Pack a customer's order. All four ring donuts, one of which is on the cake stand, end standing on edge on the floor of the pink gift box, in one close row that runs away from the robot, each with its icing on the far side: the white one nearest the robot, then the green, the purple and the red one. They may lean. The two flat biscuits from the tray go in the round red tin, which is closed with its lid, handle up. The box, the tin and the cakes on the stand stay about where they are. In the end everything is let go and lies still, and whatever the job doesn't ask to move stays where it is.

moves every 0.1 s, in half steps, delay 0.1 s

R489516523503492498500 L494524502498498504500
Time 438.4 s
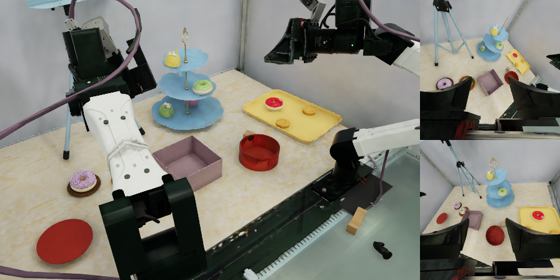C536 R543583461419518556559526576090 L459584418505524597593463504089

R480532547505484494500 L489548506498494507500
R479530545506484495500 L489544506499494508500
R462528540509470496500 L485540506503494515500
R447520529512458499500 L483528510510494520500
R451516541516458501500 L482534513511494522500
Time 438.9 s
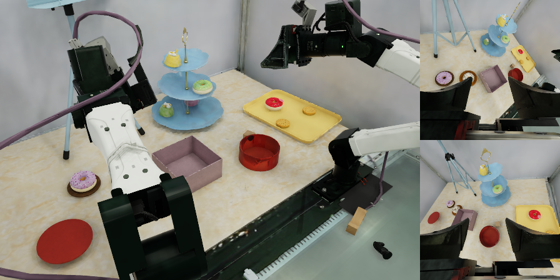C536 R541592471419524553558523578090 L457597418501531595592463511089

R453522554517460500500 L481542514509492523500
R450524554520456500500 L477540517511492524500
R452518550521458502500 L476534518512492526500
R453516554523458501500 L476534518512492526500
R456516555526460501500 L474532519512492526500
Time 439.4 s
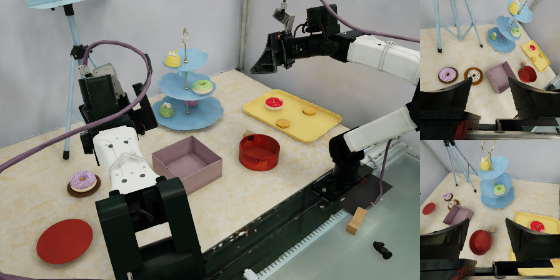C536 R534603485412529538545520587090 L455612418495534594594471516089

R460514557526462501500 L475532521512492526500
R462506560527462503495 L474536522511490524500
R460500564528462504495 L474540522511490524500
R460492567528464504500 L474538522511490524500
R460494567530464503500 L473538520511490524500
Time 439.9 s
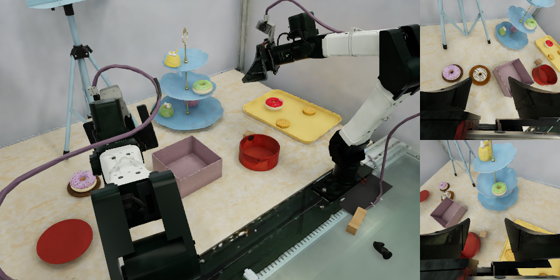C536 R528614497408533523529516594085 L452627419487536592595480522089

R461498569528464501500 L472534523512492526500
R461500566527464503500 L472530523512492526500
R460508564524466502500 L472530523512492526500
R462512553518468501500 L473524525513492525500
R465510543516472501500 L476516525515492524500
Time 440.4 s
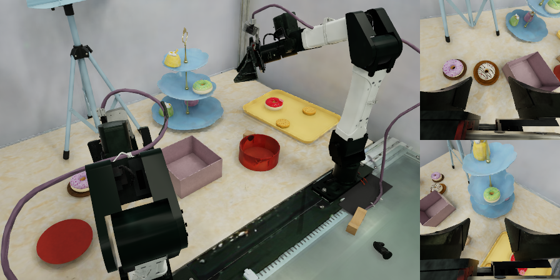C536 R520620511406533511513506599085 L448641420479538590596489527089

R471504531513476500500 L478504524515494521500
R469498515510482503500 L482492523517494520500
R467494502507486502500 L484484522519496519500
R468490497504488505500 L487484520515496517500
R465488496504490505500 L489486516513498515500
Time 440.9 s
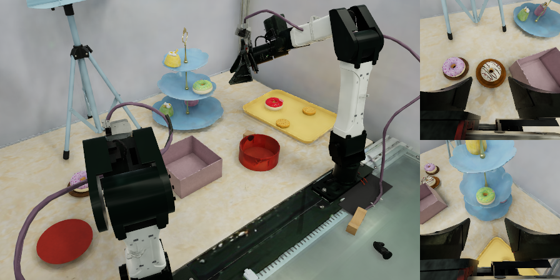C536 R517624516406535505507502600085 L446648421473536589595495530089

R467484499505492506500 L489484516512498513500
R468484504506494505500 L492486513511500512500
R469482505506494505500 L492490513510500510500
R469484508504496505500 L494490512510500510500
R474484509504498505500 L494488512510498510500
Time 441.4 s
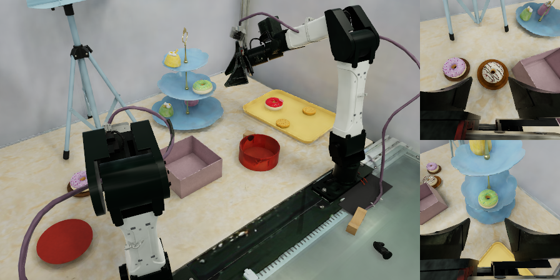C536 R513625515406534502503502600085 L445650422472534590595497531089

R482482509 L496484511510500510500
R486480508 L497478512509500508500
R488480507 L498476511509500508500
R488480507 L497478510508500507500
R489482506 L498478511508502507500
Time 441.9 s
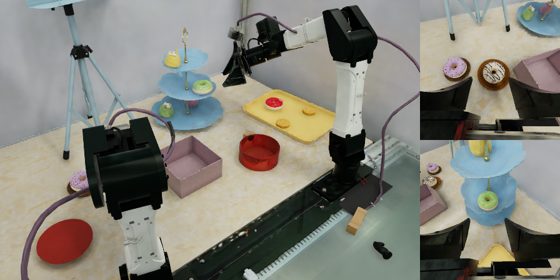C536 R511625516406534502503502600085 L444650422470533589595499532089

R489484506 L497480510508502507500
R492490503 L499484508506500505500
R497496502 L499488506
L500494503
hold
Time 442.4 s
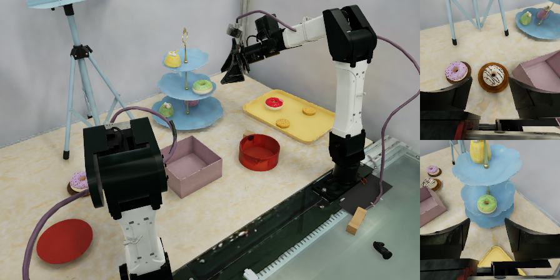C536 R510623516405532503503500600085 L444648423470529591595500532089

hold
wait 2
R472508499 L501506512
R444516499 L499514523
R439518498 L501514524
R437522499 L499512533
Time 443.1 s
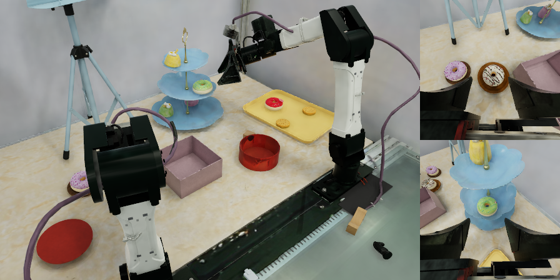C536 R504625515406533501501501600085 L445652424470532590595501532089

R449516505 L498498534507500500500
R454510512504504502500 L497496537507500500500
R458508511 L498498534507500500500
R472504509 L499494526507500500500
R482504509 L498496521507500500500
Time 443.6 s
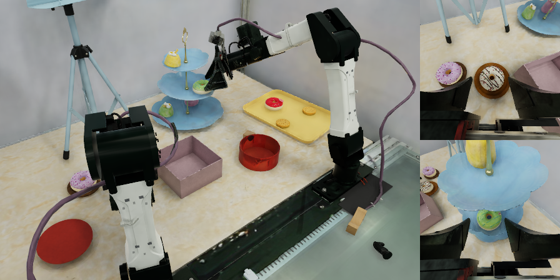C536 R495630515406533501501501600085 L444654428470532590595501531089

R486504508 L497500517506500498500
R485506506 L497504517
R482510506 L497506517
R485508503 L499498516
R488506504 L499498516506500498500
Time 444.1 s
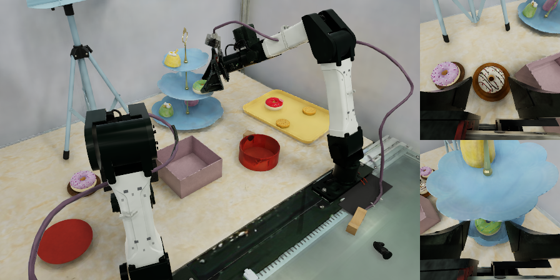C536 R493632516406533501502501600085 L444657429470532590595501531089

R489506506 L499500516506500498500
R489506506 L499504516
R490504503 L500502513
R494500502 L500494513506500498500
R497496502 L500488513507500500500
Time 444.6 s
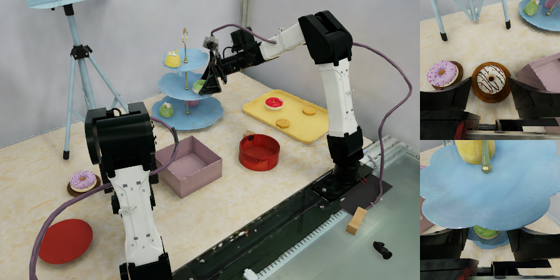C536 R491634516406533501502501600085 L444658430470532590595501531089

R497494502 L501490512
R497496502 L500494510
R498496501 L502496509
L500498507
L502498506
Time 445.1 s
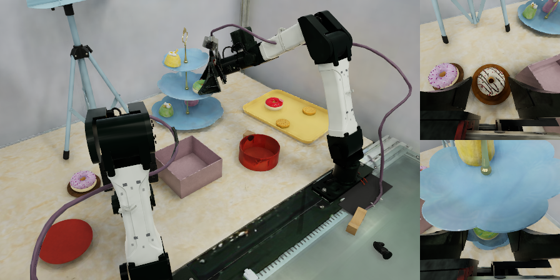C536 R491633516406533502502500600085 L444658431470530591595501531089

hold
hold
hold
hold
hold
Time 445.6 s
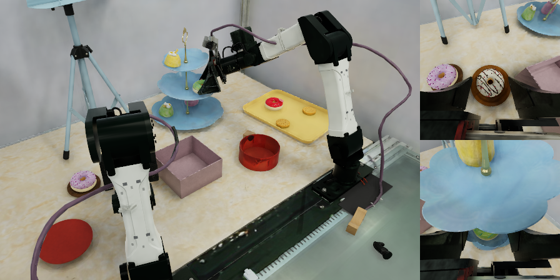C536 R491633516406533502502500600085 L444657431470529591595501531089

L499500498499500498460
L499500498499498498460
L499468498499498498461
L500434497497498500478
L511416494487496490478
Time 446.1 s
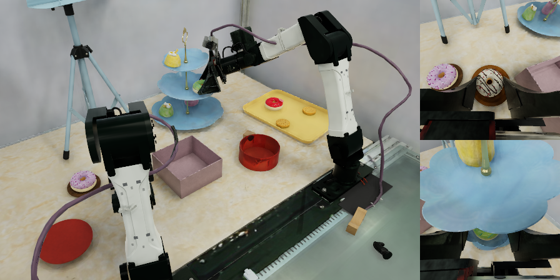C536 R491633516406533502502500600085 L444655431470530590595500532062

L520414490477492482478
L531460477457488469490
L535514459438486464490
L542548446426486460490
L548550440423484460490
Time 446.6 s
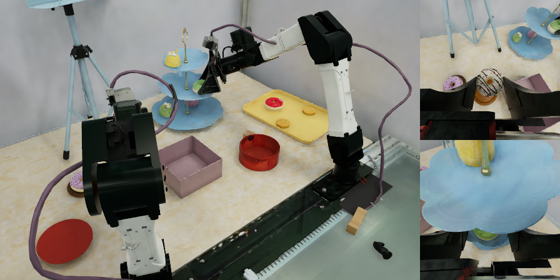C536 R491633516406533502502500600085 L448634435470539587593491536062

L560528440427486465490
L567510443429486468490
L576510444429488475490
L578516440426490480490
L562524436435492486490
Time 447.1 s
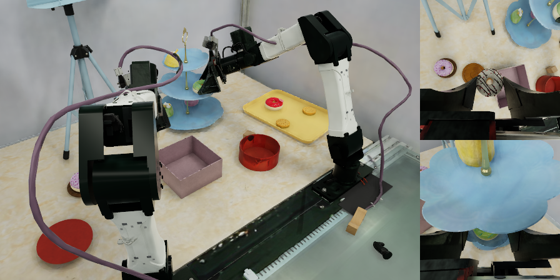C536 R491633516406533502502500600085 L462627435477568570590487542062

L557516436437492489490
L548510437442492493490
L547500446446494495490
L535504449455496496490
L524508445459494498490
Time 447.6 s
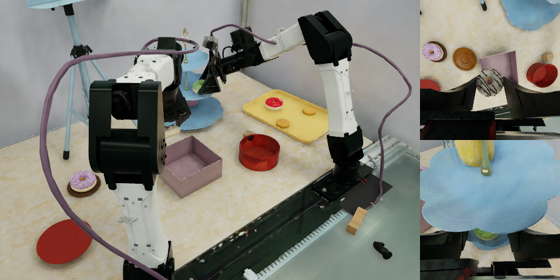C536 R491633516406533502502500600085 L474624434482584552589492545062

L518508447462494499490
L520504453467496499490
L518502457470498500490
L514504458473498500490
L510504460473498500490
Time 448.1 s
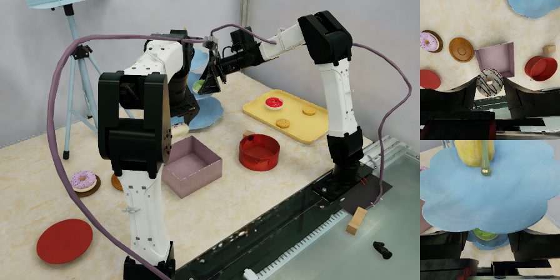C536 R491633516406533502502500600085 L479623432483589541588495547062

L510504463474498499490
L513504463474500499490
L510504463476500501490
L507506462478500501490
L503508463481500501490
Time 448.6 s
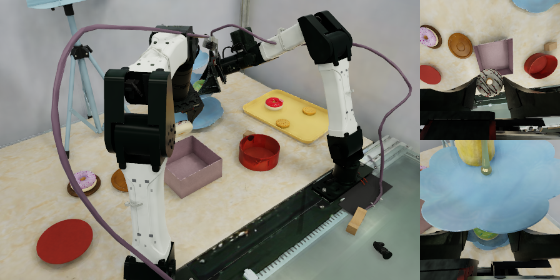C536 R491633516406533502502500600085 L481621432483592536588497548062

L498510464483500500490
L496510468486500501490
L497508470486500501490
L498508474487500500490
L499506478490500500490
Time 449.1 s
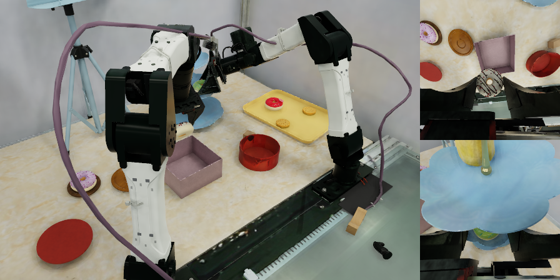C536 R491633516406533502502500600085 L481622429482593532588500548062

L499504488494502499490
L501502494
hold
hold
hold
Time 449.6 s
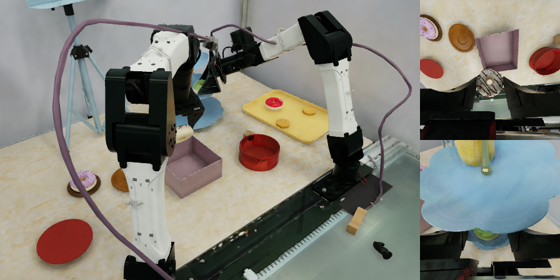C536 R491633516406533502502500600085 L481622427483594529588501548062

hold
L512528503495492496490
L525554507487484492490
L526558505486484491490
L536576505482482489490
L540578503482480486490
L542580504482478486490
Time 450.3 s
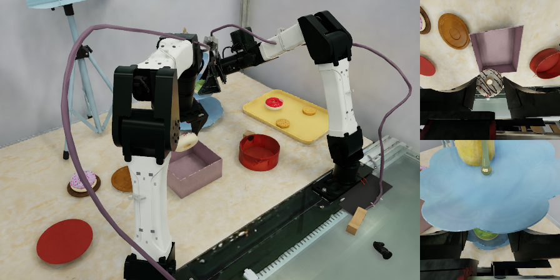C536 R491633516406533502502500600085 L485632428485597519584502555062

L537590503481480484490
L528590501481484484490
L522580499485488486490
L514568499488492487490
L508556501490494487490
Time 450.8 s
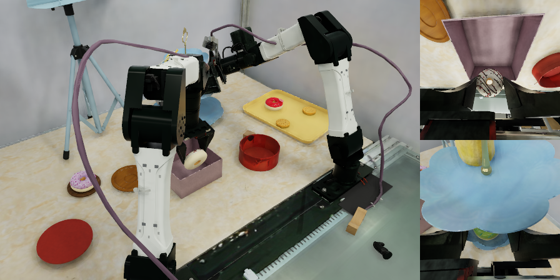C536 R491633516406533502502500600085 L491647428492599506580503560062

L506548501490496487490
L500542500490496490490
L496538498491496492490
L496534495491496492490
L496530495491496492490
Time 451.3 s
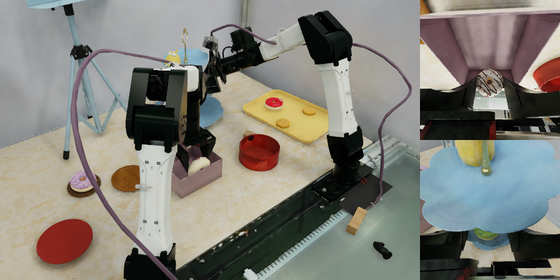C536 R491633516406533502502500600085 L492653429497600502579501561062

L497530492488498491490
L496532491486498491490
L496528491486500491490
L497518492490500493490
L498506497496502495490
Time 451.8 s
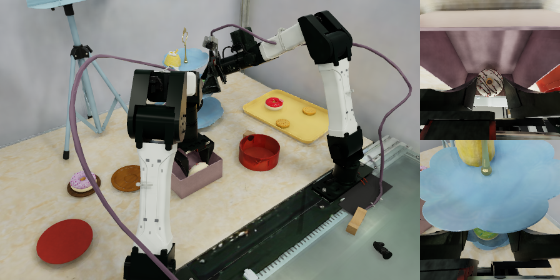C536 R491633516406533502502500600085 L492658428501600495578502563062

hold
L496498498
L496498498
L496498498
L497498500
L497498500
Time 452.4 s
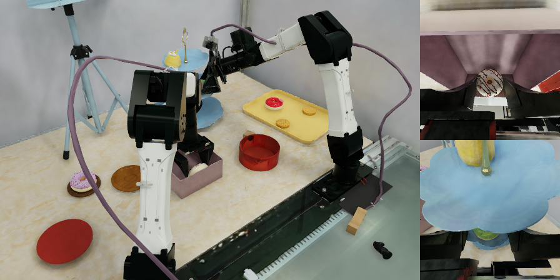C536 R491633516406533502502500600085 L492658428502600495578501562062

hold
hold
hold
hold
hold
R500500500500500500460 L499500498498500501517
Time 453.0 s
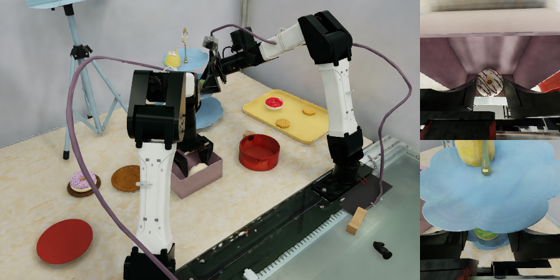C536 R491633516406533502502500600085 L492658428503600495579501562062

R500500500500500500460 L499498498498500501516
R500500500500500500467 L497500500498498501515
R500502500500500500478
R500502500500500500478
R500502500500500500478
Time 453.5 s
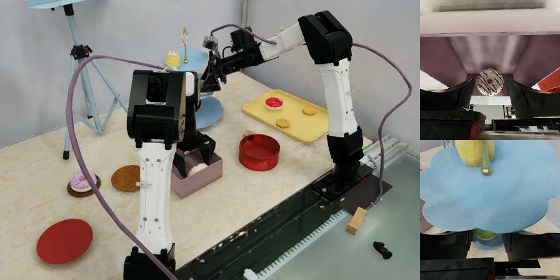C536 R491633516406533502502500600063 L492657428503600495578501562077

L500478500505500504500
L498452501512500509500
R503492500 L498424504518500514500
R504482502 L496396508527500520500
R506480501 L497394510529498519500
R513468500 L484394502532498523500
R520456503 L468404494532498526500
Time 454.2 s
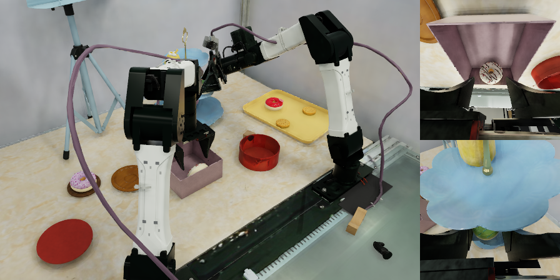C536 R492632515406534502502501600063 L490645429496600505578500562077

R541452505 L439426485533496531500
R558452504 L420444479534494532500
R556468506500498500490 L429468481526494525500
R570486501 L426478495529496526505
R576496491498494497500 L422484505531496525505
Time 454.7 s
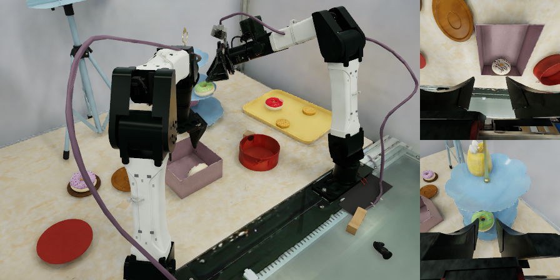C536 R500623517405532505505499600041 L480635424483597518576502564078

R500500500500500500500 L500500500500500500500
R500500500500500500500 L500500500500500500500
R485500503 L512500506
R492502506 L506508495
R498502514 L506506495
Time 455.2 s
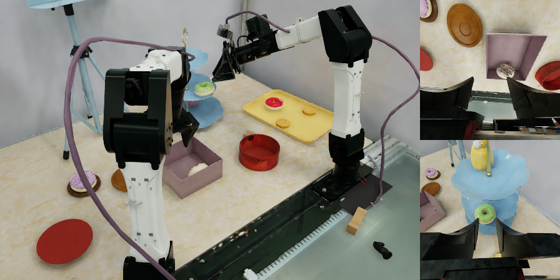C536 R503623515406533504504500600041 L477635424480596519576503565082

R498502514 L506506495
R498504511502506499510 L494502495506500505500
R496504508502512499510 L482500496514500509500
R495506506502516499518 L467494499523500515500
R493506500502518499511 L458478511534502519500
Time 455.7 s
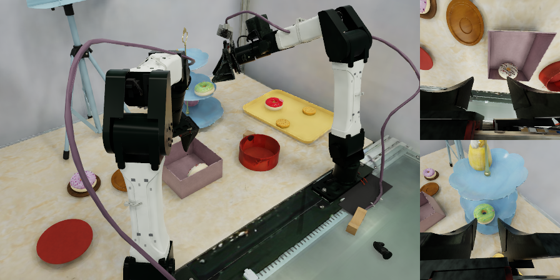C536 R503624515406534507508501600053 L476638420479596517576505565082

R490498497502516499518 L436468515541502525500
R490490500504518499512 L413470514543500528500
R494488505506514501508 L418476513536498525500
R494496505504516499511 L412482515536498528500
R491502504504516499510 L411484518540502530500
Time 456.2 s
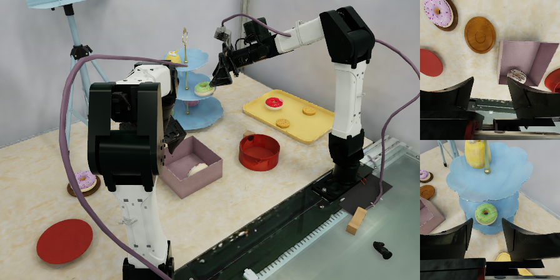C536 R502625513408536514515501599073 L465636418470590532575502566082

R491502504503514500508 L429488518535502527500
R484508505504510502500 L419484518539502529505
R478510511504508502500 L414480529544504532505
R473516515505506504500 L402494522545506534500
R471526514 L395494523547506537500
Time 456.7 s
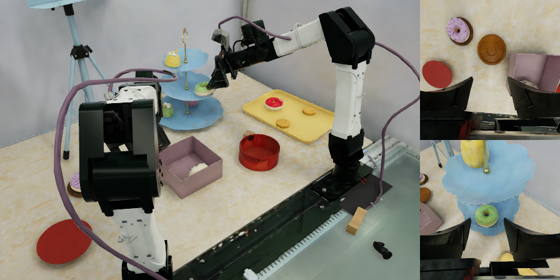C536 R499626513409536519520500598081 L452640415460580544575502566086

R472534516 L398492533551510539500
R477542517 L402490540554512540500
R479540515 L406490544556516538500
R479532515 L411484548557518537500
R482526513 L434466551551516532500
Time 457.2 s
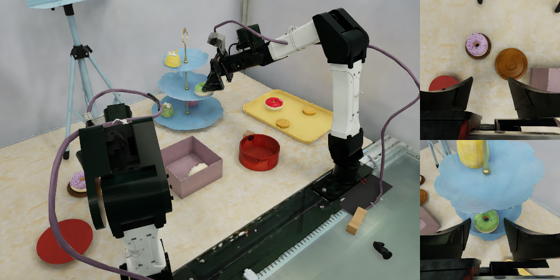C536 R496630514409536519520500598081 L434650412450565557576502564086

R484524512 L442462553548516532500
R485520513 L448462551544516530500
R485520513 L447474539540514528500
R487522512 L457474529533510525500
R488520511 L467464532533512525500
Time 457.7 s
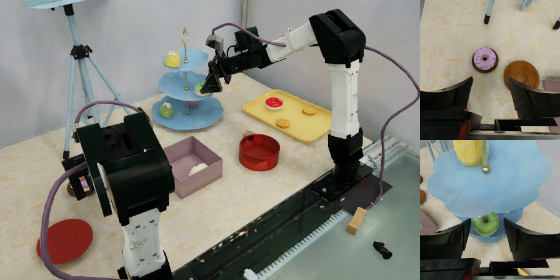C536 R495631514409536519521500598081 L425653414447551568579501561086

R488516511 L471458531532512523500
R488516511 L470460527531510522500
R488516511 L471466521527508520500
R488518511 L477468519526508518500
R490516510 L477468519524506519500
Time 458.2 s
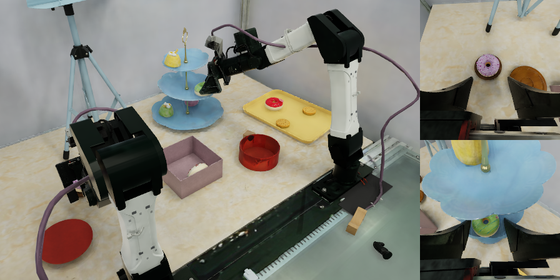C536 R494633514409536519521500598081 L420654416447542574581500558086

R493504508 L477468517524506519500
R495496506 L482466516522506516500
R495494506 L488462514519504516500
R495496506 L492458513518504514500
R496496505 L495462514517504513500
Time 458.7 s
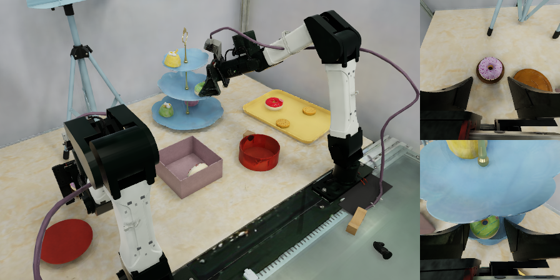C536 R494634515409536520521500598081 L418654417446537576582500558086

R497496502 L497468510514504512500
R497496502 L497470510513504510500
R498496501 L496472508512502509500
R498496501 L494474509510502507500
L495478506508500507500
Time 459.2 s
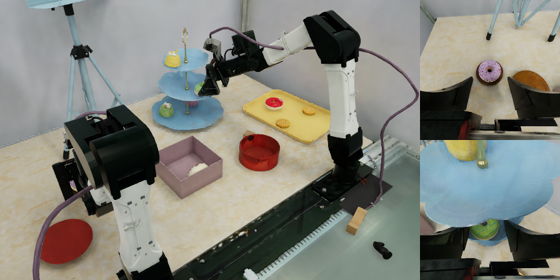C536 R493634515409536520521499598081 L418651418447532578583500556086

L495486504505500504500
L498494501
hold
hold
hold
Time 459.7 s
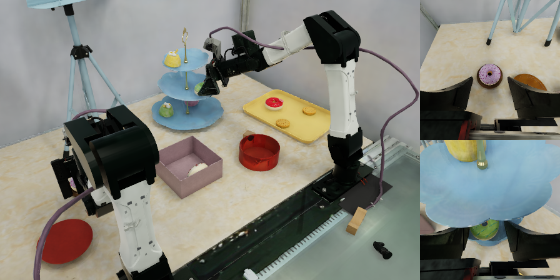C536 R493634515409536520521499598081 L417649418446529579583500556086

hold
R501500492499498498500
R502500486
R502500486499498498492
R503500488499498498492
R504500489499498498494
R507500492
R507500492
R506500491
R506500491499500498467
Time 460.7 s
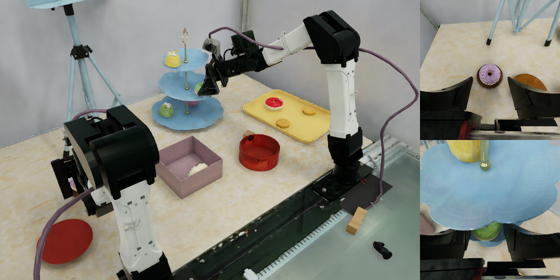C536 R493634515409536520521499598074 L417649418446529579583500556086

R506500491499500498467
R505500494499500498476
R505500494499500498478
R505500494499500498478
R504500495500500500478
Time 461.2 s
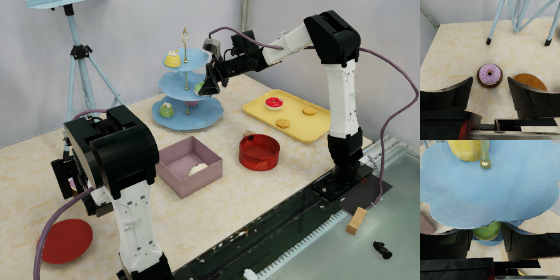C536 R493634514409536519521500598063 L417650418446529579583500556086

hold
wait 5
R501488502
R504478502
R512466499
R520454497
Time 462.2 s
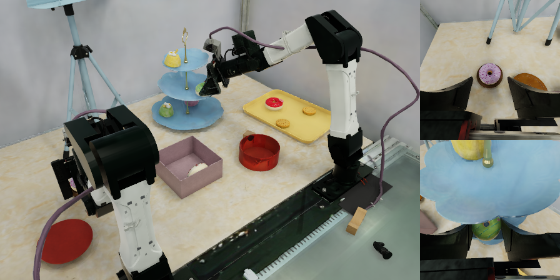C536 R494633513409537519521500598063 L418650418446530579583500556086

R545448494
R566450491
R585464484
R596480479
R591492475495496496490
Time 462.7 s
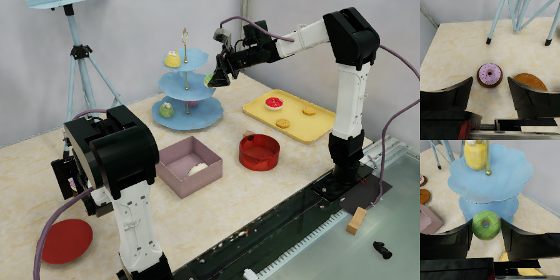C536 R505624511409535522523498597063 L418650418446530579583500556086

R561498448490498487490
R531500425487504480490
R513504413485506476490
R497512408481512471490
R495522416478520467490
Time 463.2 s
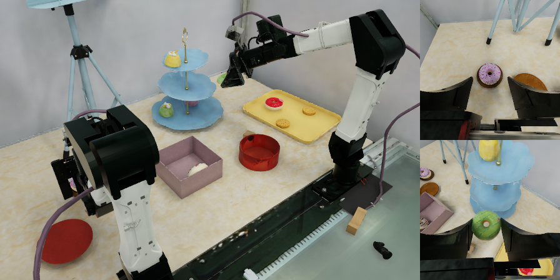C536 R511619498412542521523498597063 L418650418446530579583500556086

R493530423475526463490
R491526424477530462490 L495504506
R491508430481532464490 L491508512
R488492437483534467490 L487512517
R486486438485534469490 L481514524
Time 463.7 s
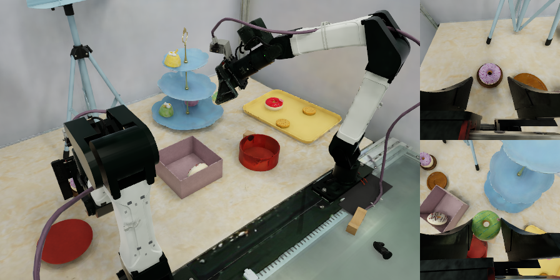C536 R506624479425562522531504595063 L418652418447531579583500556086

R488490437485534469490 L474508532
R488500437485534466490 L469498538506500505500
R487514435483534463490 L470496537509500506500
R489520434482536459490 L472498533509500506500
R491518434483536460490 L474500529508500507500
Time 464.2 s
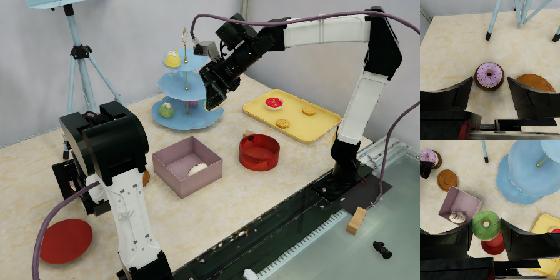C536 R500620462438575523542506591063 L415657421447534578583500556086

R492514432485536459490 L477500527508500507500
R494512435486534461490 L479496525509500506500
R497512442488532464490 L481496521509500506500
R504516458491528467490 L483494520509500506500
R509516468493526470490 L483490520509500506500
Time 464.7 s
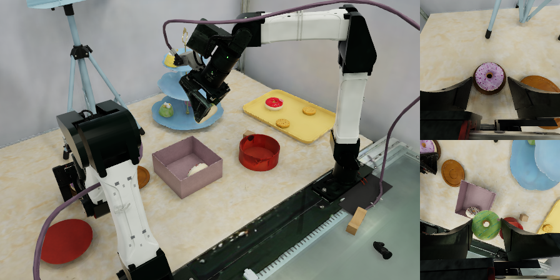C536 R495620446455586522553506585063 L414660423447533578583500556086

R509514476495522474490 L483492517506500505500
R506510481496520478490 L485494516505500504500
R505510484497516480490 L486496515505500504500
R506510488499514481490 L486496515505500504500
R504510492500512483490 L488496514505500504500
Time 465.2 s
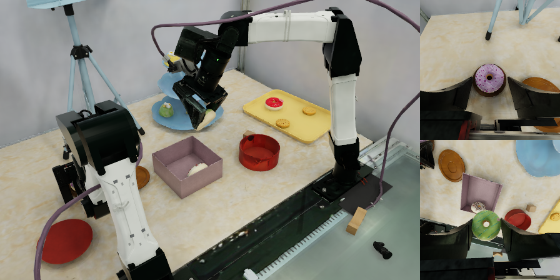C536 R494620441464591521560505580063 L414659423447532578583500556086

R504512492501512484490 L487498512
R501512492501510484490 L488500511
R501510492501510484490 L488500511
R502510499502508486490 L490500510
R505510504503508488490 L493500508
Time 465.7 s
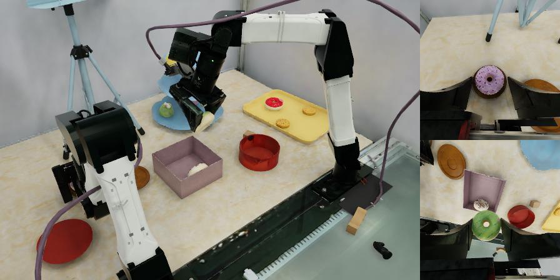C536 R493620437468593520562504578063 L413659424446530579583500556086

R507512510504506489490 L495500506
R504510509506506491490 L495500504
R503510510506504491490
R503510510506504491490
R502510509504504492490
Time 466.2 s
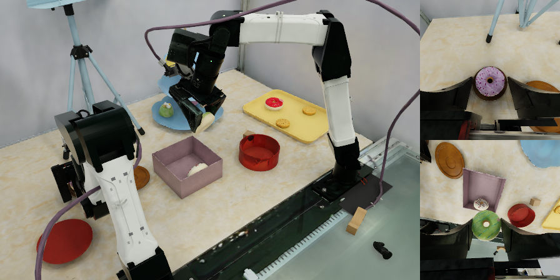C536 R494621437471593521563502577063 L412659425446529579583500556086

R504508505504504495490
R504502505
hold
hold
hold
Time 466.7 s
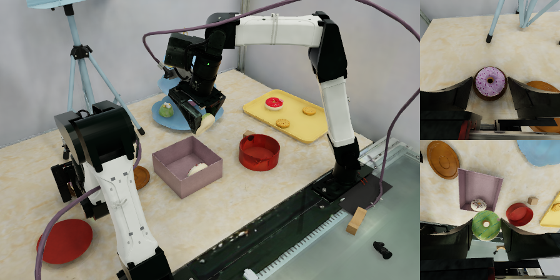C536 R494622438474594523565499576063 L412659425446529579583500556086

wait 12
R486526495494506495490
R475552493487514490490
R472558493486516488490
R473584490481518481490
R476594488479520478490
R474590489476522481490
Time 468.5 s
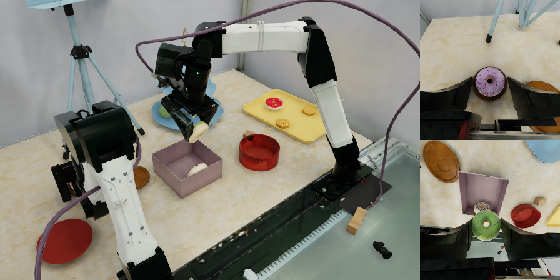C536 R489631437480596520570499572063 L412659425446529579583500556086

R483598490475520479490
R494596489475516479490
R500584490477512482490
R502574489478508484490
R504566489479504485490
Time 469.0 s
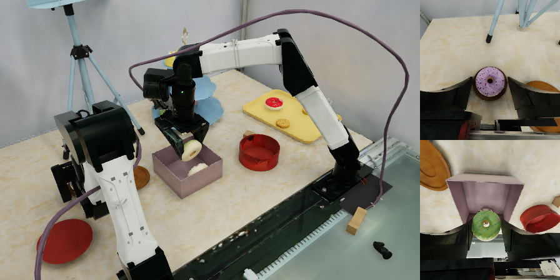C536 R485645436490599511576500565063 L412659425446529579583500556086

R508564491481502484490
R511558492482502486490
R512550493485502486490
R514546492485500486490
R515544494484500485490
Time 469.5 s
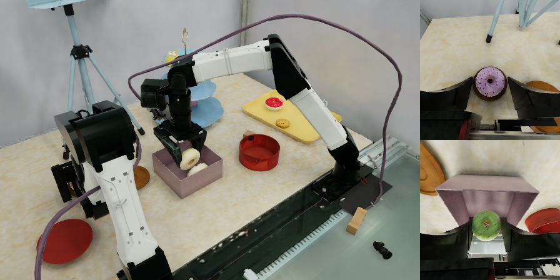C536 R485651436494600505577502564063 L412659425446529579583500556086

R515546494483500483490
R516544495481500481490
R516534495484498485490
R518524494487498485490
R520516493490498487490
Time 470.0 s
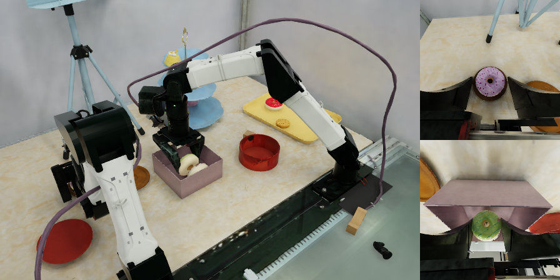C536 R484657436498600500577502563063 L412659425446529579583500556086

R520514493490498487490
R521516495492498489490
R524518495490498487490
R521516495493498488490
R516514498496498491490
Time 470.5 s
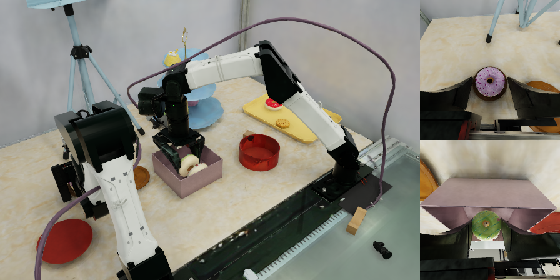C536 R485657435501600497577501564063 L412659425446529579583500556086

R510506497
hold
R500496500
hold
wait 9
R500498500498500501516
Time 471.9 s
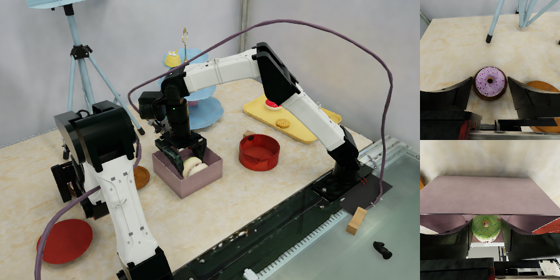C536 R486659435504600496577500564063 L412659425446529579583500556086

R500498500498500501516
R500498500500500500515
hold
hold
hold
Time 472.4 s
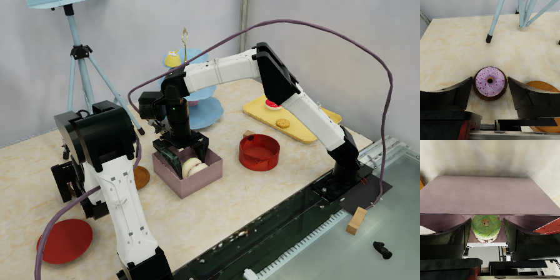C536 R486659435504600496577500564078 L412659425446529579583500556086

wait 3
L500500500500500500460
L500500500500500500460
R498468501508500507500 L500500500500500500464
R497438502514500512500 L500500500500500500481
R495432504515502514500 L500500500500500500481
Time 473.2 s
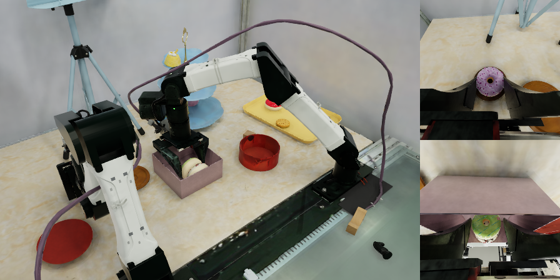C536 R486657435502600496577501564078 L412659425446529579583500556059

R500414510520502517500 L500500500500500500481
R502412509525502517500
R504412509529502516500
R528426524533502515500
R545438541536502515500
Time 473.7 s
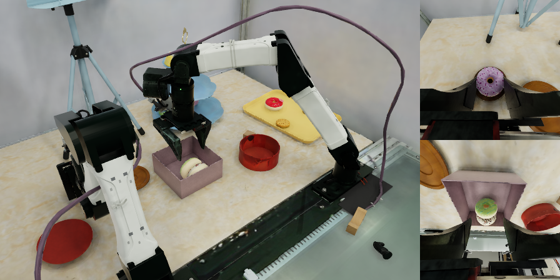C536 R487641436491599508576502565078 L412659425446529579583500556059

R558454552535502514500
R555466561536502515500 L500486500
R548480569536502515500 L500472500
R551492572538500514500 L500456500
R551492579538500514505 L511442502496500498490
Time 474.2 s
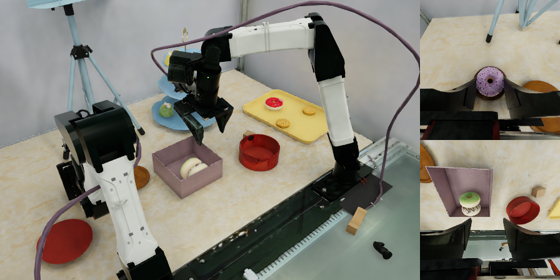C536 R503633443486596524576495565078 L413659424446531579583500556059

R549486580539498516505 L521434505496502498490
R548482579540498518500 L531436505492502496490
R548482579540498518500 L550460500484502492490
R550484578539498516500 L566486496479502488490
R549482580538500514500 L573502491474500485490
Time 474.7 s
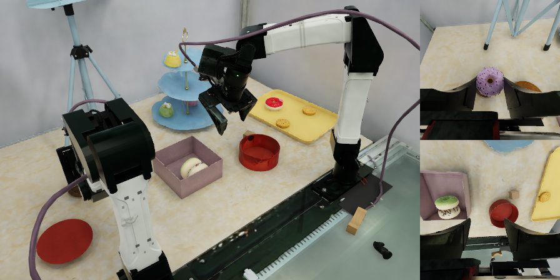C536 R518631454479589540576489564082 L418647426450534579585501553059

R549482580539500513500 L572508487472500486490
R549482580539498513500 L568506487472498486490
R551484579539498513500 L567500486473498487490
R549486580538496514500 L567496486473496487490
R547486584538496514500 L565492484473496487490
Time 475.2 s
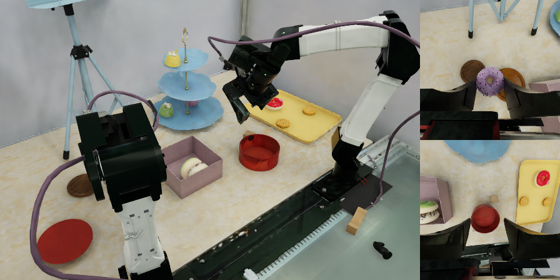C536 R532628466472579554576484563082 L433648425457550575587501549059

R545488584536494515500 L564490485473494487490
R540490588535492517505 L563486484474494489490
R535494588534488519505 L563484484473494487490
R529496586530484520500 L561482482473494487490
R520500585527478523500 L560476483474494489490
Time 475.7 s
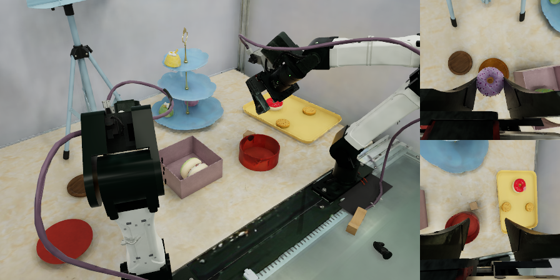C536 R548629480467567567578480559087 L446646426464564568588501547059

R510502584525474527500 L559474482473494490490
R506504585525470527500 L560476480470494490490
R499508586524466529500 L557478480470494490490
R493504588524462532500 L556480478467492489490
R488504588524460532500 L554482475466492491490
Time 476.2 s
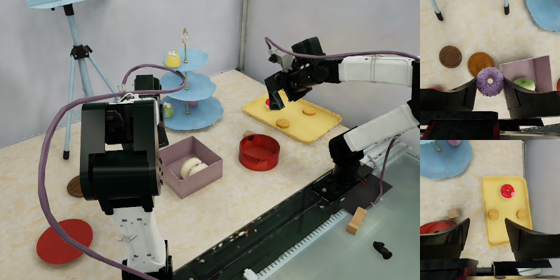C536 R559635495457557570578485561087 L459638428470574560589499546059

R485508588522456533500 L555478477466494491490
R484510586523454535500 L555476477466494491490
R486510585523454535500 L554476475466494491490
R487508584526456535500 L554474472466494491490
R488498581529458533500 L553476471466496491490
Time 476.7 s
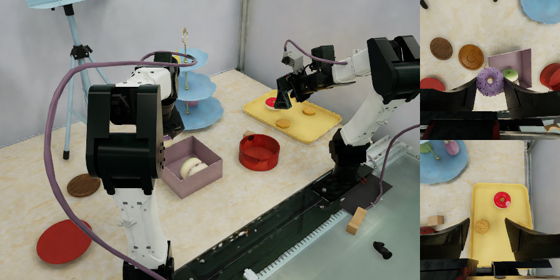C536 R564644510439548563570497571087 L469631430476584549588498547059

R487490577530460530500 L549480469468496491490
R487478569529466526500 L542486469472498493490
R487466567532470523500 L535492467474498495490
R490468557529474519500 L529492469478498497490
R493478548523478515500 L525492474480500497490
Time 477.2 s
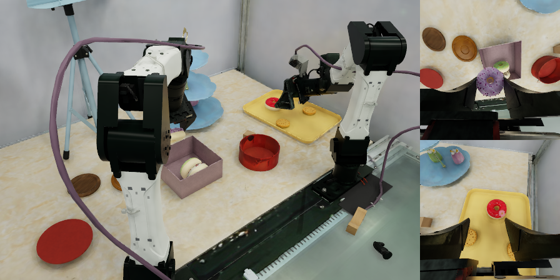C536 R565648520425534556561503580087 L477627430480590538588499548059

R494482539520480513500 L521494477483500497490
R493484535518482511500 L519494479486500498490
R495488531514484509500 L517494480487500500490
R497492530514486509500 L517494480487500500490
R499494528513488508500 L517494483489500498490
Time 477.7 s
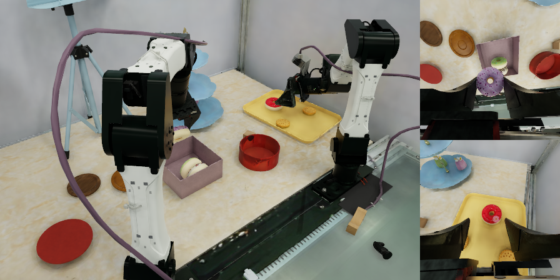C536 R566648525420528553556503583087 L480625429482592534588499548059

R497496527513488508500 L514496482490500500490
R497492522512490506500 L510498483490500500490
R494490519511492504500 L510498483491502502490
R495488514510492503500 L507500485494502502490
R495490514508494504500 L505500484494502502490
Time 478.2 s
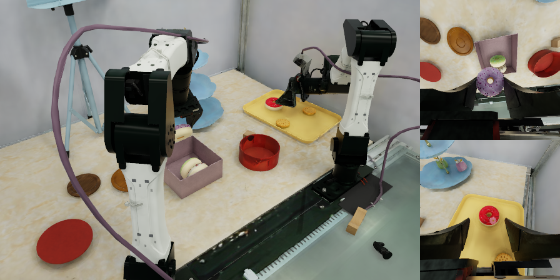C536 R566648526418525552554502584087 L481624429484593532588499548059

R495490514508494504500 L505500484494502502490
R495492514507494502500 L505500484494502502490
R496494511507494502500 L505500486494500502490
R498498507 L502500489
L499498496
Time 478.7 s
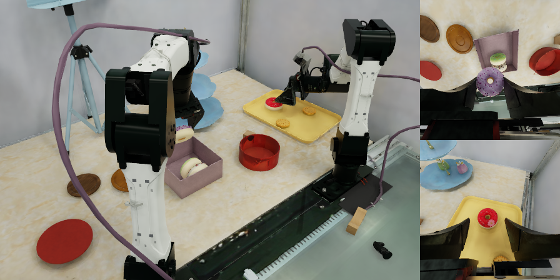C536 R566647528416523550551500586087 L482625427484594530588500547059

hold
L497498502
L497500502
L497500502
L497502502
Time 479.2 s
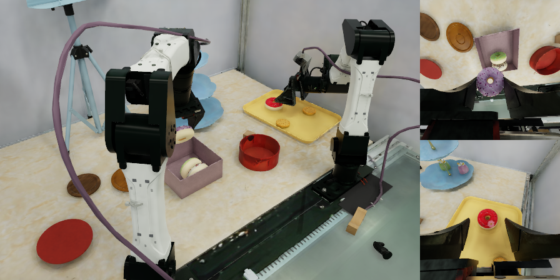C536 R566647528416522550551500586087 L482624427483594529588501548059

L497502502
L497502502
hold
R495510504 L495524521497494500490
R488516507 L497546540492486496490
R488518507 L496548542492484496490
R486518511 L496558548491482492490
R481516514 L494556549493478490490
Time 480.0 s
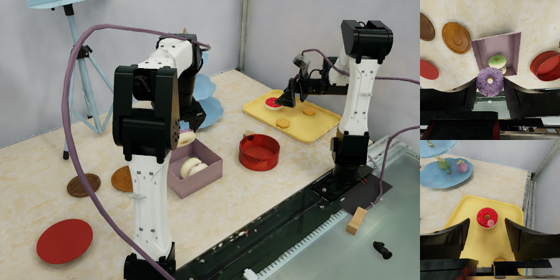C536 R565650528416522549551500586087 L483632431482596522586504551059

R477518517 L493554558495476486490
R477524517 L496570548491478484490
R482522516 L500576530489484481490
R486518515502506499500 L502566516489488481490
R490514513502506499500 L504552512491492482490
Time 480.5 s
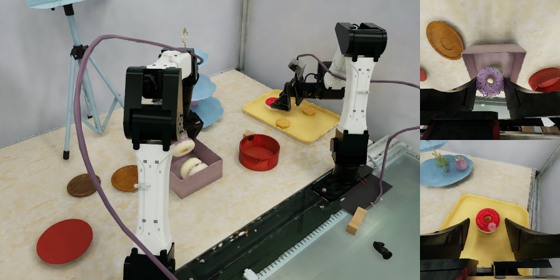C536 R562655530415523548550501587087 L481646438484598511580506560059

R492510513502506499500 L506544508494496482490
R493510510 L505538506494496482490
R493510508 L504532505495498484490
R493506508 L503530500494498485490
R493506508 L502526499492498486490
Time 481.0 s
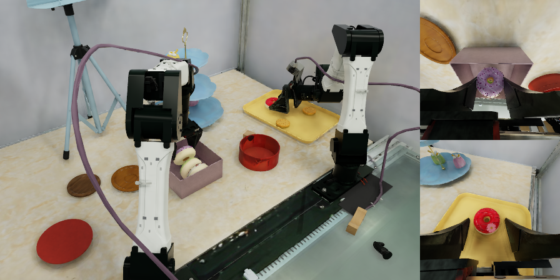C536 R562657531416522549551500586087 L482653439490599507579504562059

R492508506 L502524499492500486490
R494508505 L502522499491500484490
R494510505 L502520499491500484490
R494508505 L500514497491500484490
R494506505 L501506494492502489490
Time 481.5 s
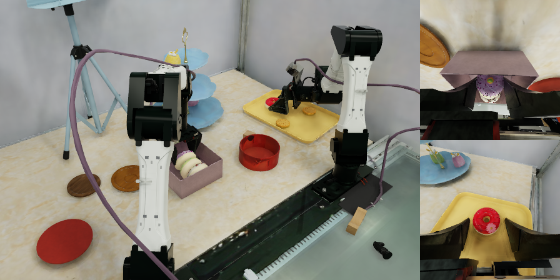C536 R562658531416522549551500586087 L482658440495600503578503563059

R495504504 L500500493494502489490
R495500504 L500498490494502492490
R495500504 L499498488494502492490
R495502504 L499498488495502494490
L497498490495502494490
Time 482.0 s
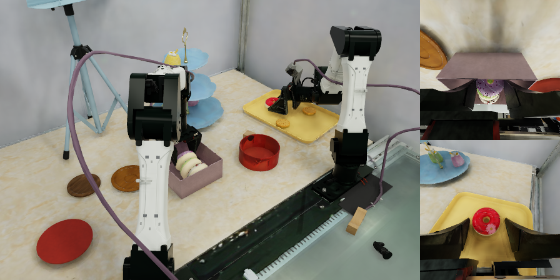C536 R561659531416522550551500586087 L483658440497600502578501563059

L497500492
L501500494
hold
hold
hold
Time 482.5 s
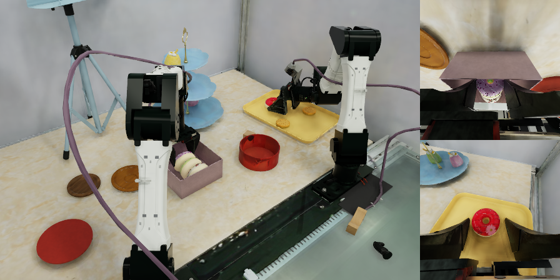C536 R561659532417523551552500585087 L482658439499600500578501562059

hold
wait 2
R499500498500500500460 L501500502501500502519
R499498498500500500460 L501500502501500502519
R499500498500500500465 L501500502501500502517
R499500498500500500479
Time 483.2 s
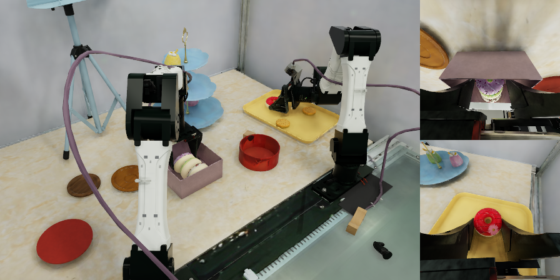C536 R561659532417523551552500585061 L482658439499600500578501562077

R499500498500500500480
R499500498500500500480
L497474502506498505500
L495448504513498510500
R500468497 L494414505522498516500
R500436497 L495378506529500523500
R479416468494500492490 L485364486529504529495
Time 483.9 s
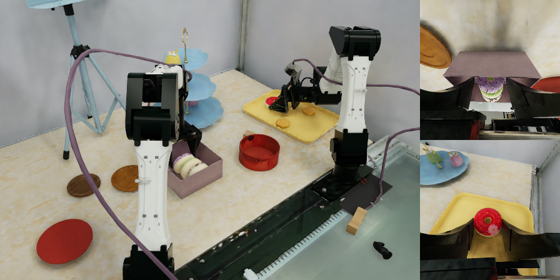C536 R561658531417523551552501585061 L481653440494600504578502562077

R459404441492502486490 L472368466523508535495
R443428420486502481490 L457410445511510534487
R447472405479506478490 L447454428498512534490
R461514407469510475490 L445488419487514532493
R471530410465512473490 L446500420484516532490
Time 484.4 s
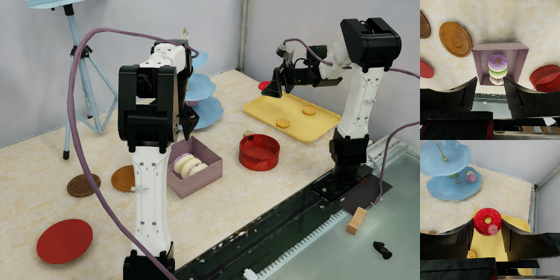C536 R549639520418529549550496586061 L476638432479597512581510558064

R470522413470512473490 L445494426488516531491
R470510415474514475490 L445486429490518530493
R471508414474514475490 L443480433493518530490
R474508415474516475490 L441480437494518529491
R477510418474516475490 L441486437493518530493
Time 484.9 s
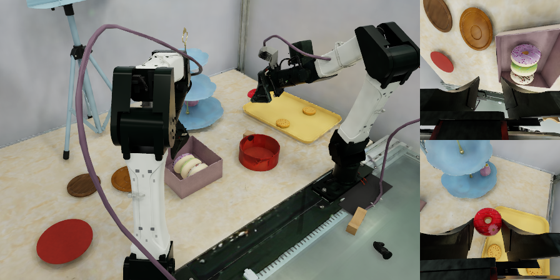C536 R538638504423545546551500586061 L469639418467594504583527548046

R476502423475516473490 L442488438493518530491
R473488430481516474490 L442490441493516530491
R471476437485518476490 L442490441493516530494
R471474437485518476490 L440492442494516532493
R474474437485518476490 L441494444494514532494
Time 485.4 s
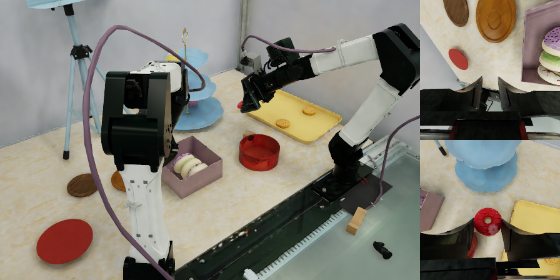C536 R527637488431561540552502585061 L462639405455589500583542536036

R474476437485518476490 L441494447494514532495
R474480437485518476490 L442498451494514532500
R475486436485518473490 L443502453494514532500
R476490438484518472490 L443504453492512533500
R476488438484518472490 L445504456492512533494
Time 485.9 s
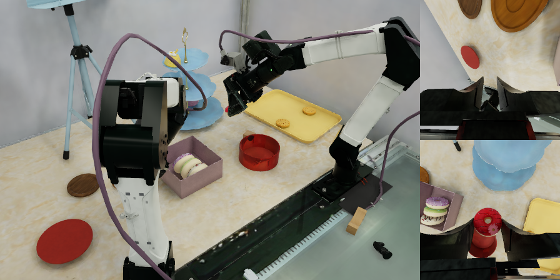C536 R517631473440571536554503584061 L454641394443582498579556525032

R476484438485518473490 L448506459493512535494
R478484437487518472490 L448506459493512535500
R478484437487518472490 L449508461493512535500
R478484437487518472490 L451508464493512535500
R479484438487516472490 L452510466493512535500
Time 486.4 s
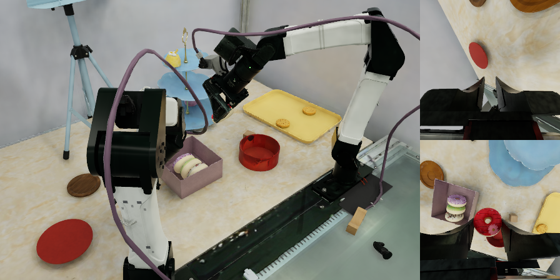C536 R505627458450581530557504582061 L448646386431573496572568514026

R481484437487516470490 L452510466493512535500
R485484439489514471490 L455508469495510534500
R491486447491514472490 L457504472497510532500
R502492459494512475490 L463500480500508530500
R510492470495512476490 L465498483500508527500
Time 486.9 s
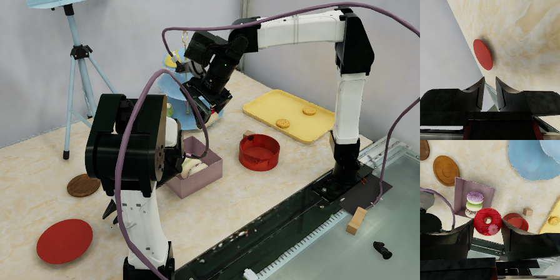C536 R496624445460588524560505580061 L442650379422562495562578505026

R512494479497510480490 L468496484501506524500
R513492483499508481490 L471494484499506523500
R512494486500508483490 L474494485501504522500
R513494490501506484490 L476492488501504519500
R514494492502506486490 L477492489501504519500
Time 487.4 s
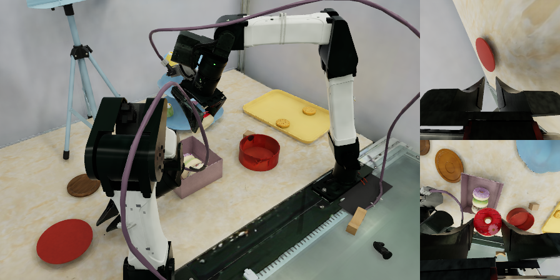C536 R493623439467592522563504578061 L440652376418557497557582501026

R514494495500504487490 L479492488501504519500
R512494493500504487490 L479492488500504517500
R512494496502504489490 L480492487500502517500
R513498498502502489490 L483490490501502514500
R518500501503502490490 L484488492502502513500
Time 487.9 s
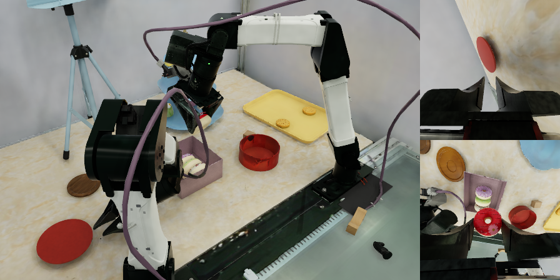C536 R492622437469593521564503577061 L438653375416554497554584499026

R518498504503502490490 L485488493502500513500
R518498507504502492490 L487486492501500512500
R516498505504502492490 L487486492501500512500
R515498507502500493490 L488488494501500512500
R509498506 L490490493503500510500
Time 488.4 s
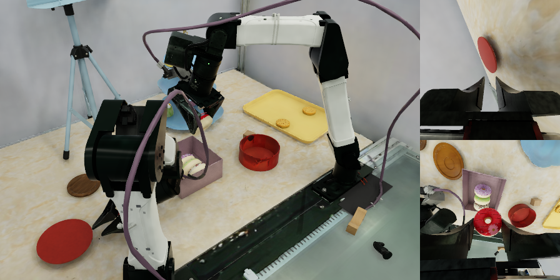C536 R494622437472594522564501577061 L437653374414551498552586499026

R506500505 L493492498502500506500
R502500506 L496494498
R501502504
hold
hold
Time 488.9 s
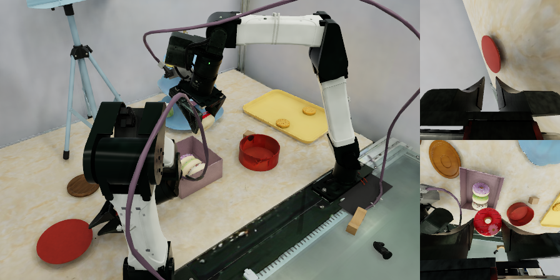C536 R494621437473594522564500576061 L436651374413549498549587500026

hold
R478520511502506503490
R457540519505514504490
R451546521504514505490
R439554525505518506490
R431548531504522512490
R422546535506526515490
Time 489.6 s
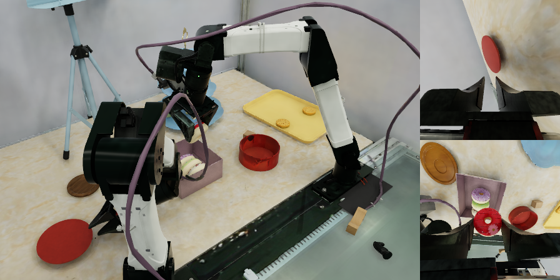C536 R488631440477594526568496573061 L436651374413549498549587499026

R437532529505520516490
R446542525501518512490 L497516500
R457548522496514508490 L493528498
R461554521494514505490 L491534494
R469560518489510498490 L492536496
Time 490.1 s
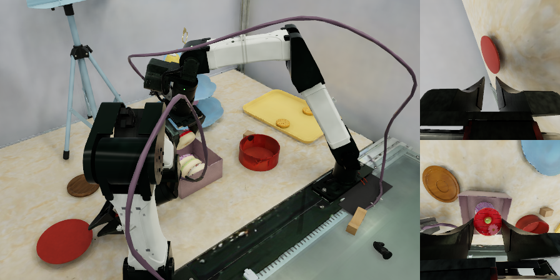C536 R480642444478593529574496567061 L435654373413549498549587499026

R474550509486508498490 L494530502
R478534501486504501490 L496526505
R482526496484502502490 L498524504
R485520493486502501490 L498520501
R485512493487502502490 L498516501
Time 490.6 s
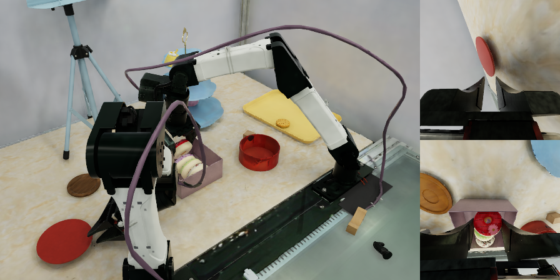C536 R478651447483595526576496565061 L435658373413549498549587499026

R488512494487502502490 L498514501
R492512493484500499490 L500514500
R494514495483500497490 L500518497
R494518495484500495490 L499518496
R500518493484500492490 L500518497
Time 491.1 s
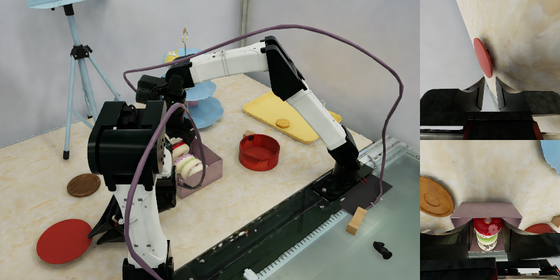C536 R476653447484596522577498564061 L434659373413549498549587500026

R502512493485500493490 L500514500
R504504492488500497490 L500510500
R504500495492500499490 L499508498
R504500495493500500490 L500506497
R502500496494500499490 L500506497
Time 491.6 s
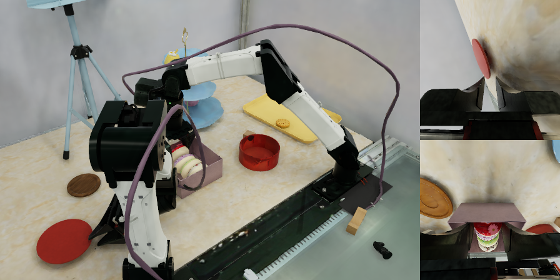C536 R476655447487597518577498564061 L434660373413549499549587500026

R502500496494500499490 L500506497
R502500496494498499490 L500506497
R502500496 L500504497
R502498496
hold
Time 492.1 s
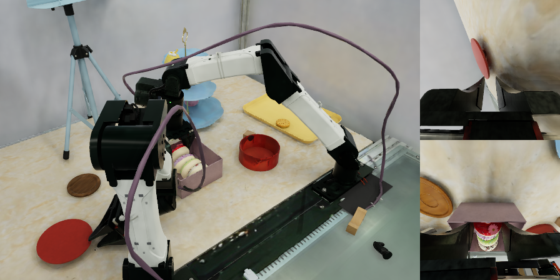C536 R476655447487598516577500564061 L434661373413549498549587499026

hold
hold
hold
hold
R497498500500500500518 L490500500
R497498500500500500518 L480500500
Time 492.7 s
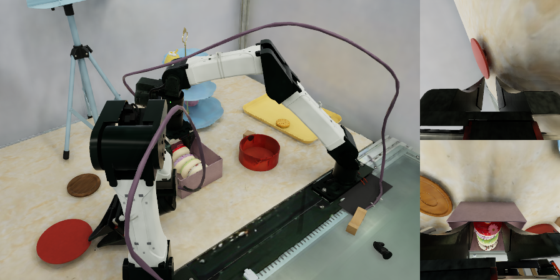C536 R476655446487598515577500564062 L434661373413549498549587499026

R498500501500502500516 L473500500
R502504499 L470498507
R503506500 L471496514506504501500
R503506500 L470496517506504501500
R506476498508500504500 L479496518504506499500
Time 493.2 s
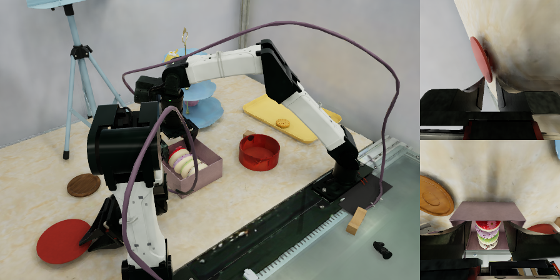C536 R476654446487598516577500564078 L428662370413548495548587498026

R505444494516500511500 L487496520506506498500
R505444496514500512500 L497496520506506498500
R507414500521502519500 L499490516506504498500
R504388499526504525500 L500484513506502498500
R507380502527504527500 L498480511506502498500
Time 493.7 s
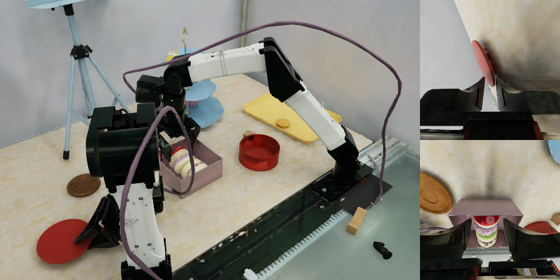C536 R478650446485597521576498565078 L427661371412548496548587497026

R529398519526512525500 L498474511506502498500
R555426537523518521500 L497472510
R564454547521522515500 L497472510
R563468555518524514500 L496472511
R556476563516526515500 L497472512
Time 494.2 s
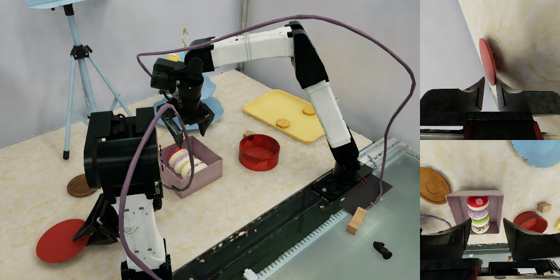C536 R488639448481593531579496561078 L426658371412548497548588499026

R560484565513526515500 L495472514
R563484565513526515500 L496474515503502498488
R562482564515524517500 L496476515503502498488
R558482559515524517500 L498478514503502498491
R560484560513524515500 L498480514503502498494
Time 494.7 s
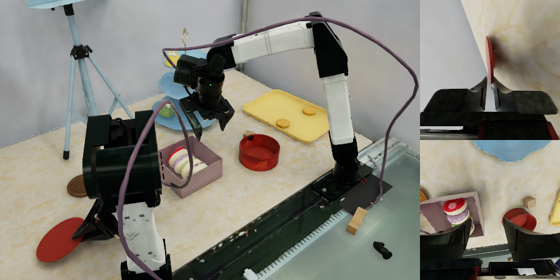C536 R503641458485592536587495549078 L426655371413549497549587498014

R562486561515524514500 L498482514504502499495
R562490561514524512500 L498482514
R568492562514524512500 L497484517504502499491
R568492562514524512500 L499484516504500499491
R567492560516522511500 L499486516504500499494
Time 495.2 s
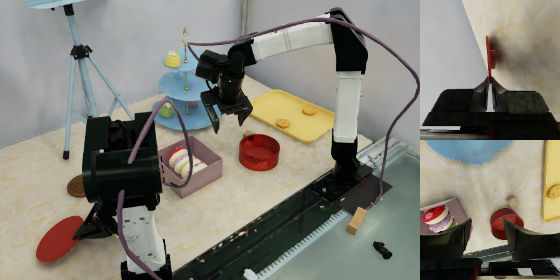C536 R517642467489591540593495537078 L426654371413548497549587498007

R568492559517522510500 L499488516504500499494
R568494559516522508500 L500492513504502499494
R568496559515520507500 L500496507
R571496562515520507500 L501474504
R572498561516518505500 L501452504
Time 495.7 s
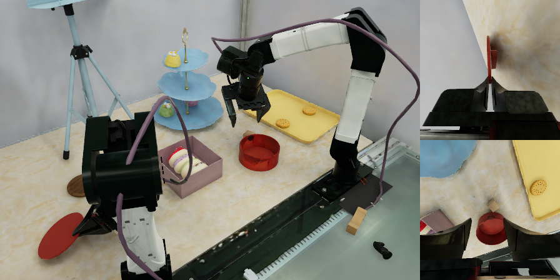C536 R531643476494590544598496522078 L426653372413549498549587499006

R572498557516516505500 L500438503
R572498557516516505500 L505430504503500498495
R573498558515516504500 L513432500505500494495
R569498556515516504500 L519438499506500491495
R570500555515516504500 L527450503513500488495
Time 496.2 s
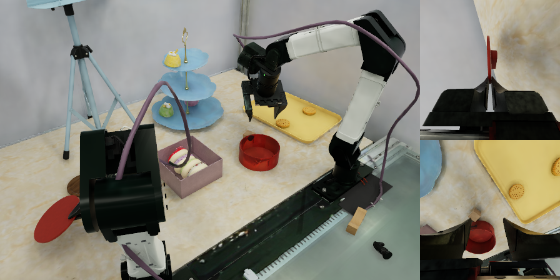C536 R546645486500588547600496508078 L426639375414550501550586506006

R570500555514514505500 L535466507518502484495
R568500552514514505500 L537478510521502482495
R568500555514514505496 L539482513525500479495
R564502552514512505500 L540482518529500479495
R562502551512512506500 L539484519530500480495
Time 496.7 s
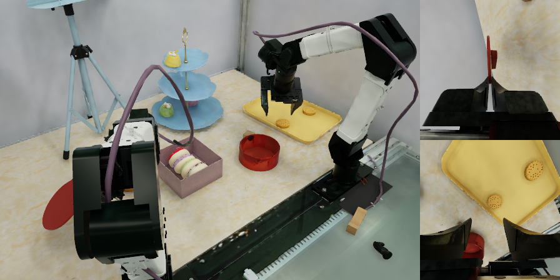C536 R562647495507586550600496494075 L431631377419558510558579517006

R564502552512512506500 L540484520530500480495
R565500554514512505500 L538484521532498479495
R561502552514512505500 L538482524530498480495
R564504552512512503500 L539482526533498481495
R558506549511510502500 L538484524531500482495
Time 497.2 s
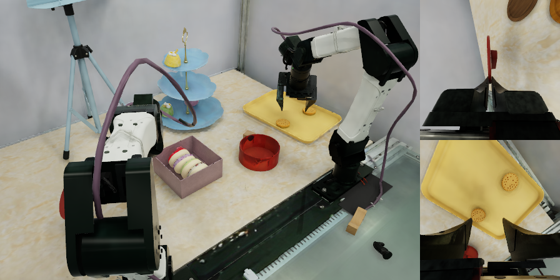C536 R576648504512585552598498481075 L437627381425563521566568531006

R553510545510508503500 L534486522530500483495
R541510539508506501500 L528488521525500484495
R531506535510504503500 L525488521522500486495
R525504531508502501500 L525488521520500487495
R520500530510502503500 L524490519519500489495
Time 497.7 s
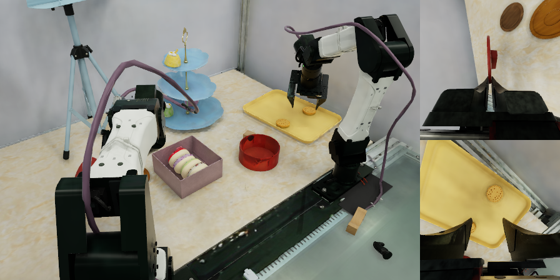C536 R586650510516584551596498474075 L441624383431566530572557540006

R517500527508502501500 L521490519517500490495
R513496528511502502500 L519492519516500491495
R513494528511502502500 L516492518514500492495
R511492529511502502500 L516492518514500492495
R513494528511502502500 L516490518514502492495
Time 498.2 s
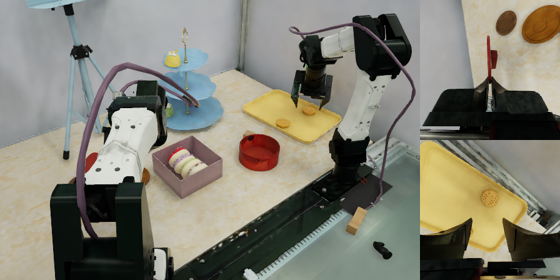C536 R590651511517584551596498471075 L444623384434566534574551544006

R509492526510500500500 L515492517511502494495
R503488525511500502500 L513494515509502496495
R499488523511498502500 L511496514508502497495
R497486522511498502500 L508498514506500498495
R498486521511498502500 L507496512506500498495
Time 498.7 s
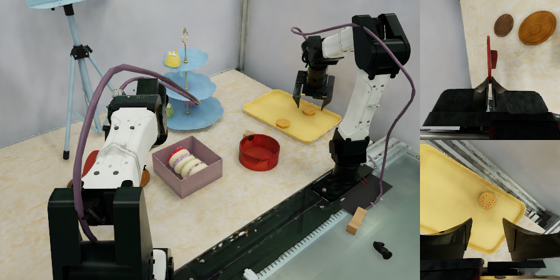C536 R591651512518584551595498470075 L445622385435567536575548546006

R498488521511498502500 L507496512
R499488518510500500500 L506498511
R498490514507500500500 L504500509
R499494508 L500500507
R500496503 L500500507
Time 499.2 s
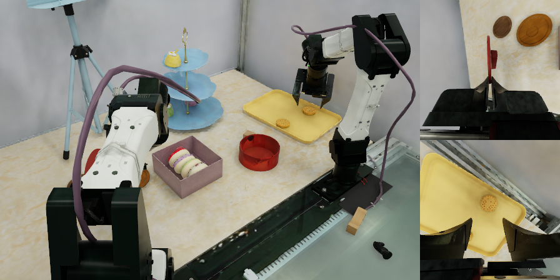C536 R591650514517582554596500470075 L446622386436567538575547546006

R501496502 L499498506
L499498506
L498498504
L500498503
hold
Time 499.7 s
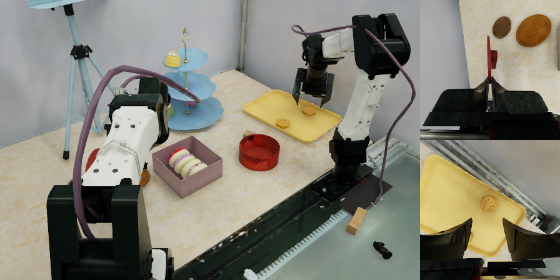C536 R591650515517582554596500470075 L446622386436566538575546547006

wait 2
R509510516
R515520531
R517524533
R517532533
R510532527
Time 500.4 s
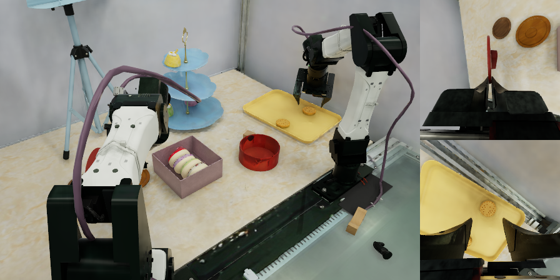C536 R593653518519582554595498470075 L446622387436566538575546547006

R506528528
R503526525
R500520520
R499518516
R497520512
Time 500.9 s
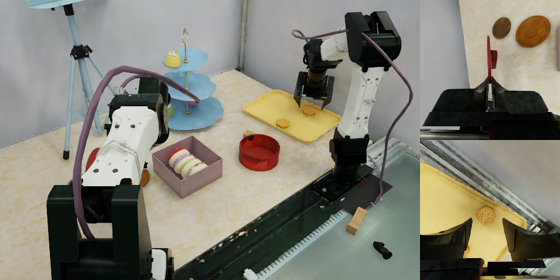C536 R594656521519582554595498470075 L446622387436566538575546547006

R497524510
R498530507
R497528502
R497524500
R498522494496498505500
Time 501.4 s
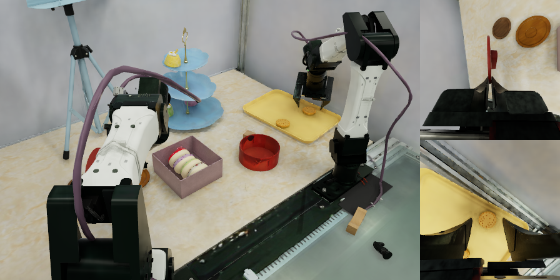C536 R594658524519581556595498470075 L446622387436566538575546547006

R497520492496498505500
R498522491495498504500
R497522490495498504500
R497520490495500504500
R499518488
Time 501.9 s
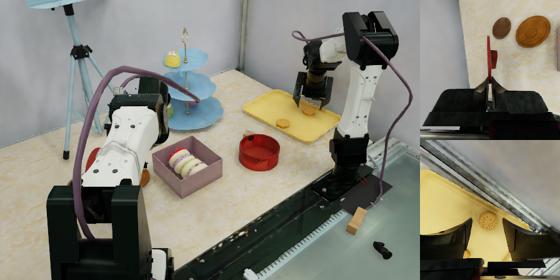C536 R594659524517581556596500470075 L446622387436566538575546547006

R500514490
R501508494
hold
hold
hold
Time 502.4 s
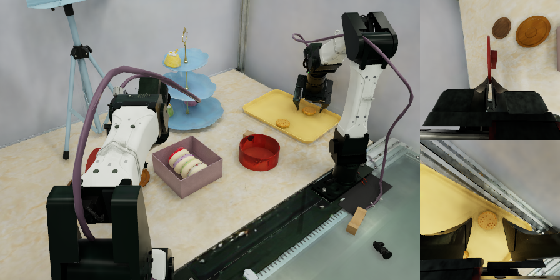C536 R594660523517582555596500471075 L446622387436566538575546547006

R500500500500500500460
R500500500500500500460
R499468498500500500468
R498436497500500500484
R482424476502500499484
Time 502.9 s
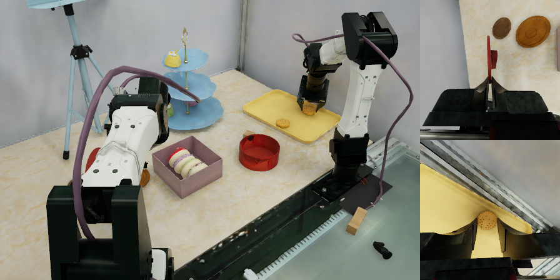C536 R594660522517583553596499471047 L446622387436566538575546547006

R466414458506500498484
R458420449508500497490
R451444434506500495490
R455474419501504494490
R460492408498506491490
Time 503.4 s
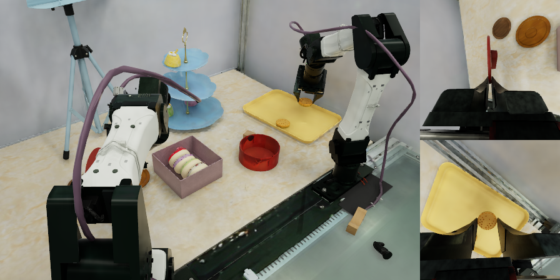C536 R586648514514580558596502474047 L446622387436566538575546547006

R458488409501508492490
R460480415504508492490
R464478417506510491490
R467480418504508492490
R470484415503508490490
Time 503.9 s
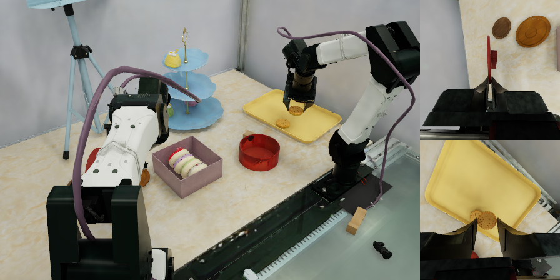C536 R573647499513579559597501477047 L446622387436566538575546547006

R473486416503508490490
R475484416500506490490
R478484417500504490490
R479482418500502490490
R476476421501500492490
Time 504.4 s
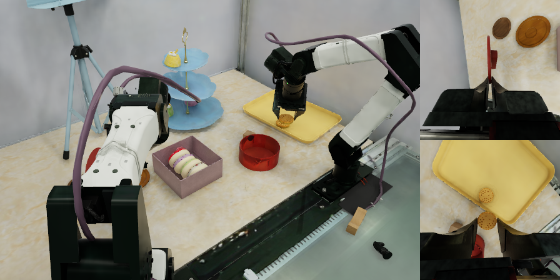C536 R562646483511580558598499482047 L446622387436566538575546547006

R474470425501498494490
R471464430502496496490
R469460434502494499490
R467460432500492497490
R469464434499490496490
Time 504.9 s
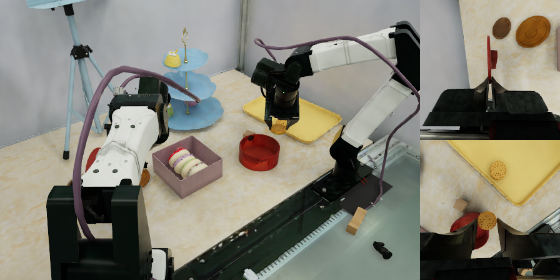C536 R553644467504583556600500493047 L446622387436566538575546547006

R467466432496488495490
R470470435496488495490
R474470442496488495490
R482474451496490495490
R488476460496492495490
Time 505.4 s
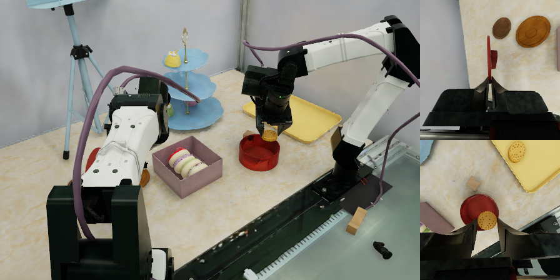C536 R544640455498585553600500504047 L446622387436566538575546547006

R489478466498494497490
R493480470498494497490
R494480475498496497490
R497480480498496497490
R496480481
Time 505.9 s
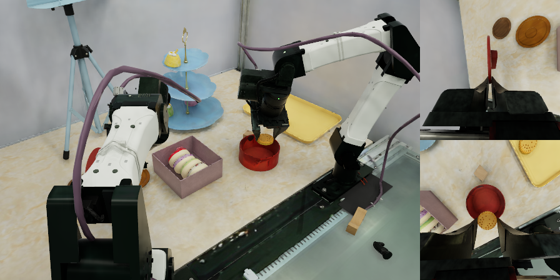C536 R540639450495586551600501508047 L446622387436566538575546547006

R499480481498496497490
R499482481499494496490
R500482483499494496490
R502484489
R505484494
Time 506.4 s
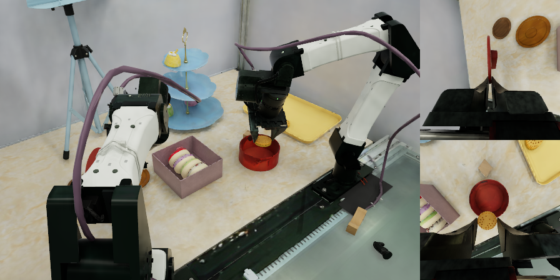C536 R538639447493587549599501511047 L446622387436566538575546547006

R508484497
R508484497
R508484497
R506486498
R507490500
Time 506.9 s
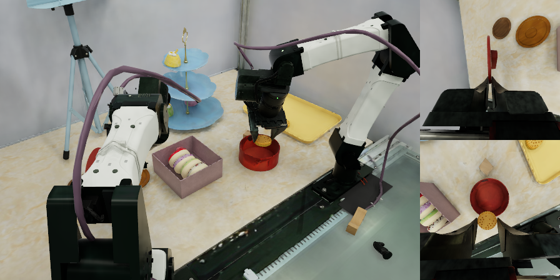C536 R538637446494587549599501512047 L446622387436566538575546547006

R507496502
R504498502
hold
hold
R497500502
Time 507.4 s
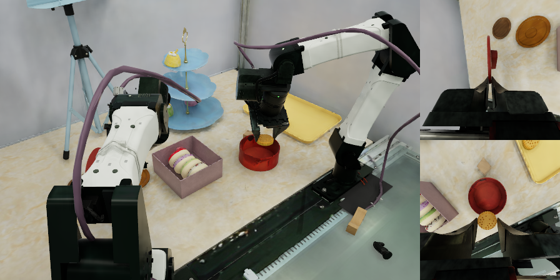C536 R539637446495587549599499512047 L446622387436566538575546547006

R497498502
R497498502
R497500502
R498500504
hold
R497516527
R496534548
R494552566
R499570573
R496564558500494497490
R490566537498492501490
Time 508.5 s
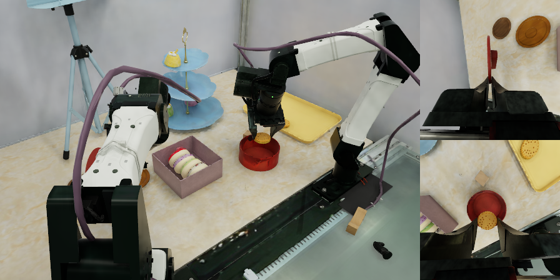C536 R540644457498586551600498508047 L446622387436566538575546547006

R487568520497490502490
R492572509497492502490
R494574502497492502490
R494562499495494504490
R496550498495496504490
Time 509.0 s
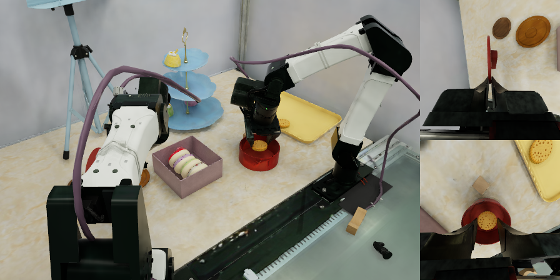C536 R539655460497586552599497511047 L446622387436566538575546547006

R494534499495498504490
R498524497495498504490
R502520496494498502514
R508518494494498499511
R510518493494498499510
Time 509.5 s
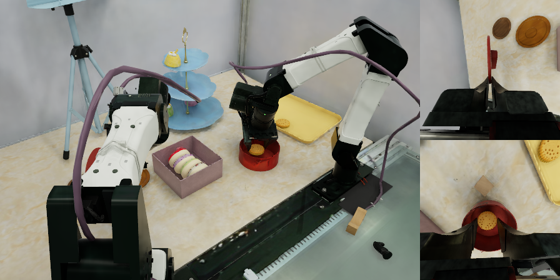C536 R537657460494585552599500511058 L446622387436566538575546547006

R510518493493498498500
R510516493493498498500
R504508495
R501468494
R500430497
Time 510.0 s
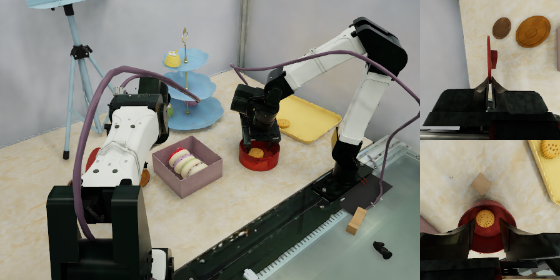C536 R538659459495586550599499511058 L446622387436566538575546547006

R507400510499508506500
R508376524502516513500
R528400541501532519510
R546432548500542517510
R556466558498548514512
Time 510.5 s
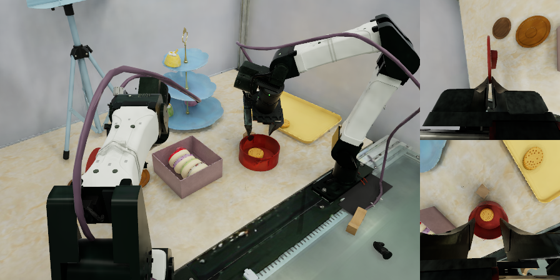C536 R541643465494586551600506500067 L446622387436566538575546547006

R555480564497550512505
R537486547497538510500
R534496547496534505500
R532504551496532501500
R533508555496532498500
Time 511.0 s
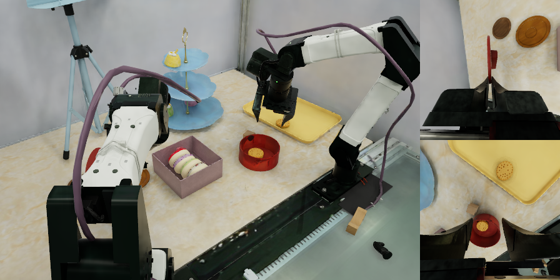C536 R550643476505587549596509474071 L446622387436566538575546547006

R535514568495536496500
R525508568499532498500
R518500569500530500500
R510494557504524502500
R506490548504518502500
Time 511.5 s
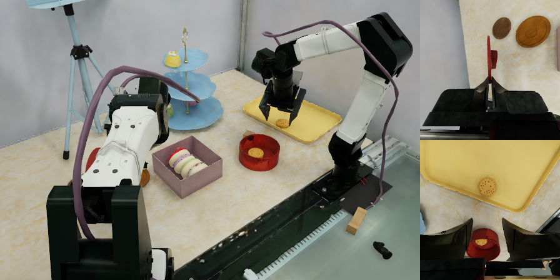C536 R559649486521589541589500454071 L446622387436566538575546547006

R504490542506516501500
R505490541506516501500
R503490538506514501500
R502488536506514501500
R501486534506514501500
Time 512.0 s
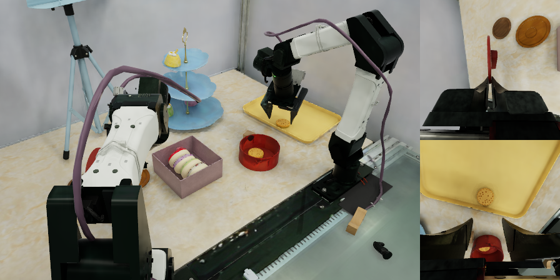C536 R562651491525589537585498448071 L446622387436566538575546547006

R501486534507514502500
R503488530506512501500
R503488528506512501500
R498486524507510500500
R495484521508508501500
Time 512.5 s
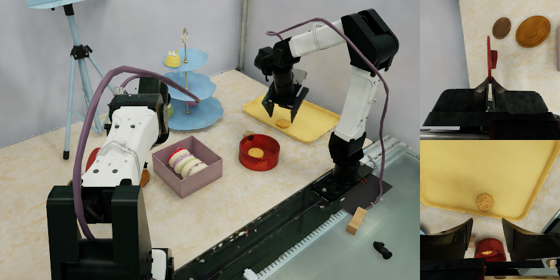C536 R563652493528589535583497444071 L446622387436566538575546547006

R494482519508506501500
R496480518508506501500
R496480518508506501500
R496480518508506501500
R496484515507504500500
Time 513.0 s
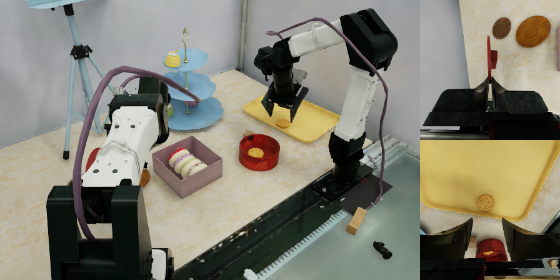C536 R562651495527589536582499443071 L446622387436566538575546547006

R502490509
R506496501
R506500498
R505500496
hold
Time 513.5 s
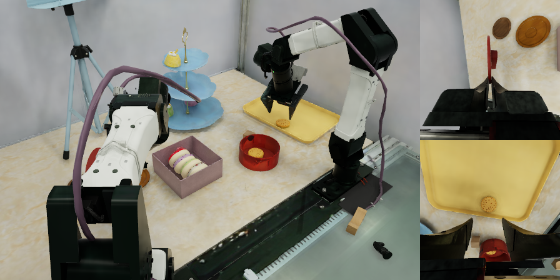C536 R562649496528588538581500441071 L446622387436566538575546547006

hold
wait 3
R508516511
R515530521
R517534523
R517540520
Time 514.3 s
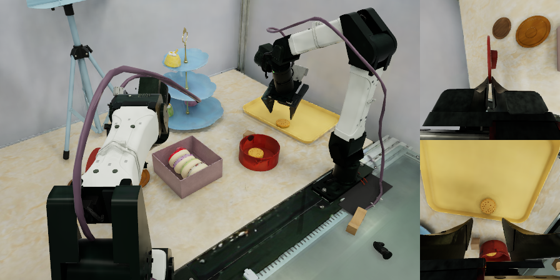C536 R564651498529588538580500440071 L446622387436566538575546547006

R513542510
R510542507498494501500
R509540506497494502500
R505534504497496502500
R501532502497496502500
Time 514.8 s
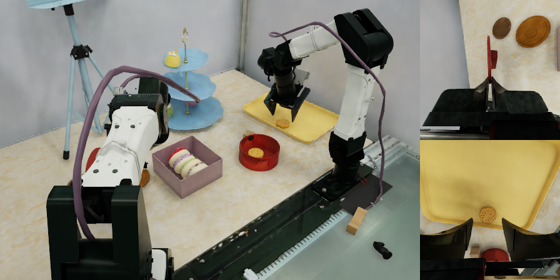C536 R567655501530587538580499440071 L446622387436566538575546547006

R500534497497496502500
R501536494497496502500
R502536493497496502500
R502530493497496502500
R501522494497496502500
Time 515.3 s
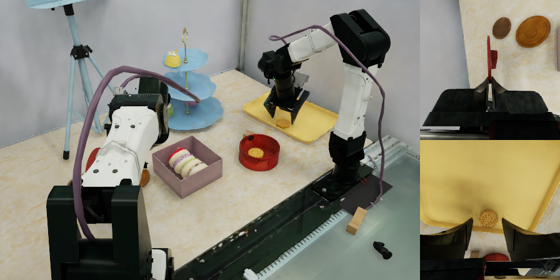C536 R567659502530587539580499440071 L446622387436566538575546547006

R501518492495496504500
R501518492495496504500
R500516490495496504500
R500516490495496504500
R499516488495496504500
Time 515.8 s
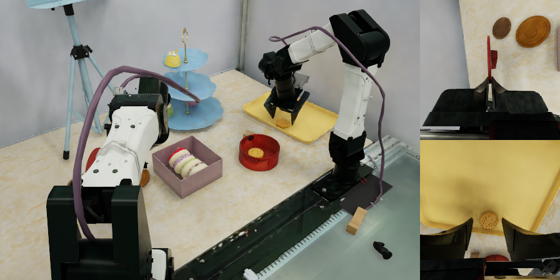C536 R567660502529587539580499440071 L446622387436566538575546547006

R497510492
R496504498
R497500500
hold
hold
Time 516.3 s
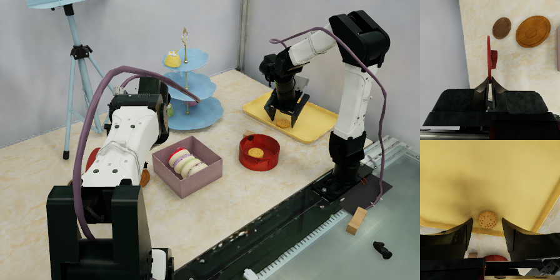C536 R567661501527589538581500442071 L446622387436566538575546547006

hold
hold
R502500499499500498460
R502500499500500497460
R500466497500500497470
R500434497500500497484
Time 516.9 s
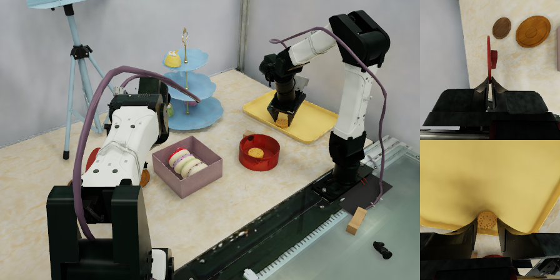C536 R567661501527589537581500442047 L446622387436566538575546547006

R487412465502488499484
R472392439507474502484
R464406415508466501490
R464430405504464499490
R479464401500466493490
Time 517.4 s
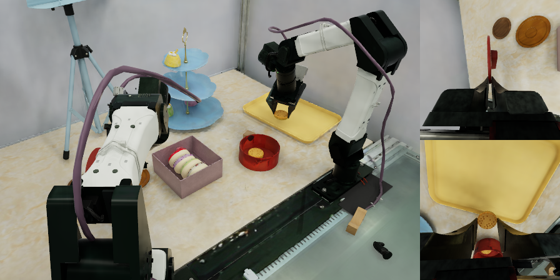C536 R561645492518587545589505454047 L446622387436566538575546547006

R497488428496478491490
R495486432498480491490
R487478435502480493490
R475476422505474494490
R483478440505482496490
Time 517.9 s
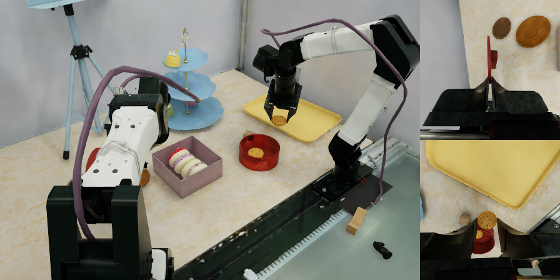C536 R555643477511588545596502473047 L446622387436566538575546547006

R488482444506484495490
R486484443506484495490
R475482429506478495490
R482484446506484495490
R483480450508488497490
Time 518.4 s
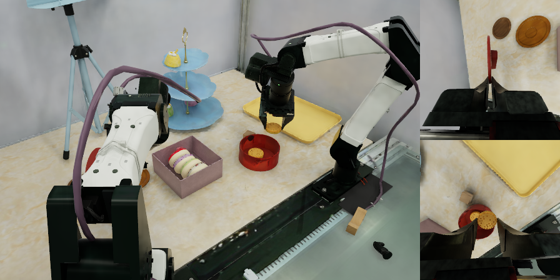C536 R549642463504589546600500492047 L446622387436566538575546547006

R478476454509488498490
R470474450509484498490
R467472455508484501490
R472474469508490501490
R478476477508494501490
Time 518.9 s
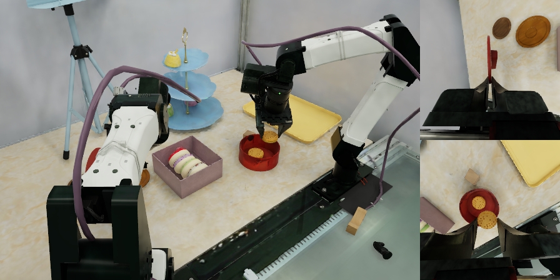C536 R544641452498588547600500504047 L446622387436566538575546547006

R481476481508494501490
R483478487508496501490
R486478491508496501490
R485478493508498501490
R484478492508496501490
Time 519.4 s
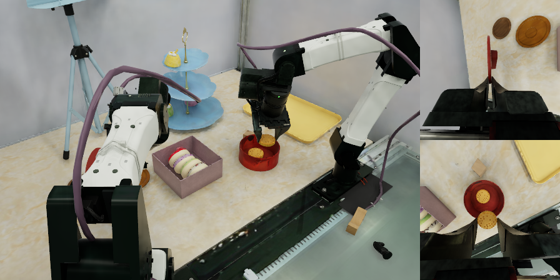C536 R541640448496588547600499509047 L446622387436566538575546547006

R484478492508496501490
R485480493508498501490
R490480500508500501490
R494482505508502501490
R493482508508502504490
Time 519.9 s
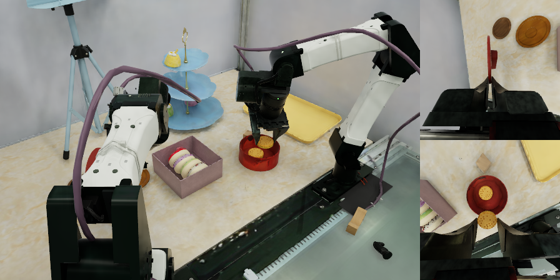C536 R540639445495588547599499512047 L446622387436566538575546547006

R493482508508502504490
R493482508508502504490
R495482506507502502490
R496488505
R500494503
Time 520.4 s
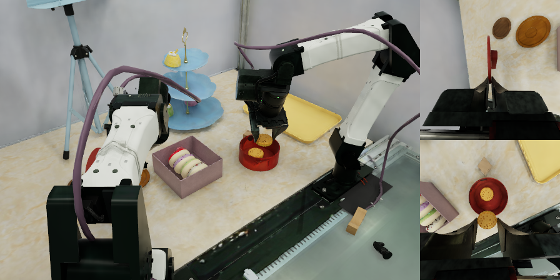C536 R539637446494587549599500511047 L446622387436566538575546547006

hold
hold
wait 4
R498516524 L521496512499506488495
R495530551 L544492522499510476495
R497536557 L549490526500512473495
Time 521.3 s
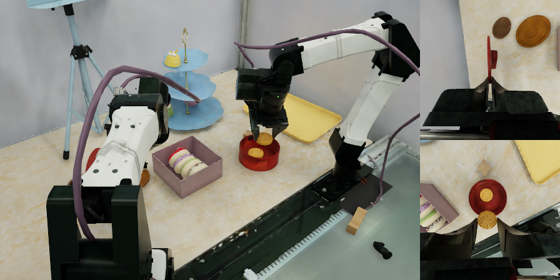C536 R539637449495586550599500510047 L447622387437568538577546545006

R498558558 L566486536504514462495
R496572548497490500490 L575490534501516454495
R493566535497490500490 L569490529502514459495
R491568522496490501490 L578488535501516454495
R486566505495490504490 L588492535500520450495
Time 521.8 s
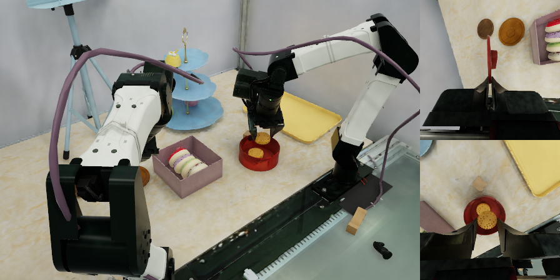C536 R540646459498585552600497508047 L456619393453577543587531539006

R488568497494492505490 L600486541500522443495
R494564495494494505490 L606482543502524439495
R491544494495496506490 L609482544501524437495
R491528494495496506490 L614480543500524436495
R494518495494496505514 L615480544500526436495
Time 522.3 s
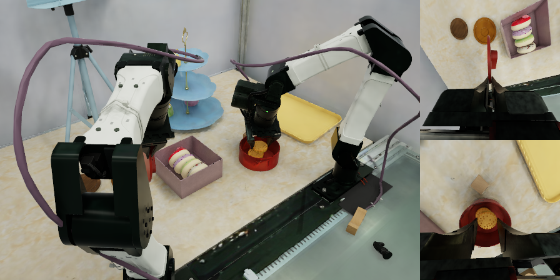C536 R539654460496585552599498511047 L470617400482587546596504529006

R500516493494496502511 L615476544501526434495
R504516492493496500510 L614478543501526434495
R504516492493496500500 L612476547503524433495
R504484492494498499500 L608476552505524432495
R504450495 L603474558507522432495
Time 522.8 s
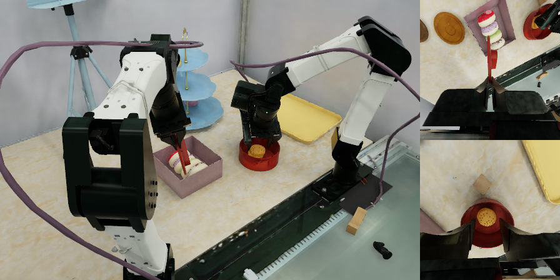C536 R538656459495586551599499512058 L486617407515589542595475518006

R500444497 L581472549510518446495
R495418494499496506500 L571470549512516449495
R498406487498494507500 L562470551513514451495
R503400480496490505500 L561472552512514449495
R501400464496482508500 L560480555510514446495
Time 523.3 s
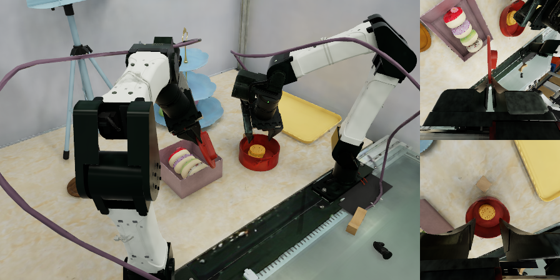C536 R537644459492586550599501513058 L497618413539583540588453511006

R504408448493472508500 L563484555508516444495
R507424442492470509500 L557484550508514447495
R506422441490470510494 L556490548508516447495
R502420439491468512494 L554496547507516445495
R499422441491470512495 L551496542506516448495
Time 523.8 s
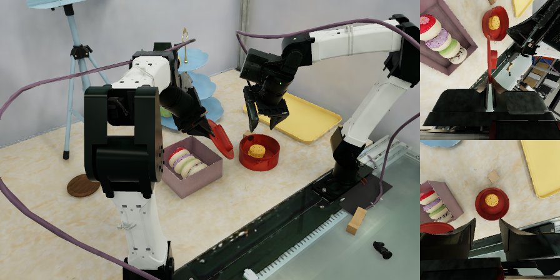C536 R537631450479587544595508529052 L504620421559572538576435506006

R499420438492468513500 L550500545506516444495
R503420440492468513500 L549496546507516442495
R504426445491470512500 L544492542507516445495
R509440466495470514500 L542492544507516445495
R518456484499472516500 L541490539510516446495
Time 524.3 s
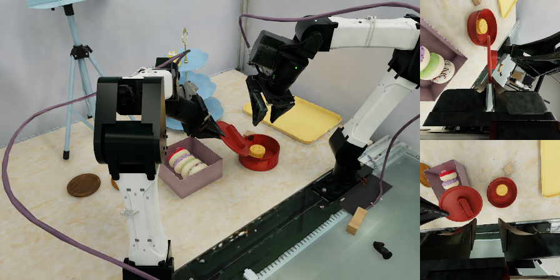C536 R536619440464587535587517546052 L511625429575557533560420505006

R521468495503472515500 L539488536508516447495
R518476497503478510500 L528484524508514457495
R506490498502486506500 L523476521508514460495
R499498498500492503500 L521474515510514463495
R496500498 L518478511507516465495
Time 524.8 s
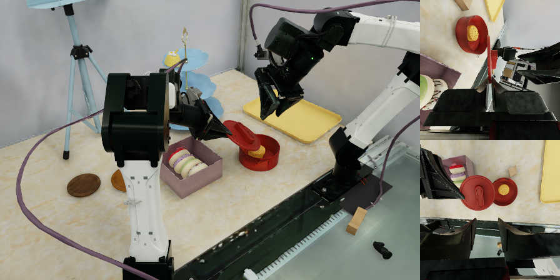C536 R539615439456584531580521557052 L516628435584543532545411502006

R494498499 L516484508505516466495
R494496499 L516486505505516469495
R494496499 L516482505505514469495
R496498498 L515482504506514471495
L513482498505514474495
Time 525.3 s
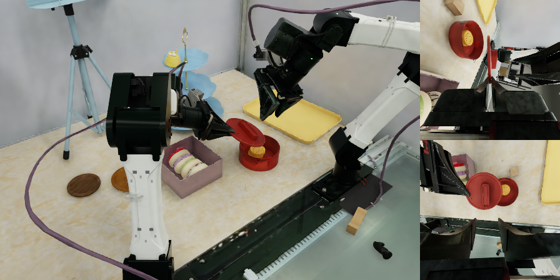C536 R538615439455584530579522558052 L518629438589534531536407501006

L508480494503514478495
L507478490504514482495
L503478488505514484495
L503480488504512485495
L503480488504512485495
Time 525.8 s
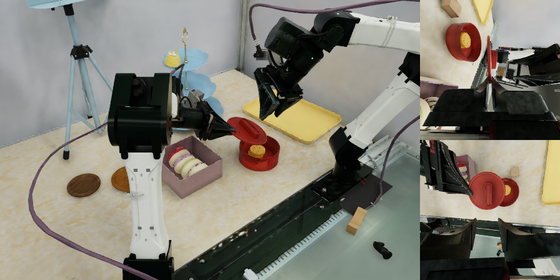C536 R538614439454584530579523558052 L518629439590531530532405500006

L505484486502512486495
L503488488502510489495
L502492489500508493495
L500496493499504496495
L499498496
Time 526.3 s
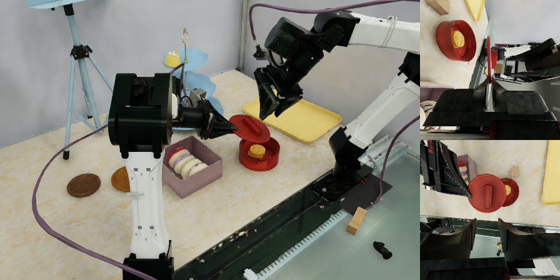C536 R538614439454584530579523558052 L519627438593525526526404497006

hold
hold
hold
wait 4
R485516513
R471530521498502501500
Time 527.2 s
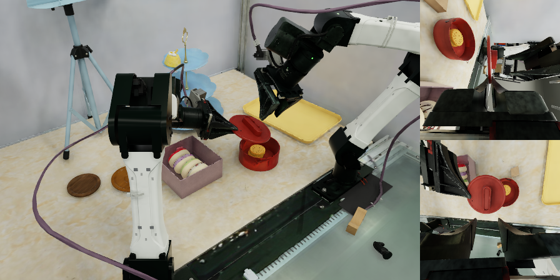C536 R538615439454584530579523557052 L519627437594524526526403498006

R471530521
R464532519
R461524514500494503500
R462524516501496504500
R467522512
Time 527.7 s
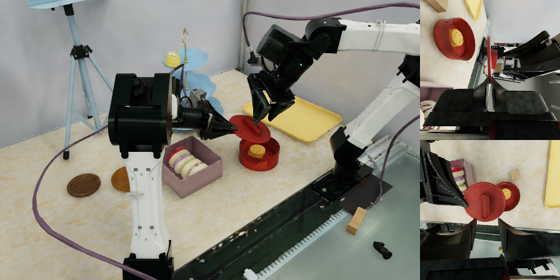C536 R534621443456584531581522554052 L519627437594524526526403498006

R472520509501494504500
R476516508501494504500
R479516505
R482516506
R482514506
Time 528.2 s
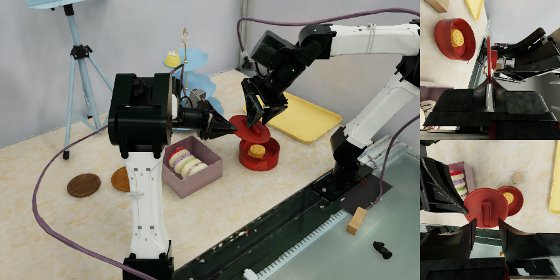C536 R531625445455584531580523555052 L519627438593525526526404498006

R482516506
R484512505
R487508502500496500494
R491504502500496500494
R494502502
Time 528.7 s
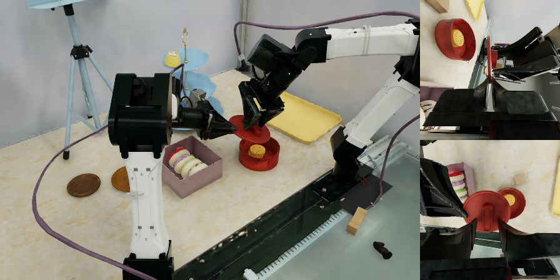C536 R529627445455584530580524555047 L519627438593525526526404498006

R494502502
R494500502
R496502501
R497500500500498500495
R497498500500500500495
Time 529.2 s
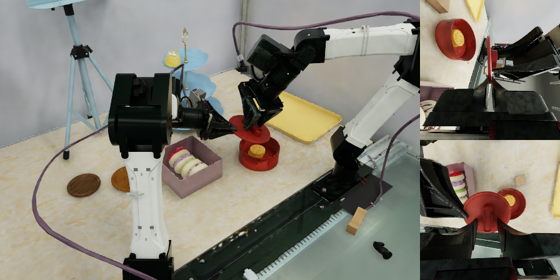C536 R529627445454584530579523556045 L519627438593525526526404498006

hold
hold
hold
hold
R498498501500500503466
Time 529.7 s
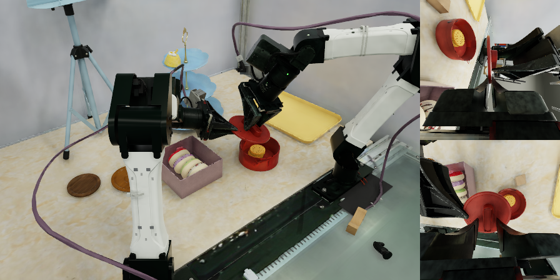C536 R529627445454584530579523556042 L519627438593525526527404498006

R498498501500500503466
R500498500498500501476
R496496498500500503485 L502496499
R496496498500500503485 L502496499
R496498498500500503485 L500496500
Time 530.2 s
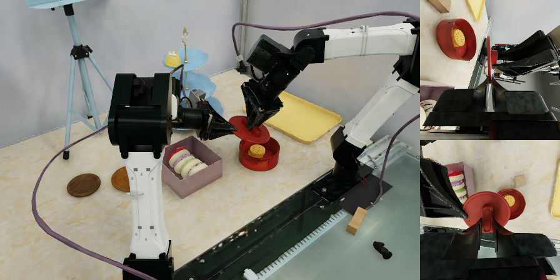C536 R529628446455584530579523556024 L519628438593525527527404499006

R497498500 L500496500
R497498500 L500496500
R497498500 L502496499
R497498500 L500496500
R497498500 L500496500
L500496500
L502496499
L502496499
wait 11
L500498500502500499521
L500498500502500499521
L500498500502500499518
R510506500500500493490 L498504504
R516508498500502490490 L498506507
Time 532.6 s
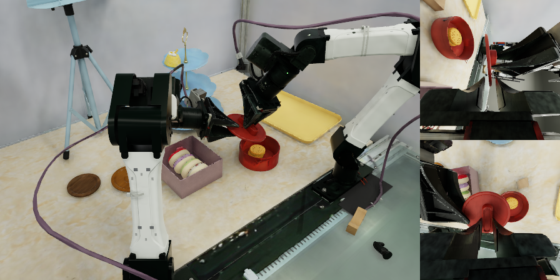C536 R527626446450582530578527557024 L519626437594523525524403497026

R517508500500502490490 L496508505498496504500
R517508500498502491490 L498508504498496504500
R514506502500502493490 L479504498498496504500
R508504501 L458500494498496504500
R526508501499498486490 L441494487
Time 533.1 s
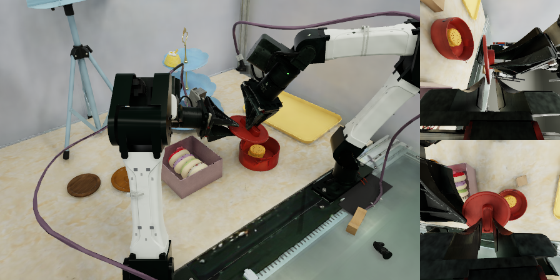C536 R529627445453584529579524556024 L518626437594523525525403497026

R546512501499496476490 L431490484
R557514500500496470490 L438488484500498500500
R558512502502494469490 L450490482500498500500
R551508502501494472490 L461494481500498500500
R538504504502494479490 L474494485
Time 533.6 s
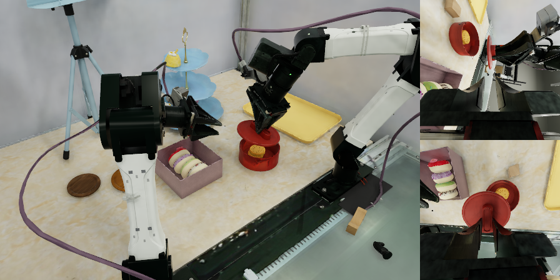C536 R537630444466590527581513557024 L506625436592526531528404498026

R532502506504494482490 L479494488500500497500
R526500505504494485490 L480496490500500497500
R525500507504494485490 L478496491500498497500
R523500508503496488490 L478496491
R522500509503496488490 L480496490499498496500
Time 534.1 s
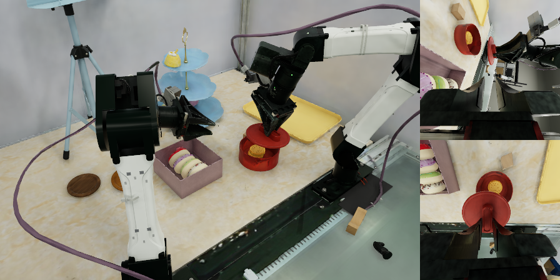C536 R542631444474593526581506558024 L502624436590526534529404497026

R522500509503496488490 L483498487
R520500507503494488490 L483500487498498497500
R515498507504496489490 L489502486
R508496507505496494490 L494504485
R503494508505496496490 L497508485495502496500
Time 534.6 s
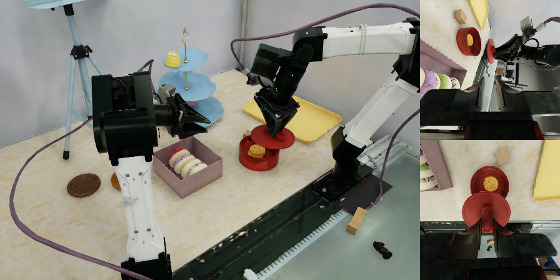C536 R545632444479594525581502559024 L500623436590526536529404496026

R502494509 L498510487495502496500
R502494509 L498512487495502496500
R500494507 L499510488495502496500
R501496504 L498508491495502496500
L501504494
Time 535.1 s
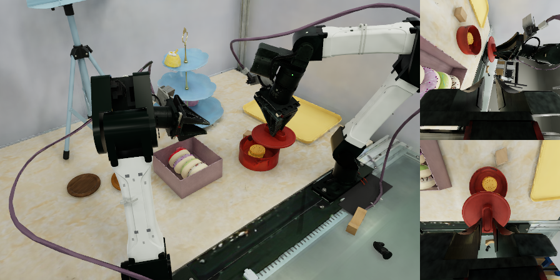C536 R545631445479594527580501560024 L500623435590525535528404497026

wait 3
L501504502
L500504503
L500504503
L500504503
L500504503
L500504503
hold
hold
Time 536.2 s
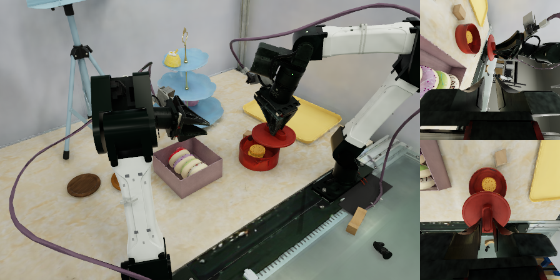C536 R545631445479594527580500560024 L500623435590525535527404498026

hold
hold
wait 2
R484516522
R469530543502500499490
R468530544
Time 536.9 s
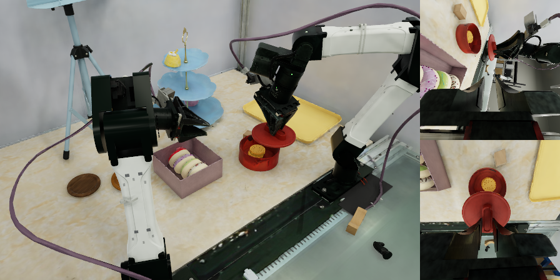C536 R545632448481594528581499559024 L500624435590525535527404498026

R461538541
R462540533502494506490
R465544531501494504490
R475540521
R483540507500494503490
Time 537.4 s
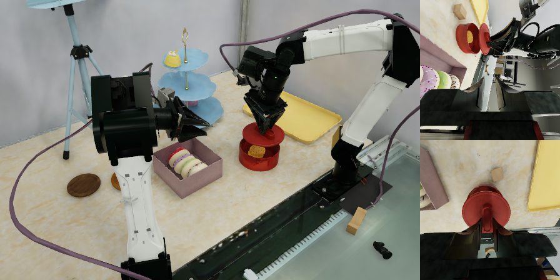C536 R539639456483594530581496558024 L500624435590525535527404498026

R490538500498494504490
R495538496498496504490
R496536495
R495526496
R496526495
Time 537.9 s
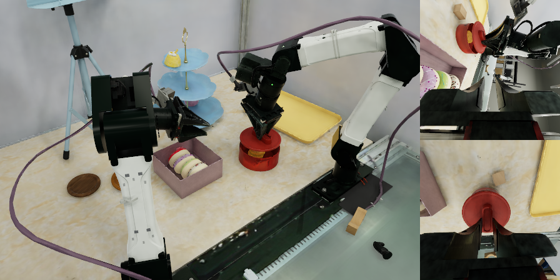C536 R538643456481593531581497559024 L500624435590525535527404498026

R496528495
R498532494
R501534494
R499526496
R499520496
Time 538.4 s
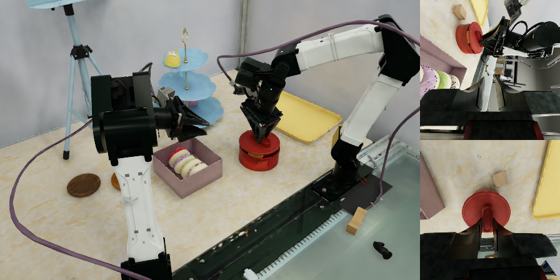C536 R538646456481593531581497559024 L500624435590525535527404498026

R499514496
R501514494
R502514493
R502514493
R502512493
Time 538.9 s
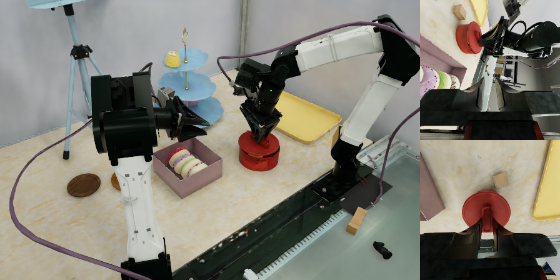C536 R538647456481593531581498559024 L500624435590525535527404498026

R501508494
R498502497
hold
hold
hold
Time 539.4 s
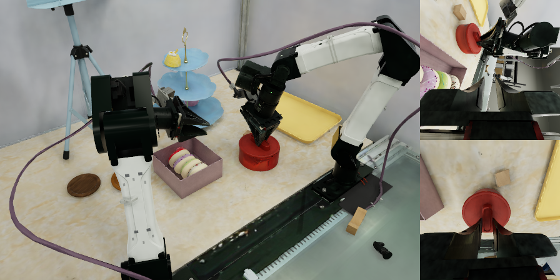C536 R538648456480594529580499560024 L500624435590525535527404498026

hold
R500502500
R500504500
R500504500500500500523
R500504500500500500523
R503504500499500498521
R504504499
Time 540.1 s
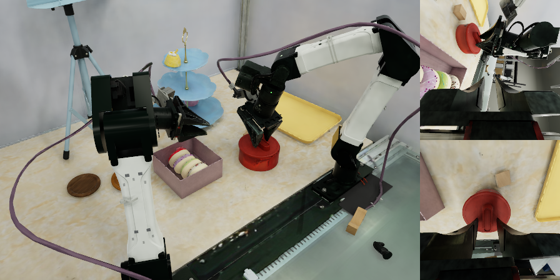C536 R537648456479593529580499560046 L500624435590525535527404498026

R504504499
R503502498
hold
R503472498
R503442498
R507400492
R505364486
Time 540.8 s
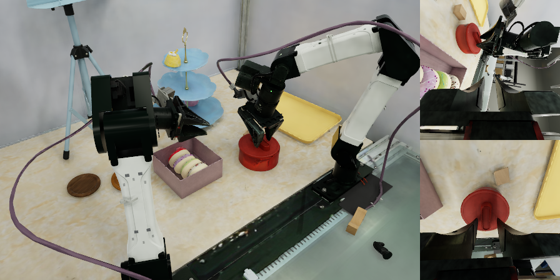C536 R538645456482594528580498560046 L500624435590525535527404498026

R513356478
R527362470
R533408473
R530448483501504494500
R526478491501504494500
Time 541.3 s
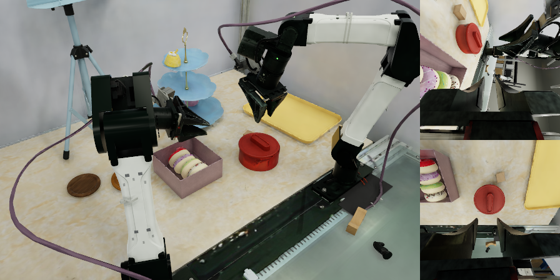C536 R538624453479594528579500561046 L500624435590525535527404498026

R518484494
R509482498
R506482501504504502500
R503482500504504505500
R500482503504504505500
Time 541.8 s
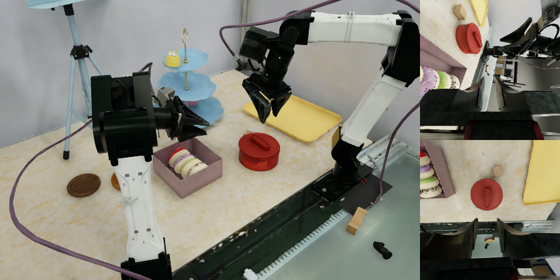C536 R541624452482595527580498560046 L500624435590525535527404498026

R498488504
R498494504
hold
hold
hold
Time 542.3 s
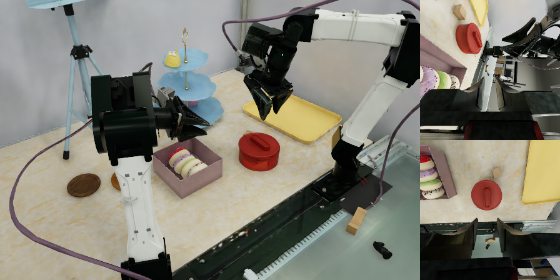C536 R541622452480594529581499559046 L500624435590525535527404498026

hold
hold
hold
hold
hold
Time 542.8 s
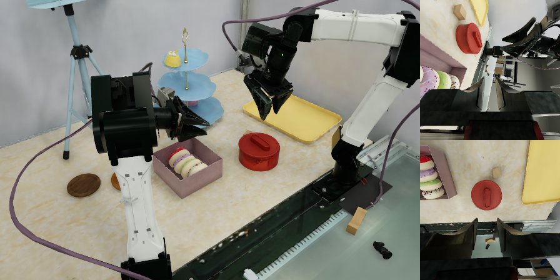C536 R541622452480594529581499559046 L500624435590525535527404498026

hold
hold
hold
hold
hold
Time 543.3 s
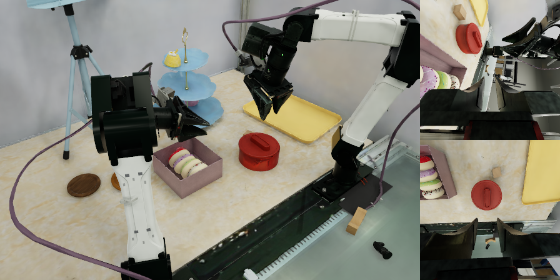C536 R541622452480594529581499559046 L500624435590525535527404498026

done
